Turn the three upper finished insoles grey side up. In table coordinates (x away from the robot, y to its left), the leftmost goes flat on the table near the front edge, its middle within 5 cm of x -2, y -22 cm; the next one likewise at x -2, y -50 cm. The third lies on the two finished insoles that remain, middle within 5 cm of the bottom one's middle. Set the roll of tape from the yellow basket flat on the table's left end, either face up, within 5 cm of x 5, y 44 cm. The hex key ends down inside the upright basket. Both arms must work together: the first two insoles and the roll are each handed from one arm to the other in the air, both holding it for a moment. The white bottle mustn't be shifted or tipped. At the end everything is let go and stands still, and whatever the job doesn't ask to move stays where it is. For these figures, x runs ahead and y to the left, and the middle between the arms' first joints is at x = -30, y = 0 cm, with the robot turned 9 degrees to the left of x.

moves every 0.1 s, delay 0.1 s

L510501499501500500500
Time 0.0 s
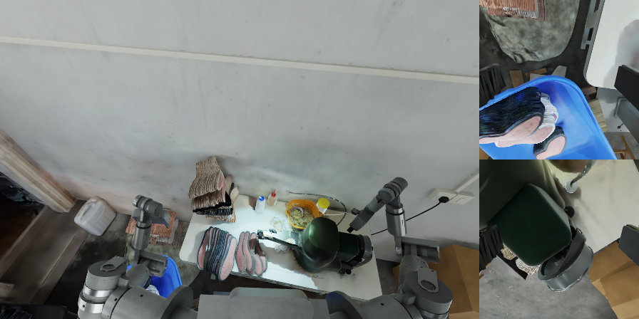C550 R649776369497600500576502565096e689761335 L387802376500600502600500495096e381788325

L520501497502501500500
L537503494503502500500
L551504493505501500500
L557506492505502499500
L559506491505503499500
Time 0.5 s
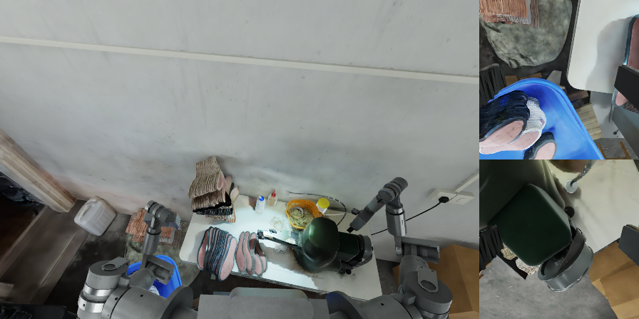C550 R649776369497600500576502565096e689761335 L405804374500600509600500494096e392791320

L559507491505502500500
L558508491505502500500
L558509491505502500500
L558509491505502499500
L558510491505502499500
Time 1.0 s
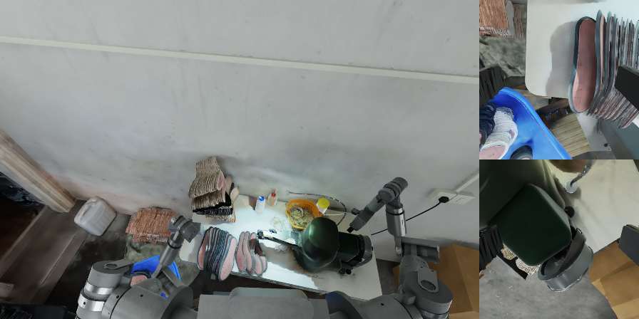C550 R649776369497600500576502565096e689761335 L437808369502598519600500490096e408794310

L558512491505502500500e530500476
L557514491505503500500e528500477
L557515490505502500500
L556517491505502500500
L556519492505502500500
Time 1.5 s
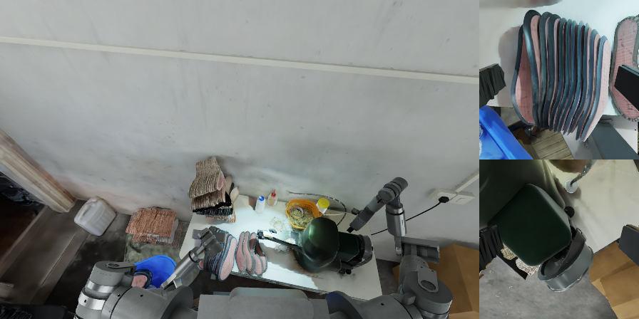C550 R649776369497600500576502565096e689761335 L468815364504596529599500487096e421794299

L553523492504502500500
L552525493504502500500e509497499
L546528494504502500500e505497504
L540530497504502500500
L531528497503501500500
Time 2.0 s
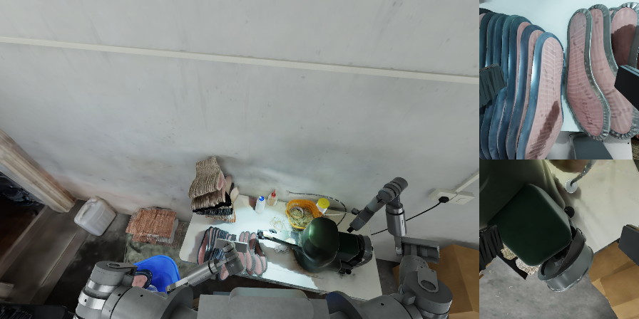C550 R649776369497600500576502565096e689761335 L495829360506593537599501483096e427792296

L523525497502501501500
L514519499e498499509
L508512500501500500500e494500512
L502505502
hold
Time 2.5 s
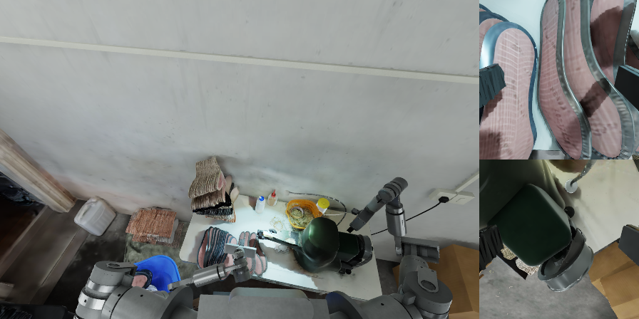C550 R649776369497600500576502565096e689761335 L505839359506592540598501482096e429791297

hold
hold
L502502489501500500481
L505504477501500500481
L508506464500501500460
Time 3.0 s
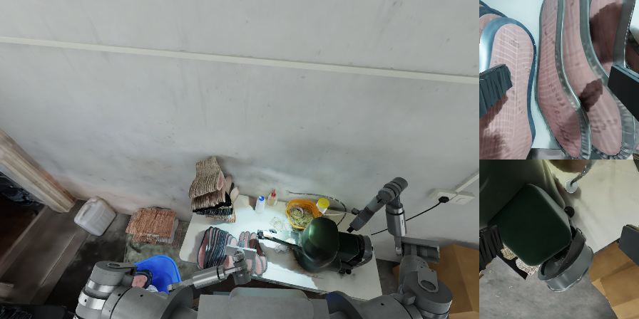C550 R649776369497600500576502565096e689761335 L505840356506591541598502483082e428792295

Re508494499 L509507457501501500464e496504481
Re509493499 L507514468501501500478e493504490
L504519483500501500487
L500515493500500500495
L498511498500499501500
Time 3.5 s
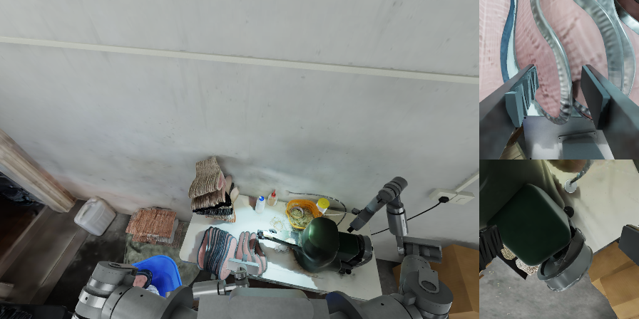C550 R650775369497600500576502565096e691759335 L508846341507591541598501481036e428793289

L497506500498494505500
Re508494499 L496501499496489509500e526487514
R501497502504497504500e516494493 L498499500495488510495e531483519
R503493505507493507500 L498499502495488510495
R498488500510489514500 L497499500495487510500
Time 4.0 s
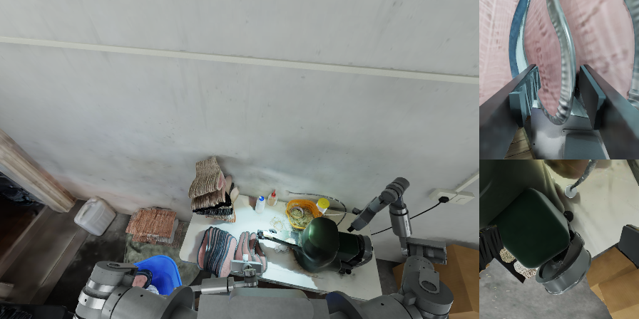C550 R650774370493600504573502568096e696758331 L506849341487593535599515497033e438787293

R493483495513486521500 L497500500495487511500
R486481487511486524500 L498500501495487511495e534472520
R479481480508486525500 L498499501495487510495e529468533
R470483476506486527500 L498498503497491508500
R464485474505486527500 L498498505498494506500
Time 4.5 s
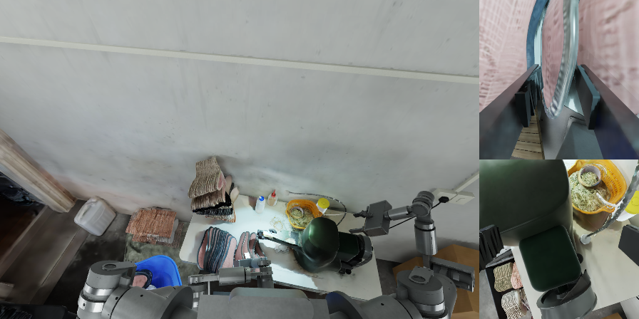C550 R643765367455587518552510585096e710759312 L504850340463591521593534517028e454775301

R455488472504486526500 L499499503499497503490
R448491471504486526500 L500498504501499501490
R444495474504487524500 L499498500501500500488
R441497476503488520500 L498497501501500500490
R439501479504488516500 L499499501500500500495e497498511
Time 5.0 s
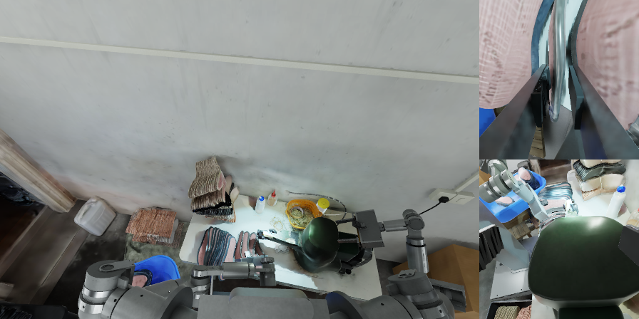C550 R615760353414551508519517597096e700776294 L503849341458589518590539521015e457769308

R439504481505489513500 L500500500e498496512
R439508484506491509500 L498497502500500500487
R439510486507493506500 L497494501500500500487
R440513488508494503500 L497482501500500500490
R440516490509494501500 L496471501500500500491
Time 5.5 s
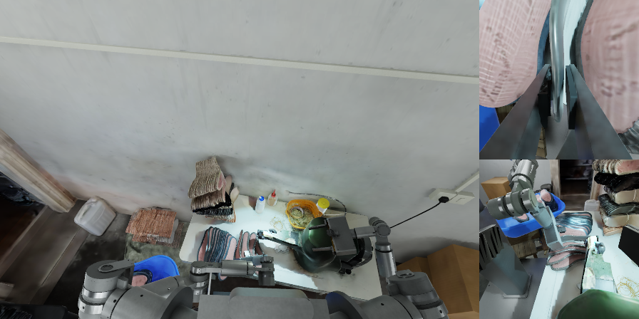C550 R583765347407536499501505600096e677791293 L502846341457589517590539521010e455769313

R441518492510495498500 L497462495499501495491e480505521
R442519493511496496500 L499457489497502490492e473509523
R443522494514497495500 L502457480494503481492
R444524495516498493500 L506457470492505475492
R445527495518498491500 L505460469492505476492
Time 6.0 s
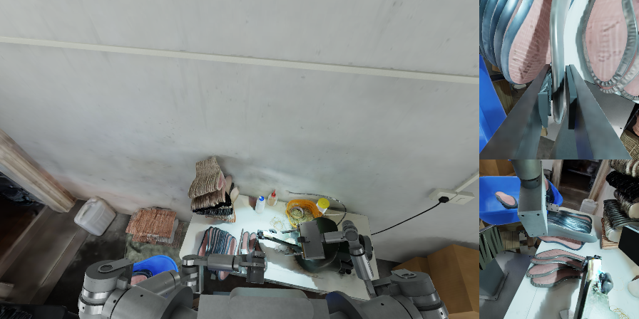C550 R552778345410544503495482598096e657797295 L502824334478597512597520515010e443774320

R446529496520498490500 L504462470492504477492
R450530495524499489500 L503470476493504481492
R453531495528499489500 L503476481495503485492
R462529492529498490500 L503483487497502490492
R469527490529497491500e490506477 L502489491498501493492
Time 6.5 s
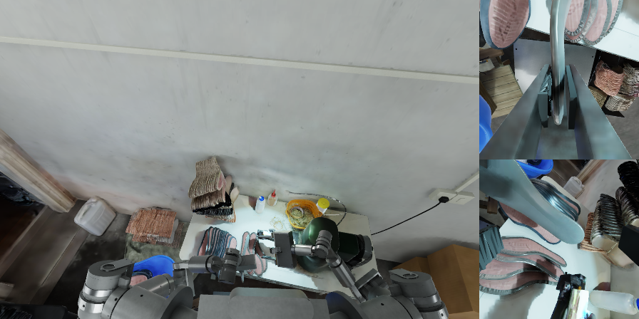C550 R527795347422557528486442580096e644799293 L504807320513599500599487507010e432783317

R479523487529495493500e504505474 L500494496499501496492
R487520483529494495500 L499499499
R497517481529492496500
R504513478527490497500
R508509480522491499500
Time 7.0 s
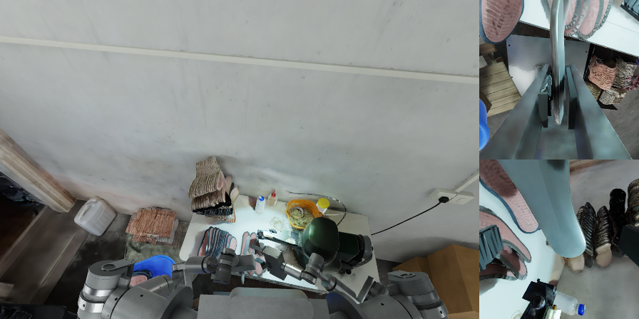C550 R520804342425543551471410534096e649801282 L505805319518598498598482506010e431784317

R509507482518492499500
R507505486512494499500 Le499498505
R504504489507496500500 Le499498505
R501502493503497501500e507499493
R500502495e502500495
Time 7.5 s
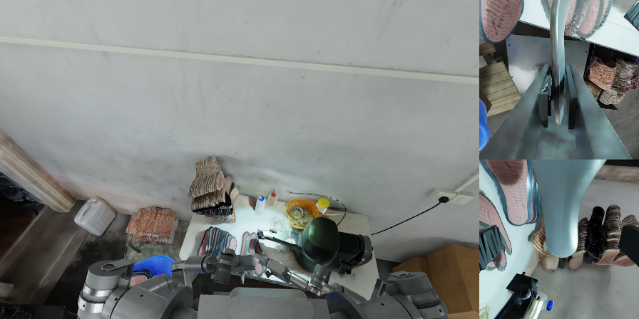C550 R523806336421531553467406506096e661800278 L504805319518598498598482506010e430783318

R499501496
R499501496
R499501496
R498500496
R499500497
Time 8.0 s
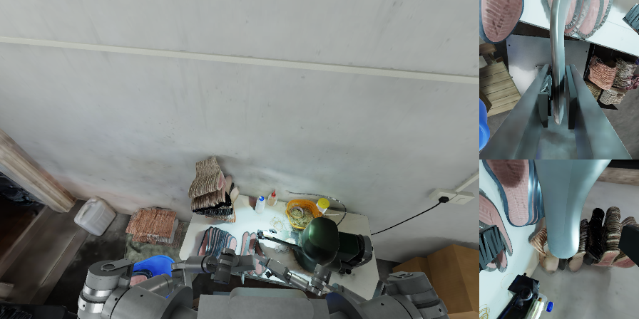C550 R524807336420530552468406506096e661800277 L504805319518598498598482506010e430783318

hold
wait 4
R493502504500500500495 L501501499500502500492
R487505508500500500495 L502501498500503500492
R479507513500500500488 L502501498500503501492
R473509516500500500490 L501501498500503500492
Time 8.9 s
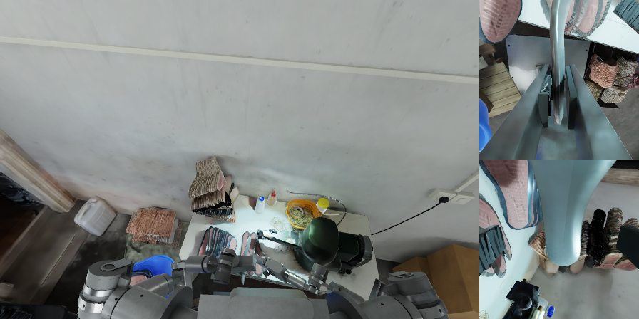C550 R521808337420531552468406506092e659800278 L505805318518598498598482504010e430783318

R475507514501500500493
R479506512501500500495
R485505509
R490503506
R495501503500500500460
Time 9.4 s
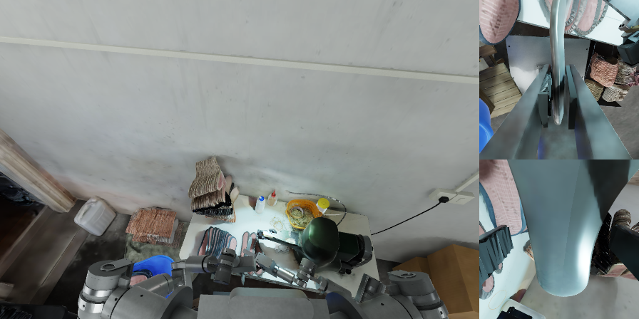C550 R509812344420531552468406506080e648801284 L505805318518598497598482502010e430783318

R498499501500500500460
R500499500500500500485
R500500500500500500486
R500500500500500500486
R500500500500500500486
L500500500500500500540
L500500500500500500540
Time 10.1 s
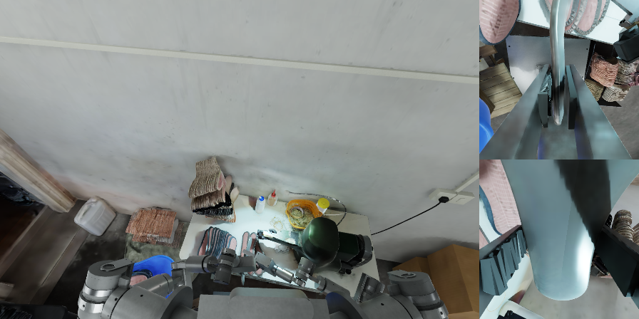C550 R508813345420531552468406506055e647801285 L505805318518598497598482502019e430783318

L500500500500500500522
hold
hold
hold
R504509498
R507519497
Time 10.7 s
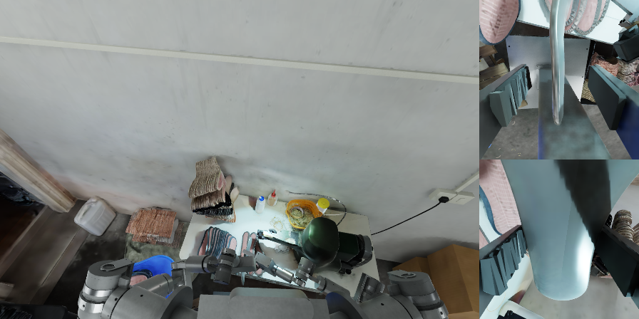C550 R509813345420530552468405506055e647801282 L505805318518598497598482502049e430783318

R515525490494507498490
R521527484488515497490
R527520481483519496490
R533514483479521494490
R539510487478521493490 L502506509503501501505
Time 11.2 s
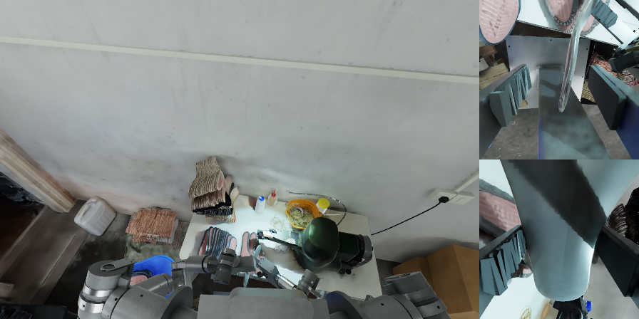C550 R520825339436546561466411532055e642801259 L505805318518598497598482502050e430783319

R545508490479521492490 L503513518505502503505
R550510492480521491490 L503523533509502504512
R553511492480521491490 L505530545513503505511
R554514490480521490490 L505533550515503506515
R554516489481522489490 L505534551515503506512
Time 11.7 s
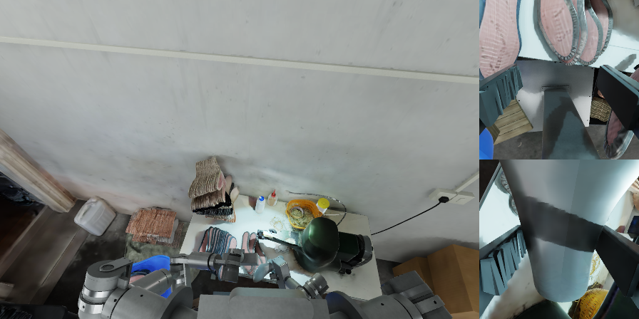C550 R544830333467575557474435571055e628795239 L508815331513599510599487495065e428781324

R552519486483522489490 L504533549514503506513
R549521483484522488490e481496502 L504531547513503505510
R547522483483522487490e482500513 L504525538511503504509
R546520487484522488490 L503520531509502504507e504499499
R540519490485519490490 L502514521506501503505e504500497
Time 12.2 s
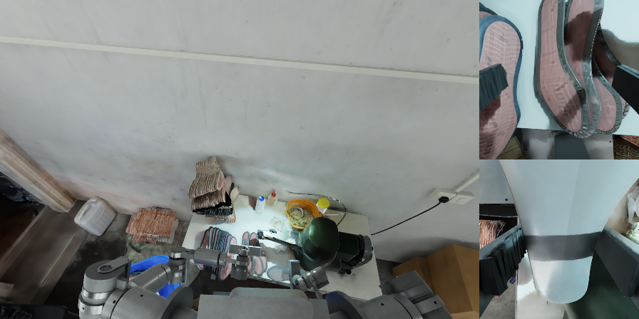C550 R573842324507594532499468595055e614792238 L511832355506594534599498488091e427777330

R535518494485516491490e492507530 L501509512504501502500
R519520501492509495490e505510526 L500504507
R506523508 L500501502
R502518504
R501511502
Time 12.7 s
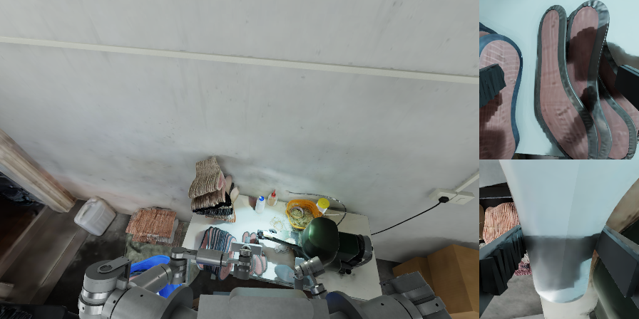C550 R587854322523597510518486597055e612794248 L512836362504591540599502486096e428777330

R501506501500500500520
R501502500499500500520e504502505
R500500500499500500507e503502505
hold
hold
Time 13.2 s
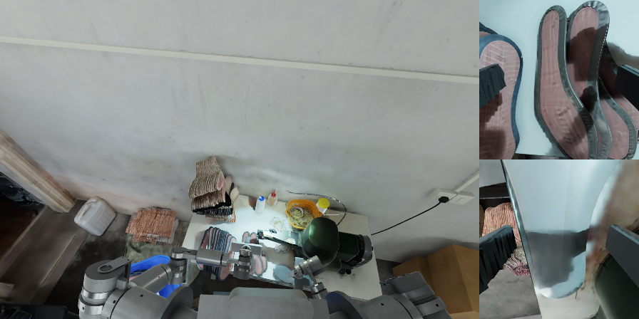C550 R587856322523597509518486597074e613795249 L512836362504591540599502486096e428777330

hold
hold
hold
R500493497
R499485494
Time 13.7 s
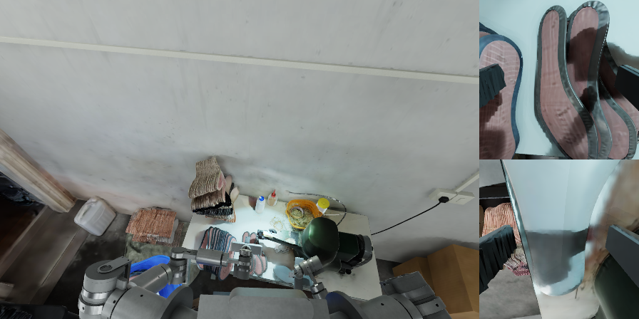C550 R587855322523597509519486597074e613795249 L512836362504591540599502486096e428777330

R498476490
R497470487
R497473488e502501501
R498477490e505503505
R499483495
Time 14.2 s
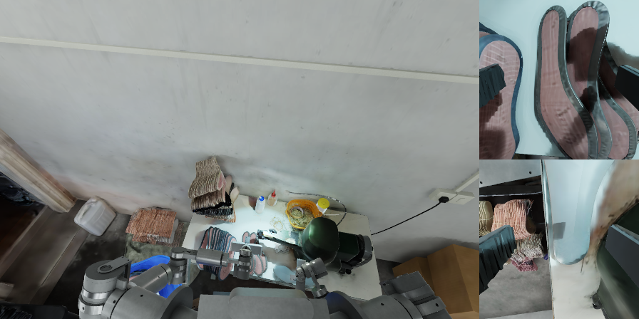C550 R586842316523597509519487597074e612794248 L512836362504591540599502486096e428777330

R499489497
R499495499
hold
hold
hold
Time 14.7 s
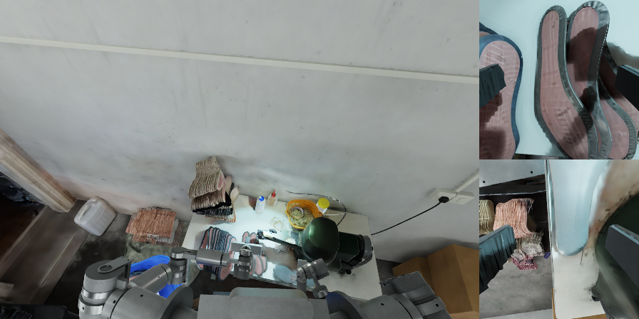C550 R586838315523597509519486597074e612795248 L512836362504591540599502486096e427777330

L498503502495500496500
L497507505490500493500
L493512510484501488488
L491515513479501483488
L488516516477500482486
Re506503505 L489516516477501482489
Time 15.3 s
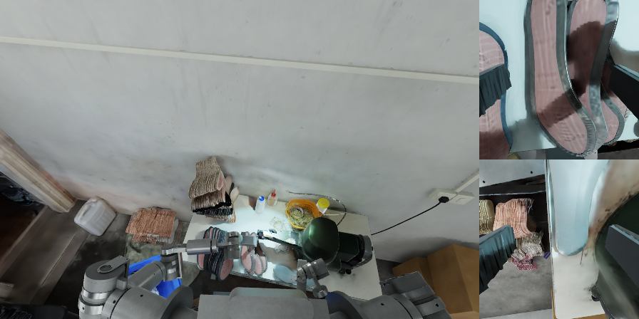C550 R586838315523597509518486597074e612795248 L510841366525596512596476487082e414779334

Re506503506 L491515514481501486490
L494515511484500489492
R492501503505497502500 L502516505492499493493
R484501506510493504500 L507517501498499498495
R472500508516488507506 L506514497
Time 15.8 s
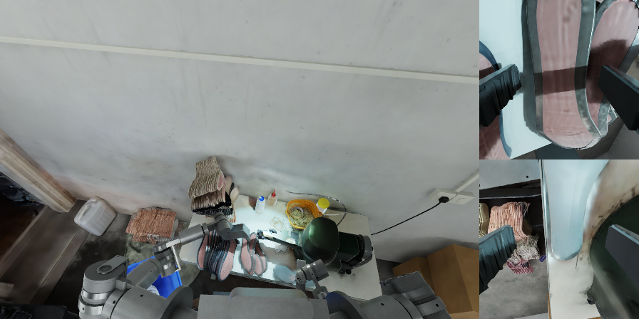C550 R584838317522597513517483597074e614795248 L508849371544589487589455495068e406779338

R462498512521484510506 L504509498e509503494
R460494510521482511506e543506495 L502504499500500500477e505503495
R460490509521482512500e547507503 L502501498500500500477
R461486508520481513506 L500500499500500500489
R461483507519480514505 L500500500500500500490
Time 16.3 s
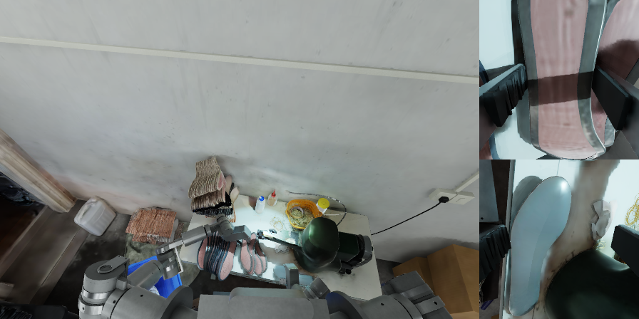C550 R564835324495585552496448585083e631797243 L510853370544589486589455495055e409779336

R462480507519481514506 L499489500500500500490
R462478506519481514505 L497477500
R462476505519480514505 L495463499499500499490
R464475505518479514500 L494453497499501497490
R466474505517479513500 L494452481496504488490
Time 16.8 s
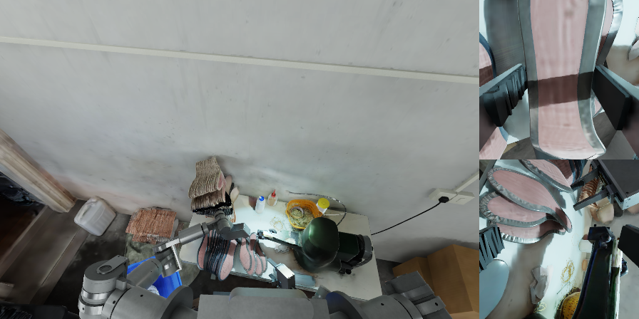C550 R539819329447549569488415551095e655799254 L509841369545588485589454495055e405779336

R469474505517481513500 L493455464493507481490
R475478504513484511500e515499532 L490461457491509477490e465520473
R481483503510486508500 L491463456490510474490e470521468
R488490503507491505500 L493471461489510472490
R493495502504495503500 L495479467488511472490
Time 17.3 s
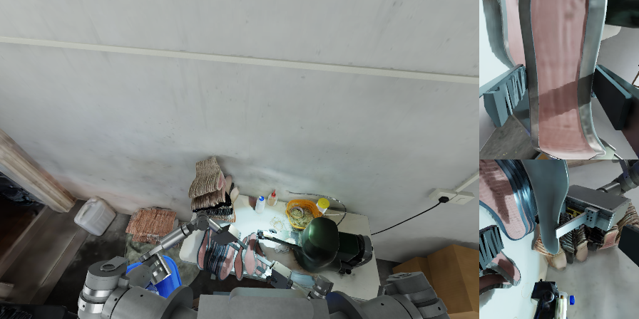C550 R524806331420517557496403522095e664799271 L505817349572559463561421493055e389786328

R497499501502497501500 L496482470488511473490
R501503501 L497482471489510473490
R502504500e501500495 L498485476491508477490
R502504499e500500493 L499488481492507482490
R502504499 L500491487494505488490
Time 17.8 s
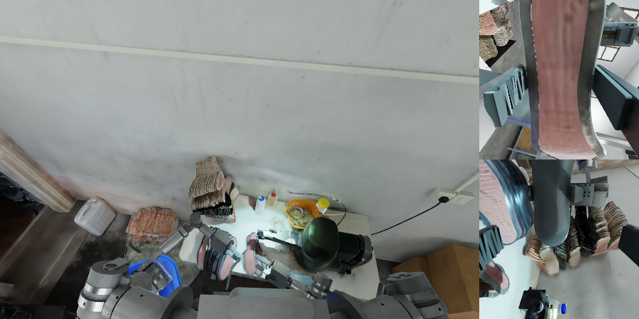C550 R522804332417513555496402518096e665799274 L502808334579512440517402503054e390791319

R501502500 L500494492496503492490e513503494
L500497496498501496490e508502495
hold
hold
hold
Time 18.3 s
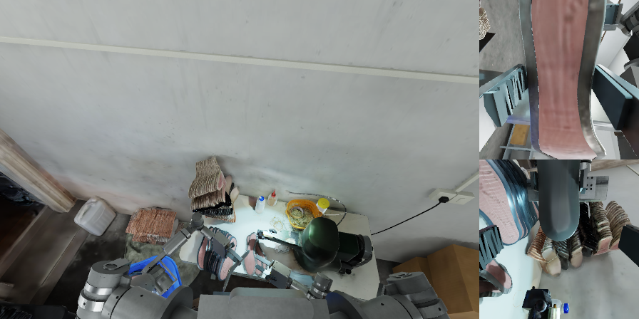C550 R523805332417514555496402519096e665799273 L502806331578501437507401508054e394792317

hold
R493501504500500500495 L500500502498500499490
R486503509500500500495 L500500503495500498490
R478503514500500500488 L501499502497500498490
R472503517500500500490
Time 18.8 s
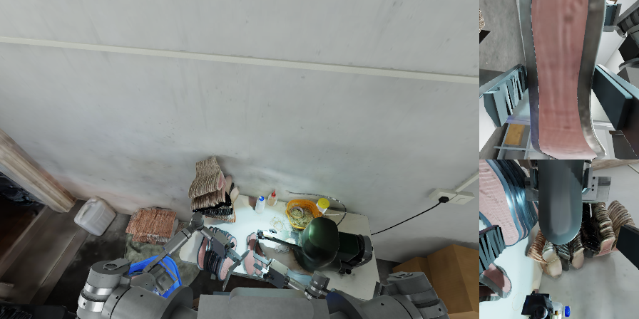C550 R519806335417514555496402519089e661800276 L502806332578497437506401512054e395792318

R474502515500500501493
R479502513500500501495
R485501509
R489500506
R495500503500500500460
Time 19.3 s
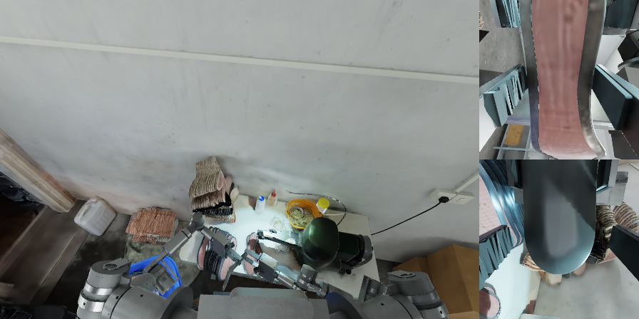C550 R508808342417514555496402519080e650801282 L502806332578496437505401512054e396792318

R499500501500500500460
R500500500500500500485
R499500500500500500486
R500500500500500500486
R500499500500500500486
L500500500500500501526
L500500500500500501526
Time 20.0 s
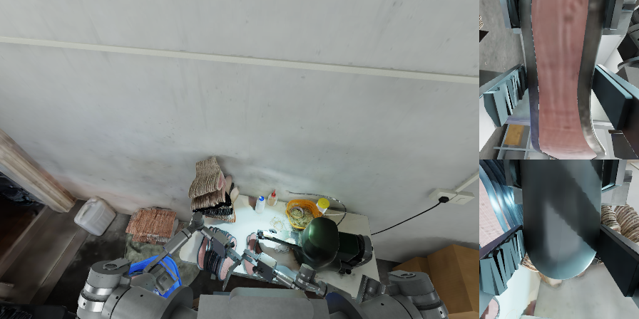C550 R507808342418514555496402519055e649801283 L502805332577496437505401512054e396792318

L500500500500500500509
hold
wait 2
R509499494
R518497489
R537504490499499502490
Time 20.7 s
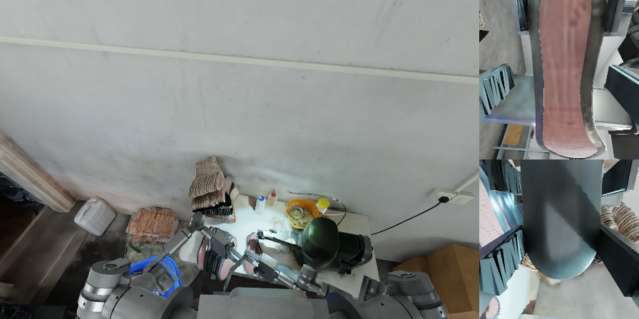C550 R508807341417514555497402519055e651801282 L502805332578497437506401512080e396792318

R551510493499497503490
R558515494499496502490 L501505505504498504500
R560515494499496502490 L503509509507496508500
R561515491498496501490 L504515514512493514500
R561515488497496500490 L506521519517490519500
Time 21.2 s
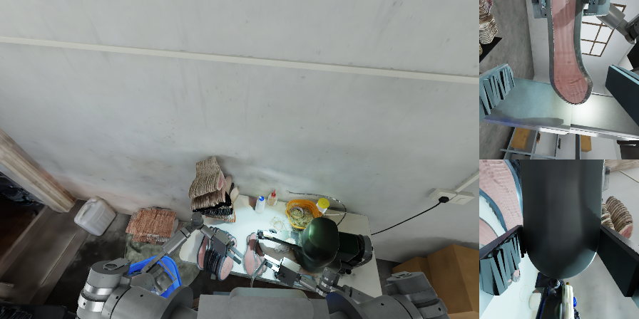C550 R537812335413510549501402521055e680793274 L503808335580509441515401505080e393792318

R560515485497496499490 L506522520519489520506
R559515483496497498490 L506522520519489520506
R558515481495499498490 L506522521519489521505
R557515479494501497490 L507522521519489521500e508500500
R557517478492503496490 L507521521519489520500e517502498
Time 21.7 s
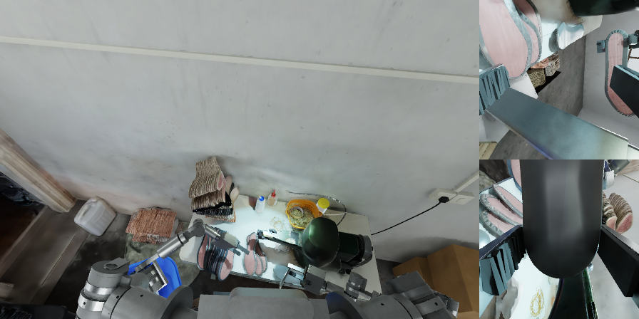C550 R568818326411514544498404528055e704777263 L507821347577558472553418478088e387791319

R557517478490505497490 L508520520518489520500
R557519479488509496490 L508519519517490520505
R557521481486511496490e520463469 L508518519517490519505
R556522483483514496490e516464470 L507515516515492516500
R557524486481517495490 L506512512512494513500
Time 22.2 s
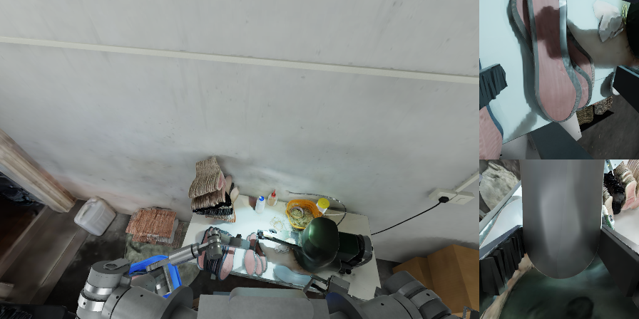C550 R598828315420530552499413549055e717758245 L511833358551585510583454470093e400791318

R557523488479520495490 L505508509508495508500
R558524491478521494490 L504505505505497505500
R558522493477520492490 L501503503502499503500
R558520496477519490490
R558517497477517488490
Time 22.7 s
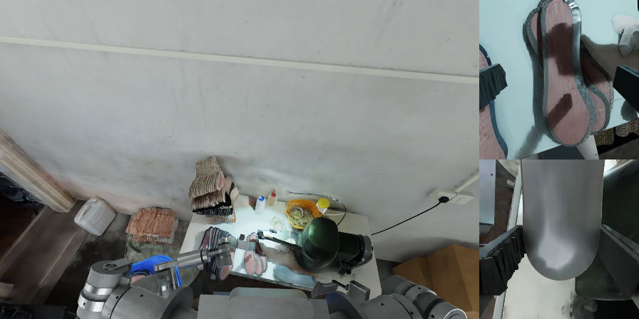C550 R626840310444558559513436575055e720742232 L513836362540589523590467471093e408790317

R559515497476515487490
R560510497477511485490
R560507496477507483490e517483531
R555505496479502483490e516487537
R548502497482499485490
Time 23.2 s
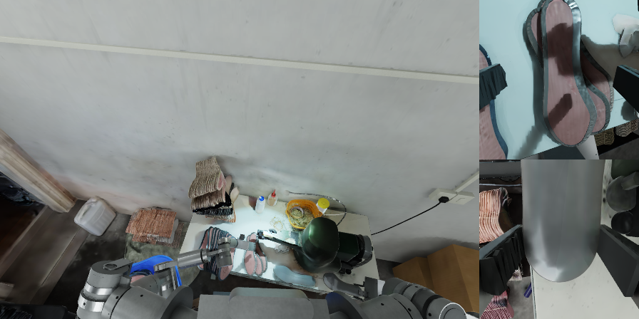C550 R662848306480593530521474594055e728731240 L513836362540589523590467471093e408790318

R527512503490499492490
R508522508498499498490
R501519506
R500512503
R500506501500500500520
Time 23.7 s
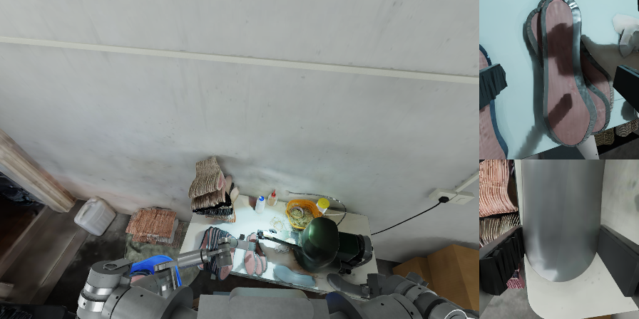C550 R672854307490598518518484597055e730734249 L513836362540589523590467471093e408790318

R500502500500500500520
R500500500500500500507
hold
hold
hold
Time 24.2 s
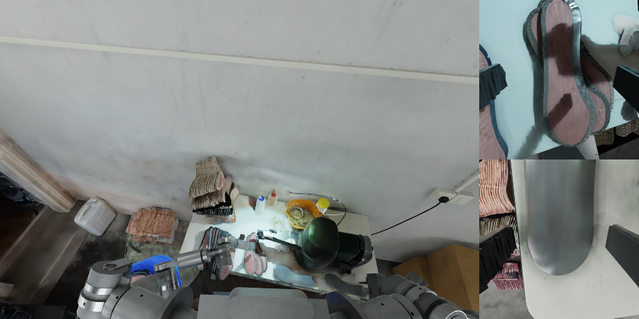C550 R672856307490598518518484597074e730735249 L513836362540589523590467471093e408790318

hold
hold
R502491496
R504483491
R506478486
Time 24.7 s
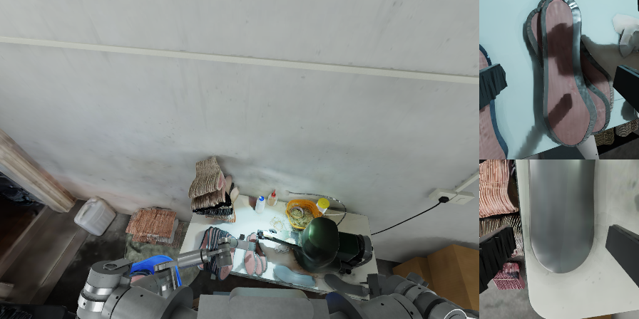C550 R672853306489598518518484597074e731732249 L513836362540589523590467471093e408790318

R507474484
R506480488
R504488491
R502494496e500494496
R501499498e499500496
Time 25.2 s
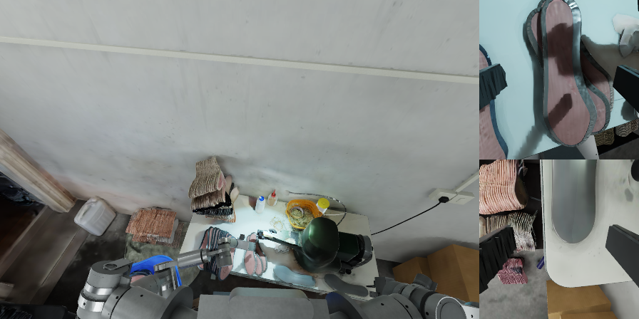C550 R674844301489598518518484597074e734718252 L513836362540589523590467471093e408790318

hold
hold
hold
hold
R496501489499501502500 L504508503496500500491
R493503478499501504500 L508517506491501501491
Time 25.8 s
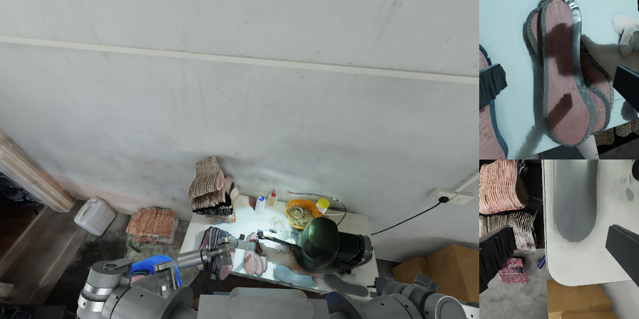C550 R674843299489598518518484597074e734717250 L513837362540589522590467472091e409790318

R489504460498501507500 L511522508489502501481
R484505446497502510500 L513526510489501501483
R484498438495502512500 L511522507494500501491
R485491437493502514500 L509517503498500500495
R489480440490501516504 L505513501
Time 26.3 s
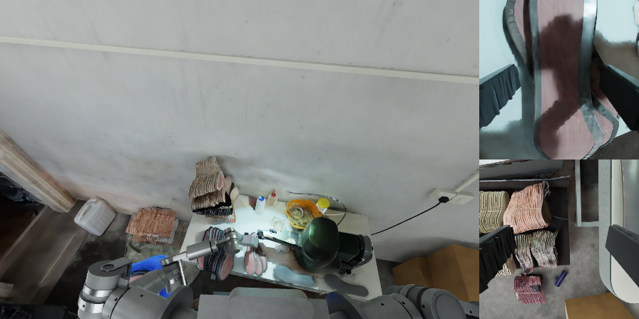C550 R665843276471595514524493597074e734709248 L519849365538592507590464475069e416785323

R491470443489500517500 L503509501
R496462454483497518505 L502505500500500500476
R498457467478494520500 L501501500500500500477
R494469492478486517500 L500500500500500500490
R483477503474480516500e478502577 L500500500500500500491
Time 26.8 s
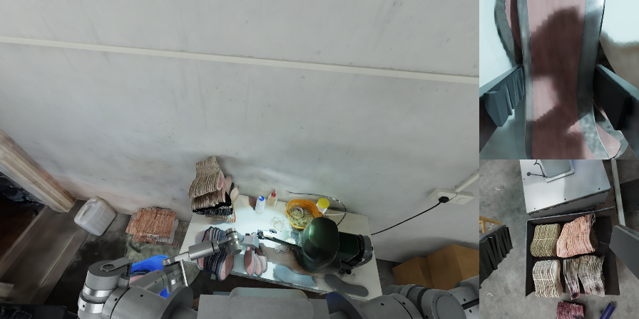C550 R660829254444582494521522595081e738697284 L520852366539592506590464475054e418785323

R466495510473471512506e455533617 L499489500500500500491
R450514515475463509506e422562652 L497478500
R429529511484463507500e400581645 L496464501500500499490
R428532504496471506500e397570599 L495454500499499497490
R441528506505479504500 L492456495494495486490e478511490
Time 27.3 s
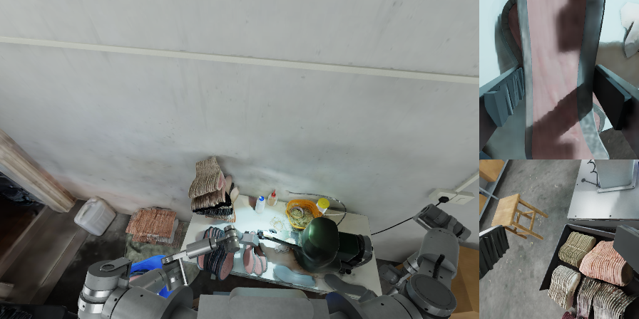C550 R640832262447565445474549583087e708716339 L518840365539592506590463475054e415785324

R445528509509483503500 L490461491490492476490e463521475
R444524510511485504506 L488469488488491473490
R443522512513486506506 L488473488487491473490
R443518514514489507500 L489481490487491473490
R442515517516491507500 L492487492487491473490
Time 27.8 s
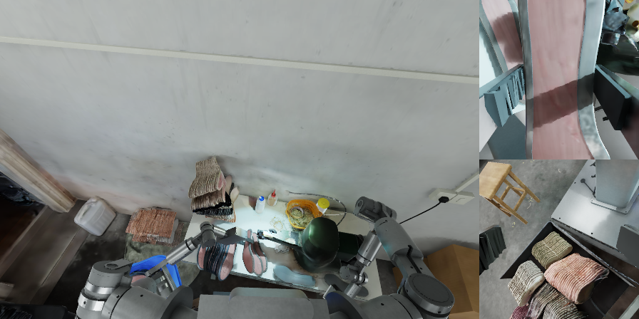C550 R609846270458573446448529580092e660732363 L514820360576565497565424499054e398794311

R441510519517492507500 L494490492487491473490
R441506520517493508500e450502499 L494491492487490473490e491511454
R442501523518495510500e467502497 L494492493487491474490e500509456
R442497526518498510500 L495492493487492474490
R443491525517498511500 L496493495489492478490
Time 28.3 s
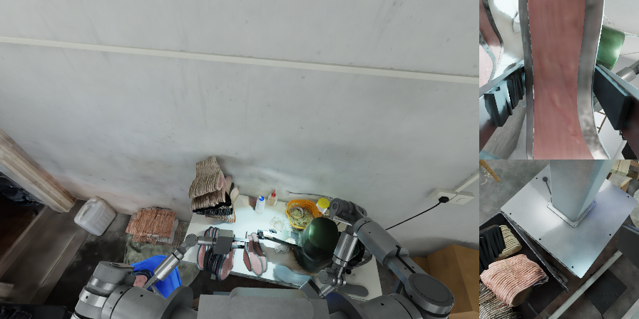C550 R578851283451581468438493578092e631734365 L511813357598518501517406528054e390800290

R444487526517499512500 L497494496491493482490
R447482528516501512500 L498496497494496488490
R448477528516501512500 L499498498496498492490
R451473529516502512500e494503497 L499499499498499496490
R453470530516503513500e498505497
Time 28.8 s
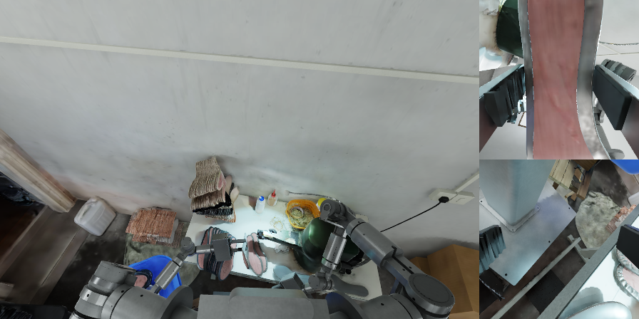C550 R549841300434575495444455570092e618733363 L510811355599494509491409540054e395801280

R458467532515505513500
R460463531515505513500
R465460532515506513500
R468458533514507514500
R474459534513508513500
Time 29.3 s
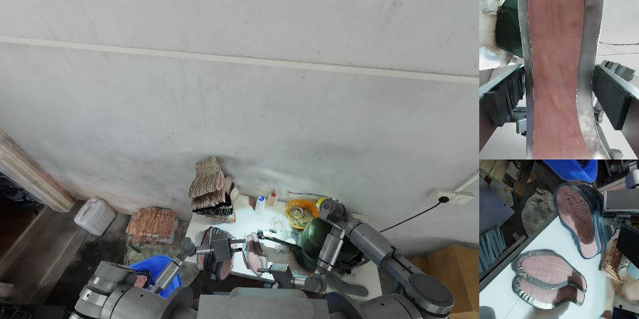C550 R528821319419554523466425556092e616734362 L510811355599493509490409541054e395801279

R479460535512509512500
R486468531509509510500
R492475527507508508500
R495484520505506505500e494498499
R497491514503505503500e492497499
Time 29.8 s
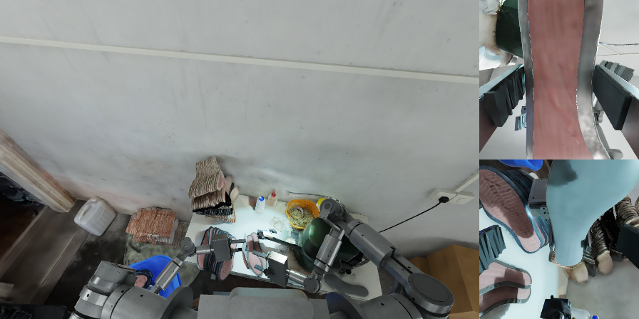C550 R520804335417532545489411544092e616736361 L510811355599493509490409541054e395801279

R498495506
hold
hold
hold
R493502503 L502500500500502502490
R487505507 L503500501501503504490
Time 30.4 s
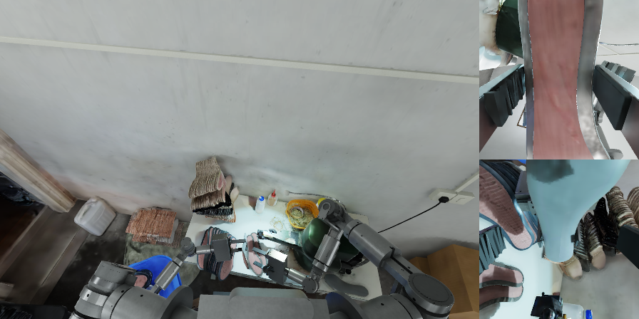C550 R519802338418530548492410542092e614735361 L510811355599494509491409541054e395801280

R479507511500500500489 L502499501501503504490
R473509515500500500489 L502499501501503503490
R475508514500500500493
R479506511500500500495e488497497
R485504508
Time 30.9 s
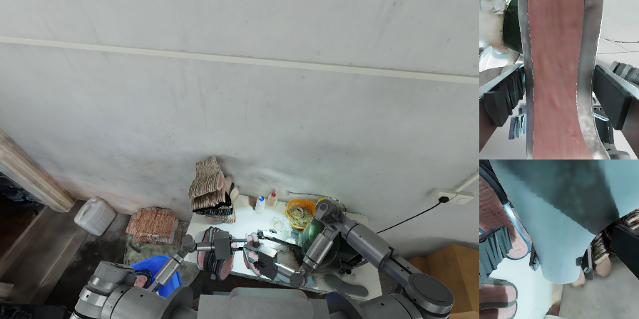C550 R507807345418530548492410543081e609735359 L511811355600499504497408540054e394800284

R490503505
R496502503501500500460
R499500501500500500460
R500500499500500500470
R500501500500500500470
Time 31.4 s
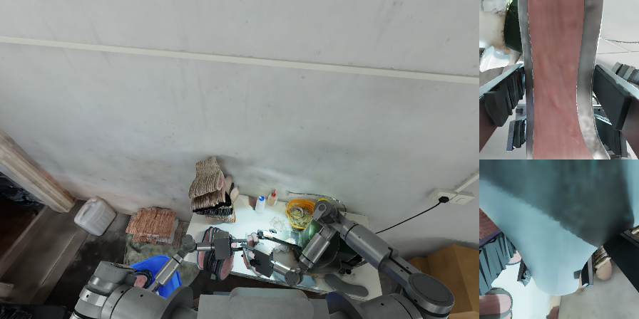C550 R504807347417529548492410542070e607734359 L511811355600499504498408540054e394800284

R500501500500500500470
L500500500499500500527
L500500500499500500527
L500500499501500500509
hold
hold
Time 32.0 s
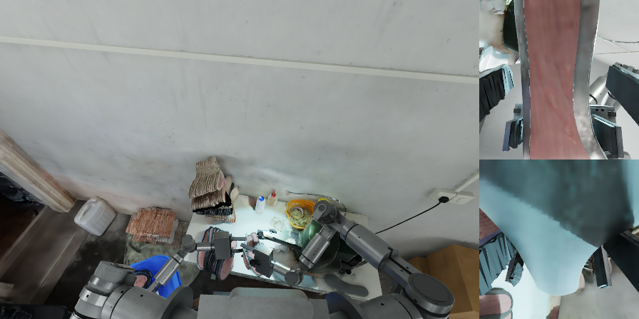C550 R504807347417529548492410542070e607734359 L511811355600499504497408540081e394800284

hold
R506502496500499496490 L489501499
R511505493501498493490 L479501498
R508518498503494483490 L462500501501500501500
R504531501505491474490 L448499504503500501500
R503531508506491472490 L447496518508501503484
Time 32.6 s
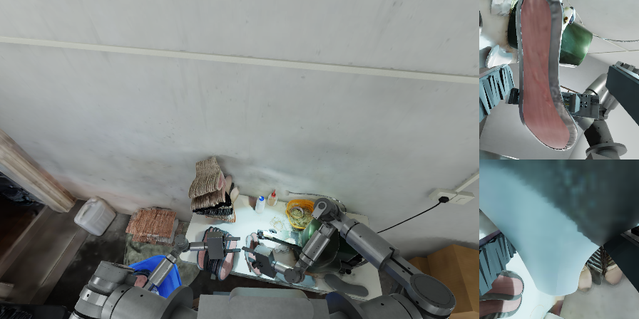C550 R508815345422545544471413539070e603727360 L498810356600499504498408539081e386800283

R504531510505490470490e475463495 L450492531513501504484
R505529513505490470490e475468492 L455489536516501504481e484496527
R507528516506491471490 L459490537516502505485e488495529
R510527516506490471490 L467491532512501504486
R512527516505490471490e469489480 L473492526510500503490
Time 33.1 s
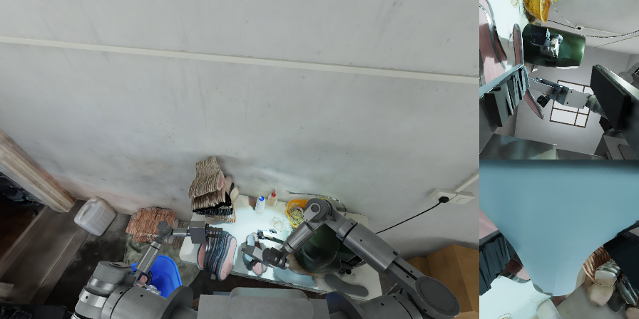C550 R512833351453580537421443523071e587709355 L475806372600505501505401515051e375798294

R516524515505491472490e483507487 L482495517507501502493
R522524511504492473490 L488496511505501501495
R522520508503494480490 L494498506
R521517504502496487490e507525502 L499499502
R516514503501498493490e515525508 L500500500
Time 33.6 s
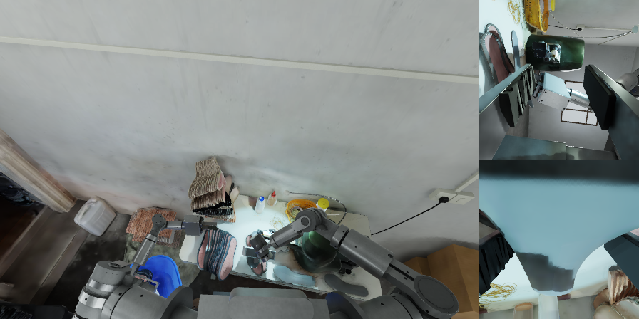C550 R523845358488592538401484506072e578711348 L468804378600508501508400506042e371796300

R510512501
R505506501500500500514
Re504505502
R500500500500500500496e504504502
R500500500500500500487
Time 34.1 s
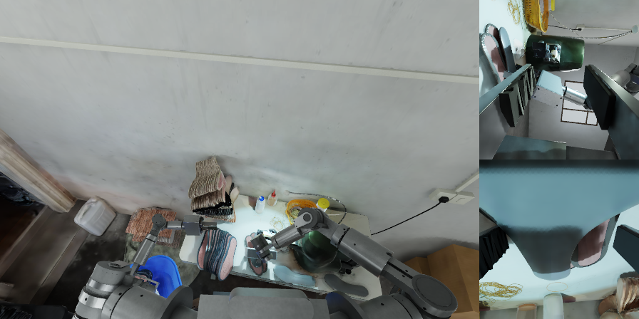C550 R526848358491592539401488505083e582718350 L468804378600508501508400505042e371796300

R500500500500500500495
hold
hold
hold
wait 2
R501489496
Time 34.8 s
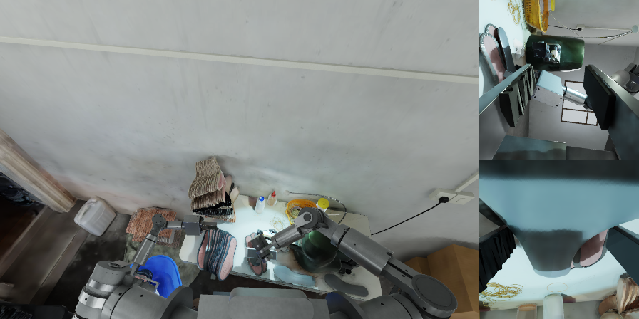C550 R526848358491592539401488505075e583717351 L468804378600508501508400505042e371796300

R502478491
R501460489502498503500e512476511
R499446487503496506500e518469515
R487450501506490515494
R475456515509483523494
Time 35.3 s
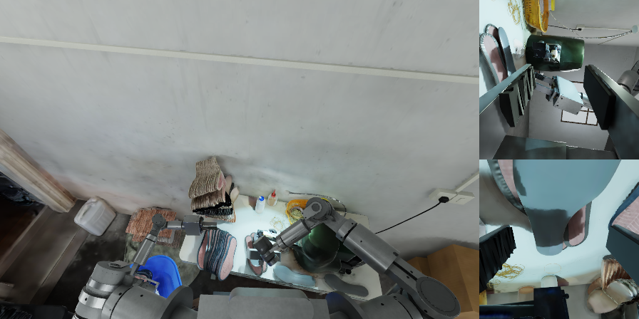C550 R525830353481589541402479499073e588707355 L468804378600508501508400505042e371796300

R476458511507478522494e544487524
R478458505506475520495e553495526
R483462499504472515493
R487466494503470510494
R495472495503469504494
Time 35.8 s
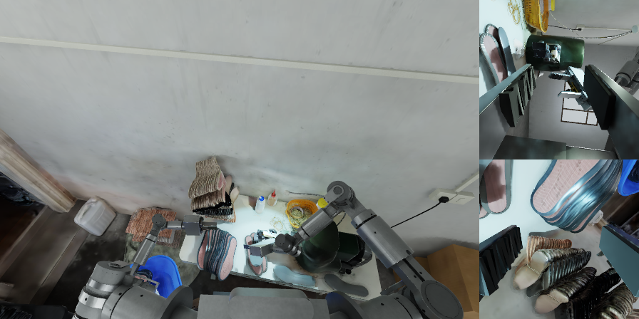C550 R514810355437571531424451458064e607697364 L468804378600508501508400505042e371796300

R503478494504468498495
R510484497507469493493
R515489499508469490494
R520493504508470487494
R524495509510472485495
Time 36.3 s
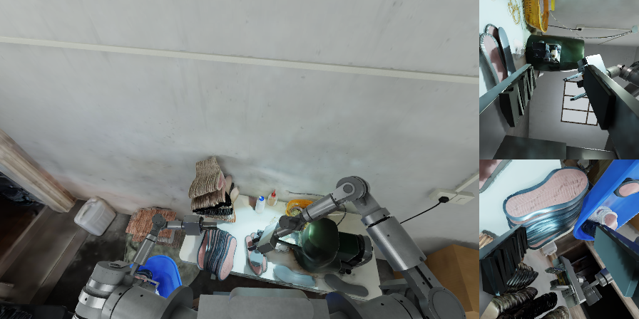C550 R517799351435576492464460415053e607672359 L468804378600508501508400505042e371796300

R526495514511473483494
R528495518512474481495
R529494524513476480494
R528492527513477479495
R525489532514478479494e492498492
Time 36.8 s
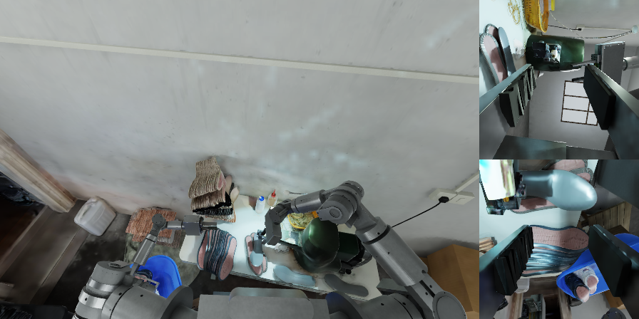C550 R533797360474595485502485401044e589658344 L468804378600508501508400505042e371796300

R523487536515479479495
R519487540515481478493
R516488543515482477494
R516500549513487480500
R518511554511491482500
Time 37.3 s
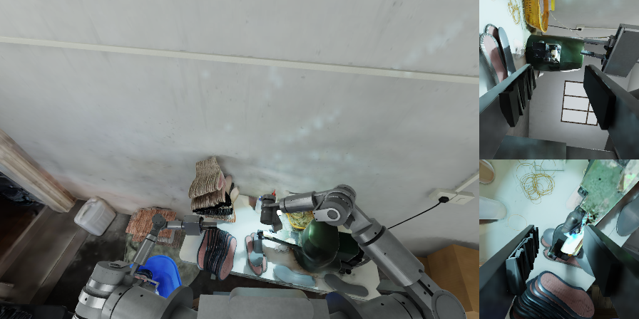C550 R545790379515598508534502406036e585661344 L468804378600508501508400505042e371796300

R526527546507496486500e499551520
R532539536504501490500
R540543528501505493500
R544543521500506494500
R547542517501506494500
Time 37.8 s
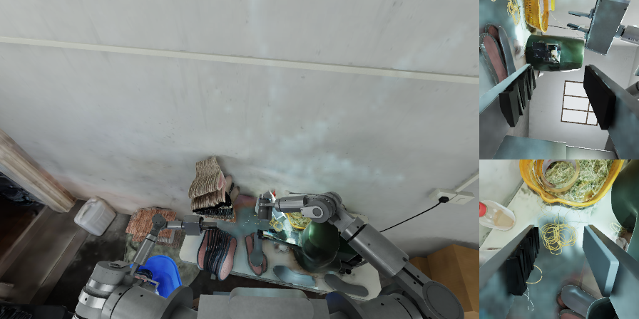C550 R563807403539590520538504408036e586688353 L468804378600508501508400505042e371796300

R548542514500506495500e521539516
R549539511500506495500e524536516
R550537507500506496500
R542530506500505496500
R534524505500504496500
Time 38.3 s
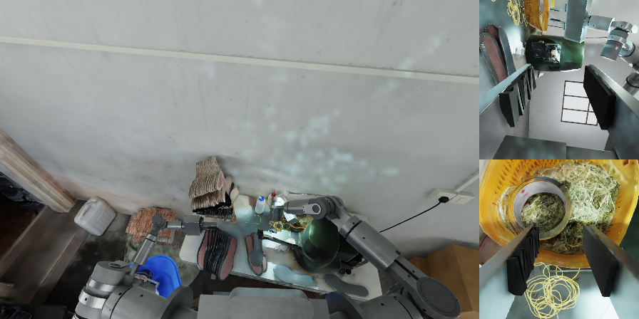C550 R588827409549586516528501404036e595706360 L468804378600508501508400505042e371796300

R523517503500503498500
R516511502
R508505501
R502501500
hold
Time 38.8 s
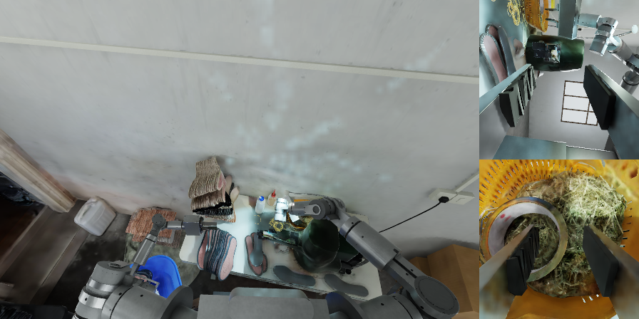C550 R597834410552585514525501403036e599712362 L468804378600508501508400505042e371796300

hold
R503507500
R505515499
R506519499
R505519499
R504516499500500499492
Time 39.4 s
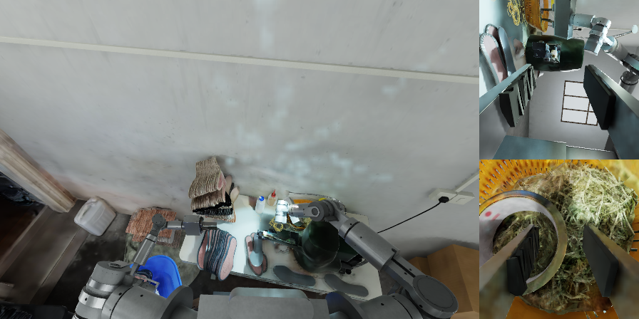C550 R599840410552585514525501403036e599717361 L468804378600508501508400505042e371796300

R503513500500500499492
R501507500500500500469
R500502500500500500471
R500500500500500500487
R500500500500500500487
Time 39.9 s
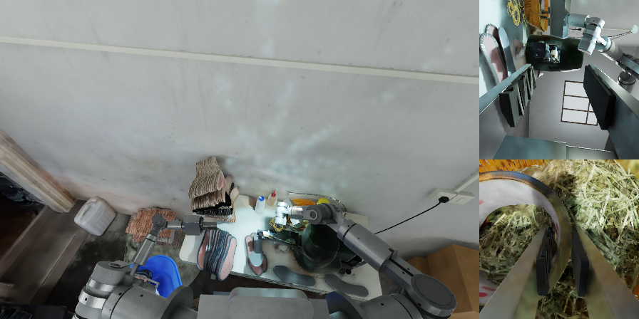C550 R600844410552584514525501403014e599721360 L468804378600508501508400505042e371796300

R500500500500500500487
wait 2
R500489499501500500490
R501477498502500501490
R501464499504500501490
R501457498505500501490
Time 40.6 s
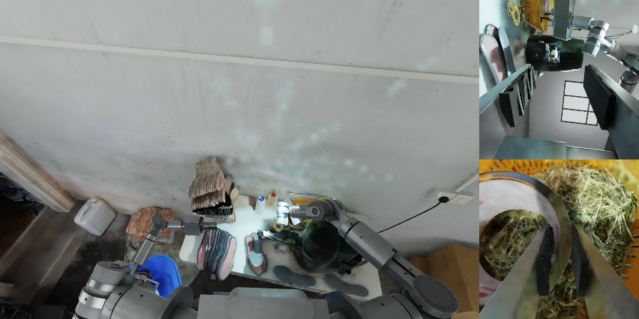C550 R600838409552584516525503403014e600713362 L468804378600508501508400505042e371796300

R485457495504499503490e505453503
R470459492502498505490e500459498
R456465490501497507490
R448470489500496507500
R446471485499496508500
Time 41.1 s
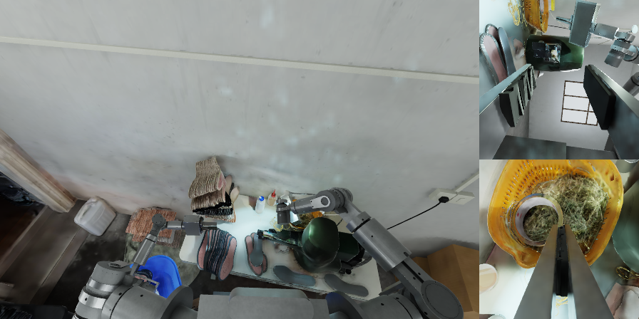C550 R586817405544587521527509404000e599692362 L468804378600508501508400505042e371796300

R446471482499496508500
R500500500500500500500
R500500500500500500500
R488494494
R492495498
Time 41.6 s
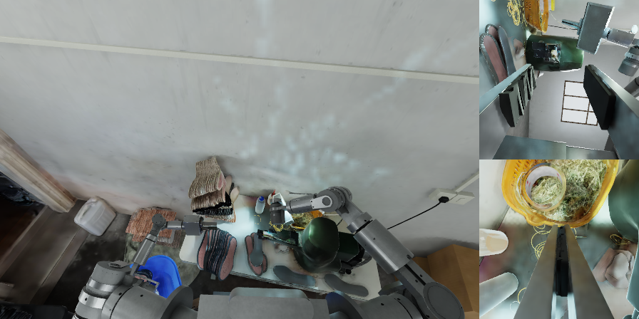C550 R574811401538590521530510405000e596686359 L468804378600508501508400505041e371796300

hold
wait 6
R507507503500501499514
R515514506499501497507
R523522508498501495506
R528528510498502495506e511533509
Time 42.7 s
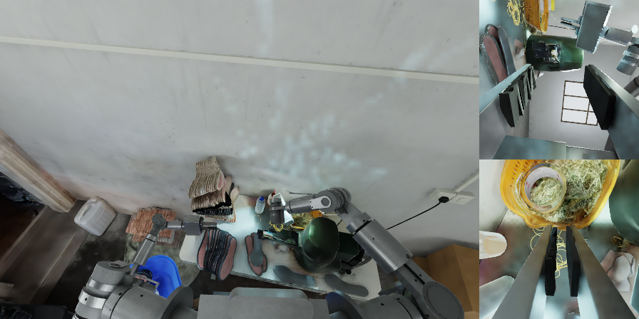C550 R576814402540590521529509405009e596689359 L468804378600508501508400505041e371796300

R530530510498502495511e512536509
R530530509498503494509
R530529510498503494512
R529530510498502495509
R524528507498501496505
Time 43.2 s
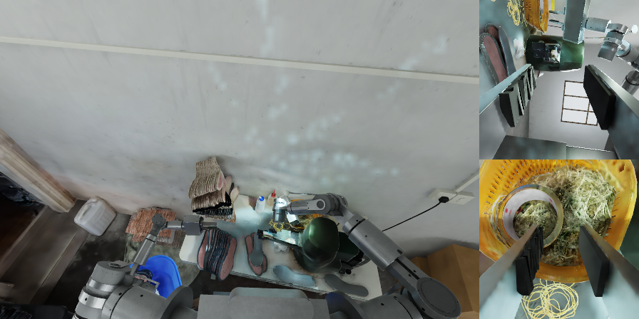C550 R591829408549586515526503403030e599707362 L468804378600508501508400505041e371796300

R518527504499501497500
R511524503
R507522501
R505517500499499500494
R504513500499499500494
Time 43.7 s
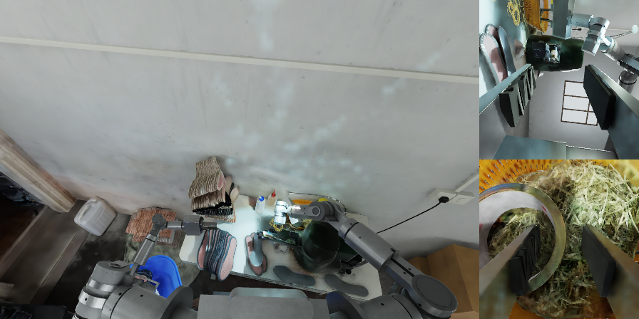C550 R599841410552584514525501403032e600721361 L468804378600508501508400505041e371796300

R502507500500500500470
R501502500500500500471
R500500500500500500488
R500500500500500500488
R500500500500500500488
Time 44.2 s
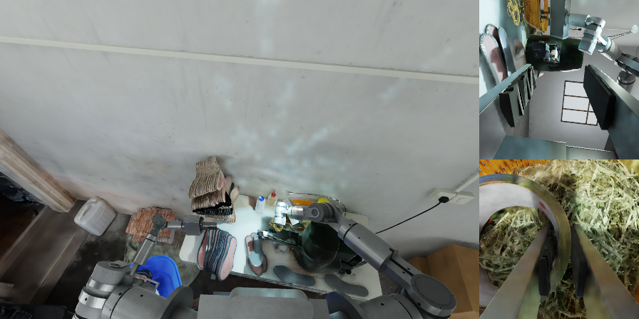C550 R599844410552584514525500403012e601722361 L468804378600508501508400505041e371796300

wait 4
R500489499501500500490
R501478498503500501490
R501465499504500501490
R501457498505500501490
R487456495503499503490
R475457491501497504490
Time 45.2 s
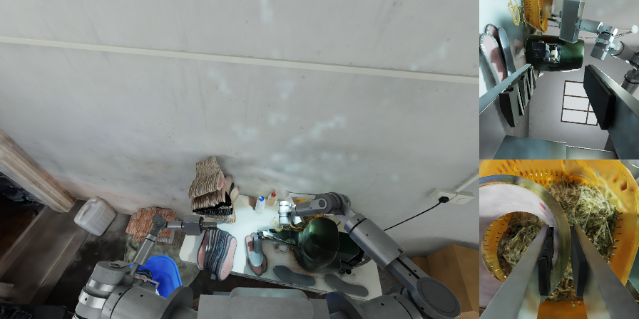C550 R598829408550584518525506403012e603705363 L468804378600508501508400505041e371796300

R461461487499496505490
R452464485498496506490
R449466481497496506490
R451467478496495506490
R452468476496495507490e495478493
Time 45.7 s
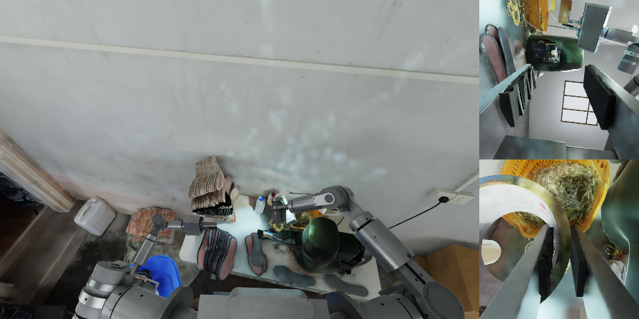C550 R576809399540590518531506405012e598686360 L468804378600508501508400505041e371796300

R453468474496495507490e497481493
R453470471495496508490
R453471469495496509490
R453474468494496511490
R452477467493497513490
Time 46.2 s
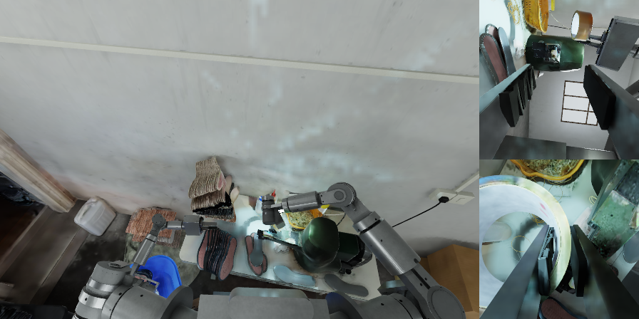C550 R550793384524596513538503407012e596676356 L468804378600508501508400505041e371796300

R449485469491500518490e512498505
R446492470488502521490e517507511
R448504479487506525490
R450515487487509527490
R454522491488509528490
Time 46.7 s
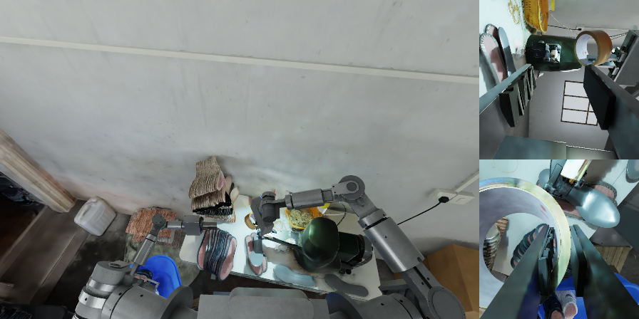C550 R524789371489599496535501406012e602677359 L468804378600508501508400505041e371796300

R455525493489508529490
R457521492491507529490
R458516490492507530490e520547509
R464507492494507530490e520545506
R470501496496508528490
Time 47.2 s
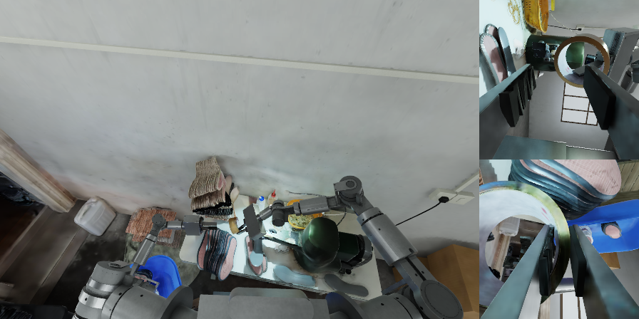C550 R497798367435575486521500402012e616701367 L468804378600508501508400505041e371796300

R480498502497508523490
R490498508497508518490
R495499509498506513490
R499500508499505508490
R500500504499503503490e503506499
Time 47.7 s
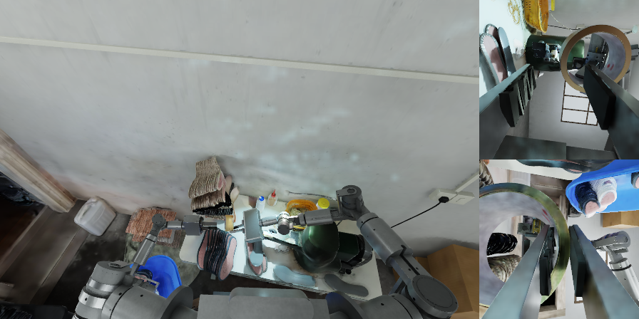C550 R488797370409542495506502400012e627726366 L468804378600508501508400505041e371796300

hold
hold
hold
hold
L508499501499500502500
L515498502499501504500
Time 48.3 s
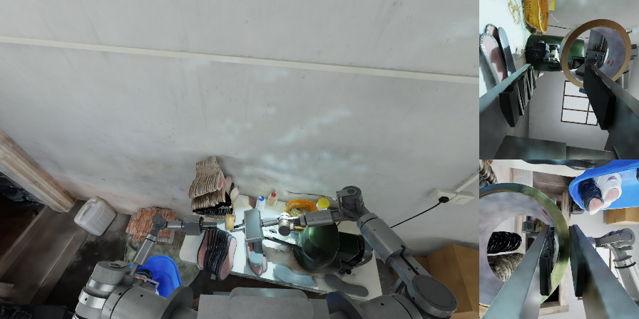C550 R488797371409540496505501400012e628728366 L468804378600508501508400505041e371796300

L524498502499502506494
L531498503499502507494
L529499501500502504494
L524501500500501501495
L517502500
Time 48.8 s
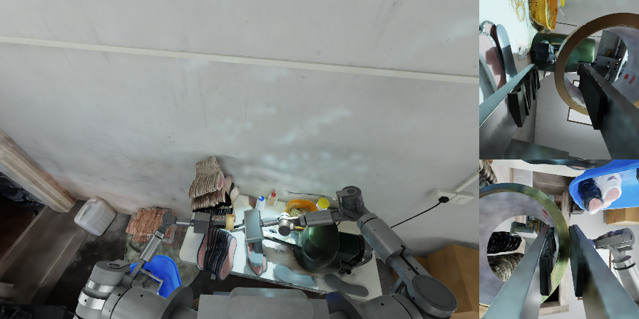C550 R488797371409540496505501400012e628728366 L480804379599517498517402506034e376795306

L511501500
L505501500500500500467
L502500500500500500467
L501500500500500500490
L500500500500500500490
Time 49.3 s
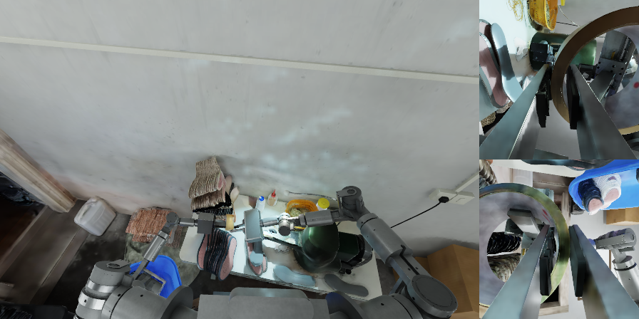C550 R488797371409541496505501400012e628728366 L485805379599517498517402507012e380795307

L500500500500500500490
hold
hold
R500500500500500501525
R500500500500500501525
R500500500500500500511e499497501
Re498496501
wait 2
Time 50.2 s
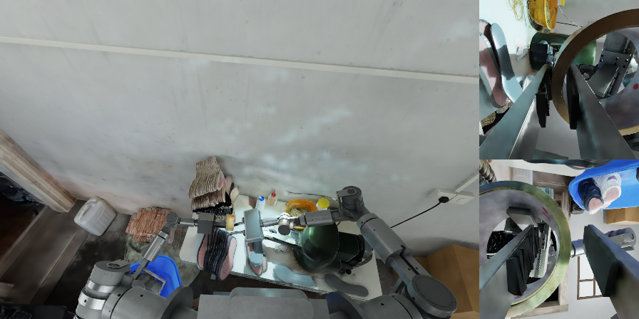C550 R488797370408540496505502400036e628728366 L485805379599517498517402507012e380795307

R512502501
R524504501
R531497505509496497500 L489499500
R535490508518491494500 L479497499
R533486511523488490493 L470509484504504509490
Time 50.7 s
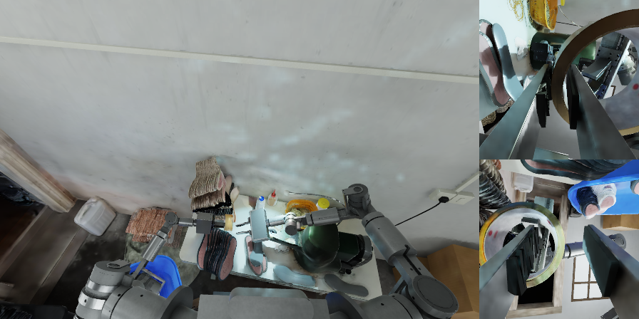C550 R498797371410543496510510401036e633720367 L482804379599517498517402507012e377795306

R530487513526487486493 L465521470507507518490e470496489
R535492517526488482492e452392489 L459525467508509524490e466493492
R542498522525489479493 L455525468510511526490
R546502526523489477491 L448521477511511527490
R549505528522490475493 L442517485510510527490
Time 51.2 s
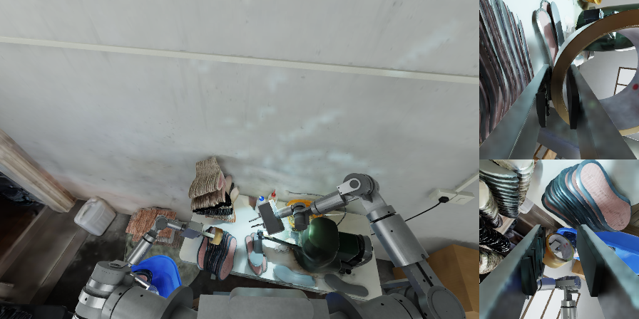C550 R519794379430571502540542419023e618676364 L461815365583554489552416486012e360791305

R543510527520489474491e457462470 L439512496510510526490
R536514526518487473492 L439509504510510525490
R524524521514485475493 L440506512510510523490e484484518
R514532517512482475495 L441505517510510523490e489486518
R510544513507479476500e494551516 L446510524509511523490
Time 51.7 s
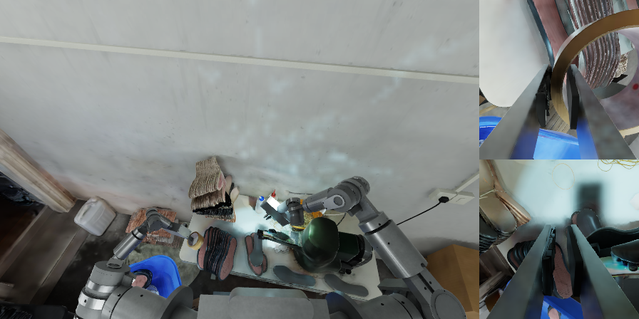C550 R539803392470594516578534448009e599666354 L428822366546588490579454459012e347781313

R508553511504477477500e495566518 L449515529509513524490
R521556508498481481500 L472529527507515524490
R531555504493484482500 L493543523505516523490
R539548501491488485500 L510544513503513516490
R542542496489490488500 L520540503500510510490
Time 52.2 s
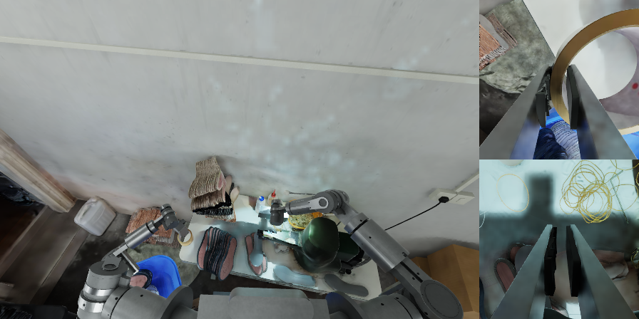C550 R549828397501599512598501480008e596694360 L411835378506600497576494436012e351776326

R538532495490493491500 L513534500500505506490e524511500
R531525493491495494500 L505527500e512510494
R521517496493496496500 L502519498
R513511496496498498500 L500512499
R506505497 L500506499499500500520
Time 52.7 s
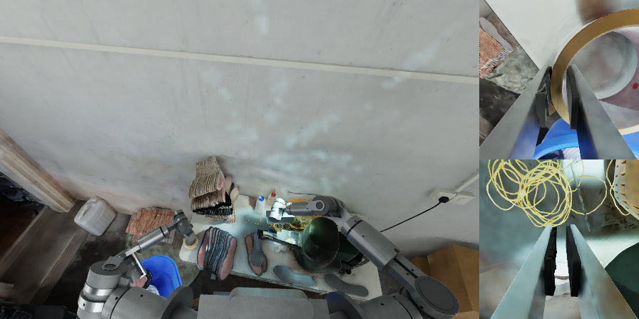C550 R567844395517599497598483495008e600713362 L417852379496600498571501430012e361780327

R501501499 L500501499499500500520
L500500500500500500507
hold
R499500498
R499500498
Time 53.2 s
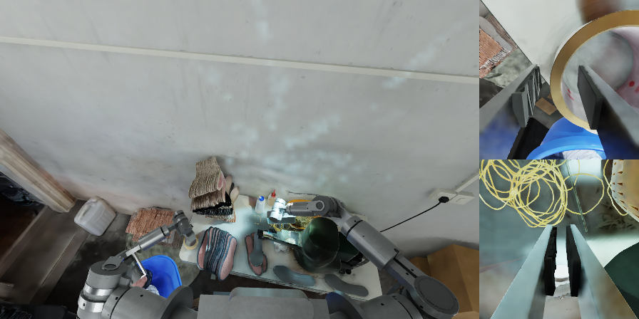C550 R568845395517598496598483495008e601714362 L416853379496600497571501430031e361781327

L500491500
L500481500
L500469501
Re505505501 L500461501
Re506505502 L501464502
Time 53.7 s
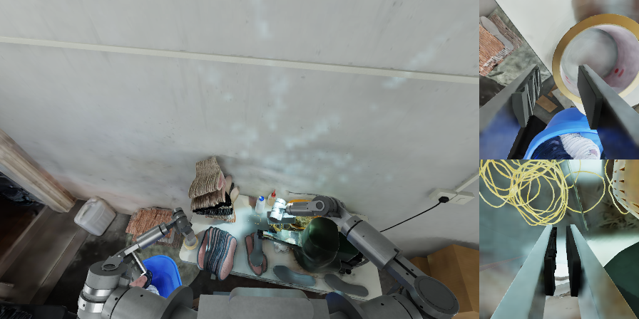C550 R568845395517598496598483496008e601714362 L416843379496600497571501429031e360779328

L501469502
L500479501
L500486501
L500493501
hold
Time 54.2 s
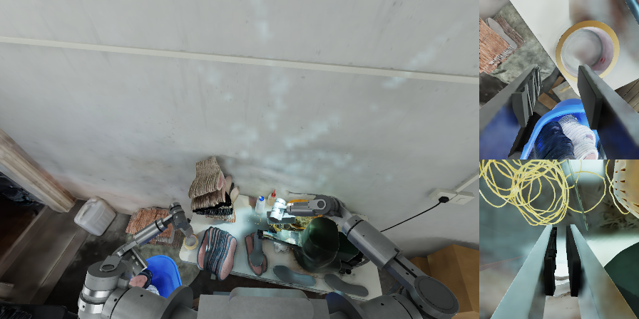C550 R568845395517599496598483496008e602715362 L416831379496600497571501429031e360777332

hold
hold
hold
R505503501501496497500
R510506501501491494500
R513510500502487492492
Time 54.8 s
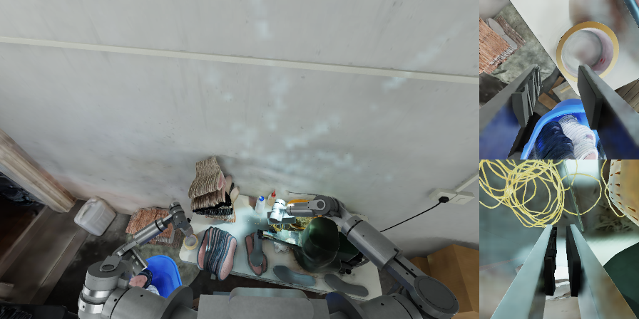C550 R570846395520598497598480500008e601716362 L417830379496600497571501429031e361777332

R516513501503484491492
R517513500502489494500
R516512499501495497500
R516511501501497498500
R515511501
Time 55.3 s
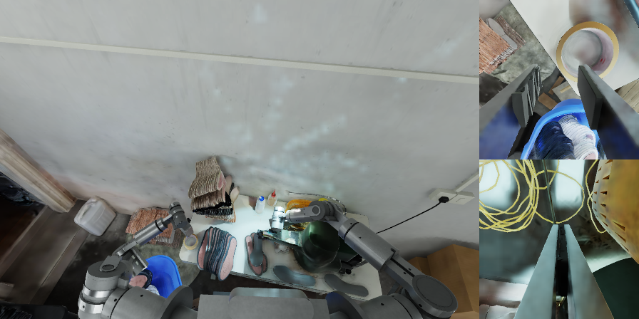C550 R578852395530595505594469517000e599720360 L417830379496600497571501429031e361777332

R511510500
R507510500500499499500
R503506500e505508500
Re505504501
hold
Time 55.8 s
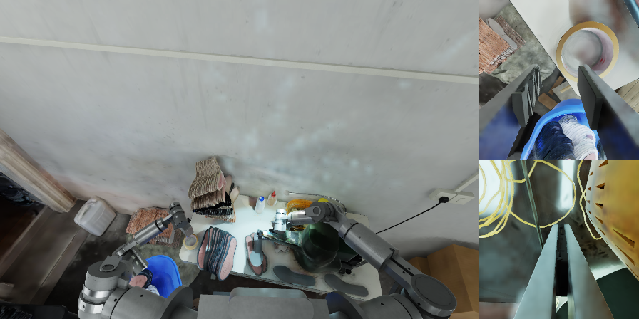C550 R582856395532595506593468518000e601723360 L417830379496600497571501429031e361777332

hold
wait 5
R500503500
R500506500500501500500
R496504498499503503500
R492501496499505506500
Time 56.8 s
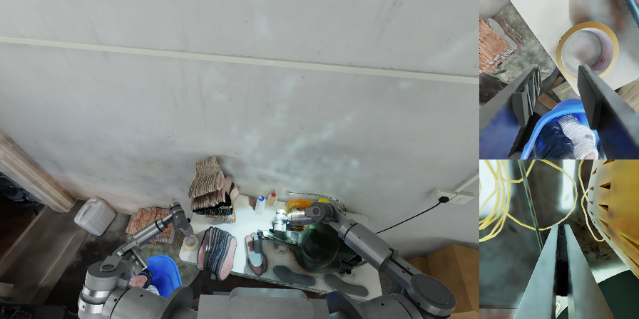C550 R582858395531595506594469517000e602725360 L417830379496600497571501429031e361777332

R493500497499507507500
R493500497498508508500
R493500498499508509500
R493500499499508509500
R496500499499506507500
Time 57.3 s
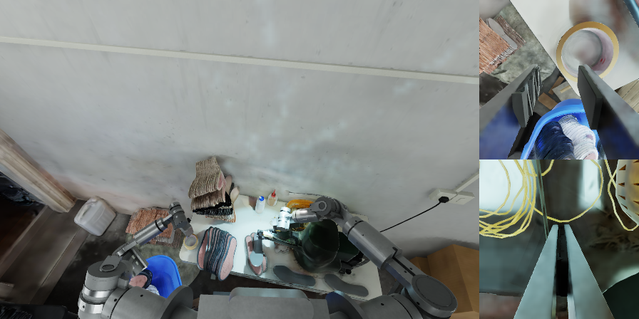C550 R577858393516599500599484505000e608722363 L417830379496600497571501429031e361777332

R497500499500504505500
R499495500500502502514
R501492500500500501505
R497495500501501505504
R493498500501503508505
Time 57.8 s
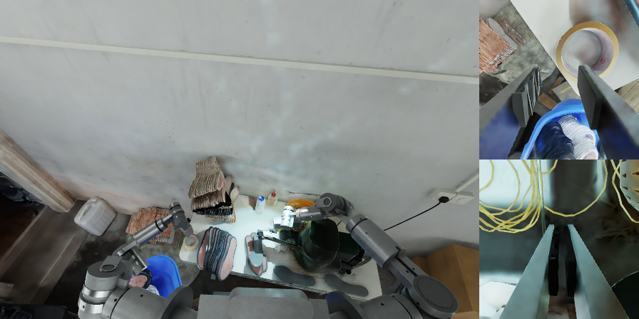C550 R576857393508600500600492500007e612719365 L417830379496600497571501429031e361777332

R495500500501502506505
R497501500501501504500
hold
hold
hold
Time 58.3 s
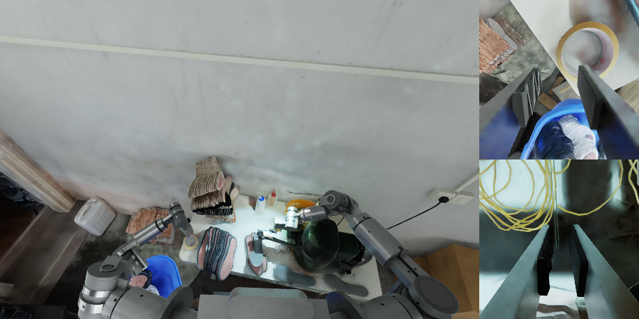C550 R574857392500600501600500497013e616717367 L417830379496600497571501429031e361777332

hold
R500502497499501500500
R500504494498501500500
R500504496
R500503499
R500502500
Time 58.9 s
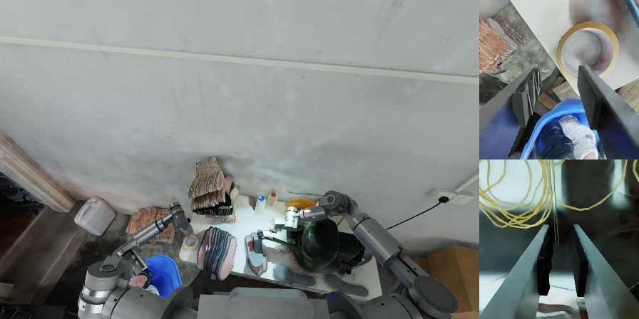C550 R574858391500600500600500496013e616718366 L417830379496600497571501429031e361777332

R500502500
R500501499500500500495
R500500499500500500495
R500500500500500500495
R500500500500500500495
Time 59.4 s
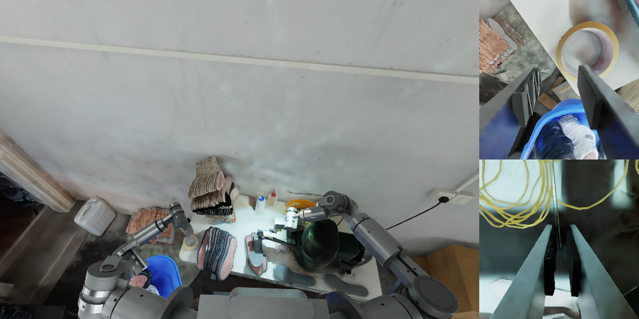C550 R574859391500600499600500496006e616719366 L417830379496600497571501429031e361777332

hold
hold
hold
hold
hold
hold
R500501500
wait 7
R501499500
R501497499
R501494499
R502490500
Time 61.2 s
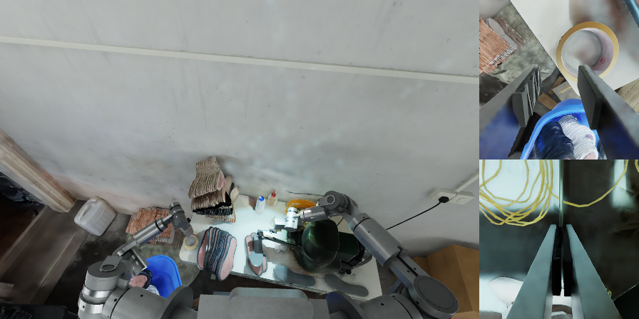C550 R574858391500600499600500496002e616718366 L417830379496600497571501429031e361777332

R501493501
R500498501
hold
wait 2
R496492503501497496500
R490485505502494492500
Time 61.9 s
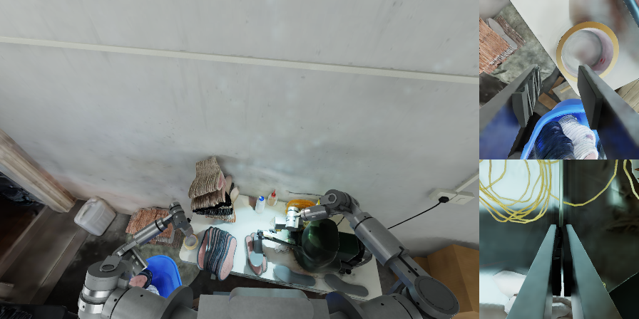C550 R574855391502600500600498497002e616715367 L417830379496600497571501429031e361777332

R486477512504492491500
R487471518505490489500
R496467520504491489500
R504465519503493489500
R517469518503495488500
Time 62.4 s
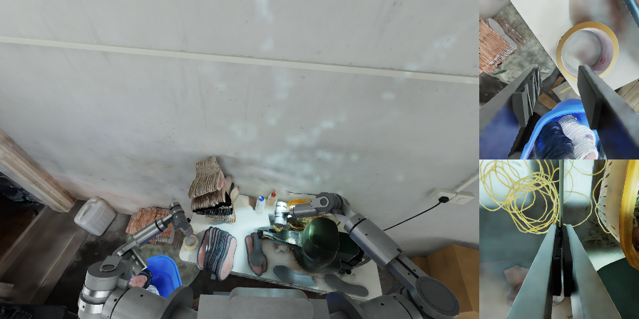C550 R572841399521597507597478511002e604710364 L417830379496600497571501429031e361777332

R525474515502497488500
R532487514500501489500
R535499513500503491500
R529510512498502494500
R521515514496501497500
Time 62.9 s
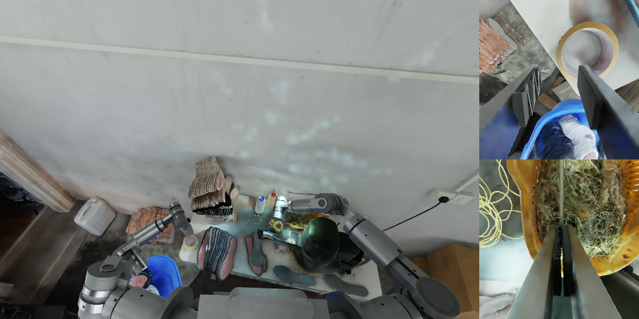C550 R585833406539592509591460512002e602708363 L417830379496600497571501429031e361777332

R514514509497501499500
R509510506498501499500
R504504503
R501502500
hold
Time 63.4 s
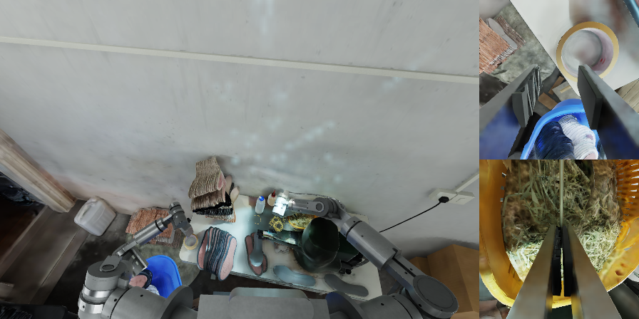C550 R593838410542591504590458512002e602718362 L417830379496600497571501429031e361777332

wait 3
R501503502
R503506505498500500500
R503506505
R502505503
R502502501499500500513
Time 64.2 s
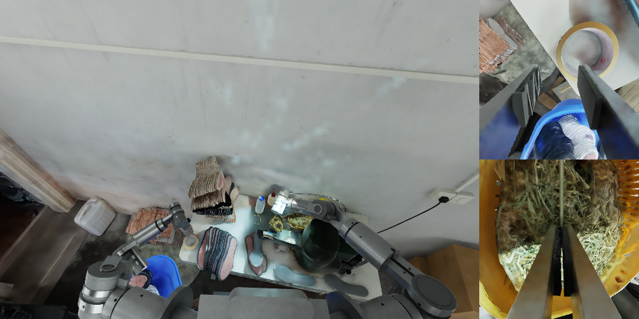C550 R594840412542591502590458513002e602722361 L417830379496600497571501429031e361777332

R501501500499500500513
hold
hold
hold
hold
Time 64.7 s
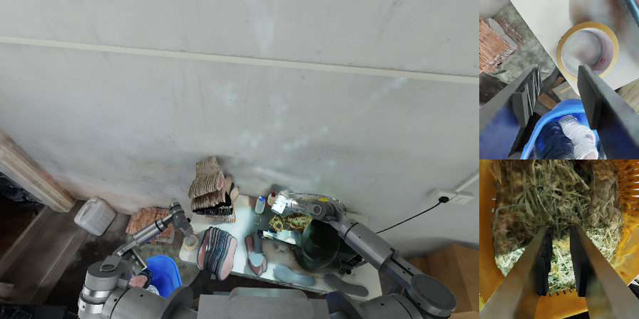C550 R594841413542591502590458513014e601723360 L417830379496600497571501429031e361777332

R499493498501499497500
R498485496503499495500
R496480496504498494500
R497477496504498493500
R497483496503499495500
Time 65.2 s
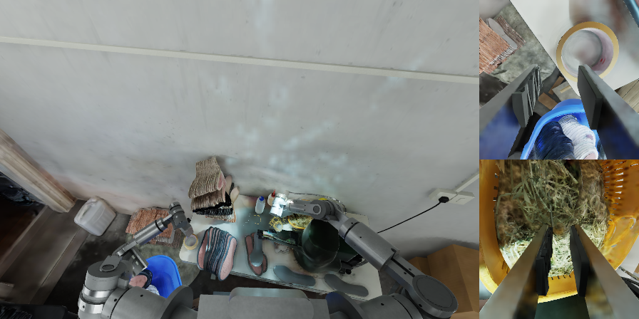C550 R593834410549587506586450514014e599719361 L417830379496600497571501429031e361777332

R498489498502499497500
R499494499
hold
hold
hold
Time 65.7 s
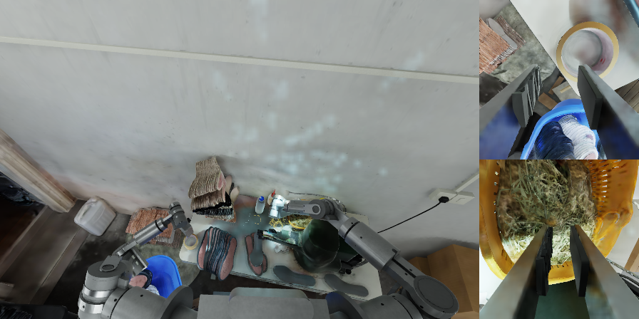C550 R593830409553585508584447513014e597715360 L417830379496600497571501429031e361777332

hold
hold
hold
hold
hold
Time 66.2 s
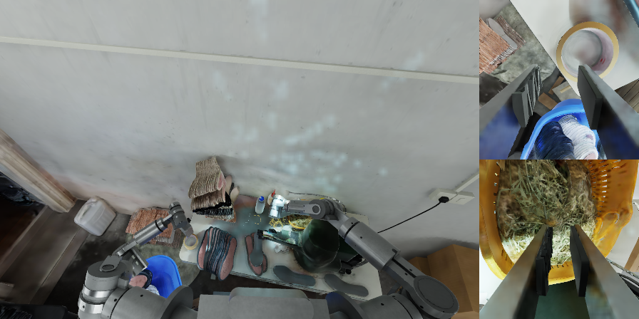C550 R593830409553585508584447513014e597715360 L417830379496600497571501429031e361777332

hold
hold
hold
hold
hold
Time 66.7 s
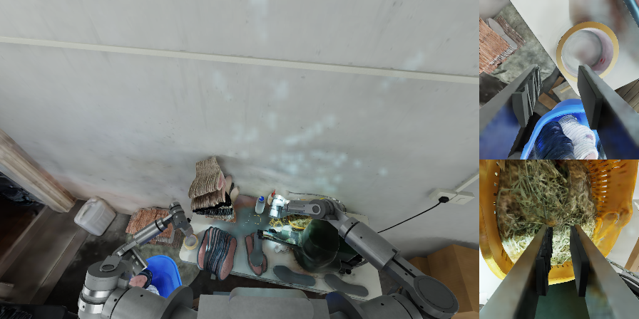C550 R593830409553585508584447513014e597715360 L417830379496600497571501429031e361777332

done
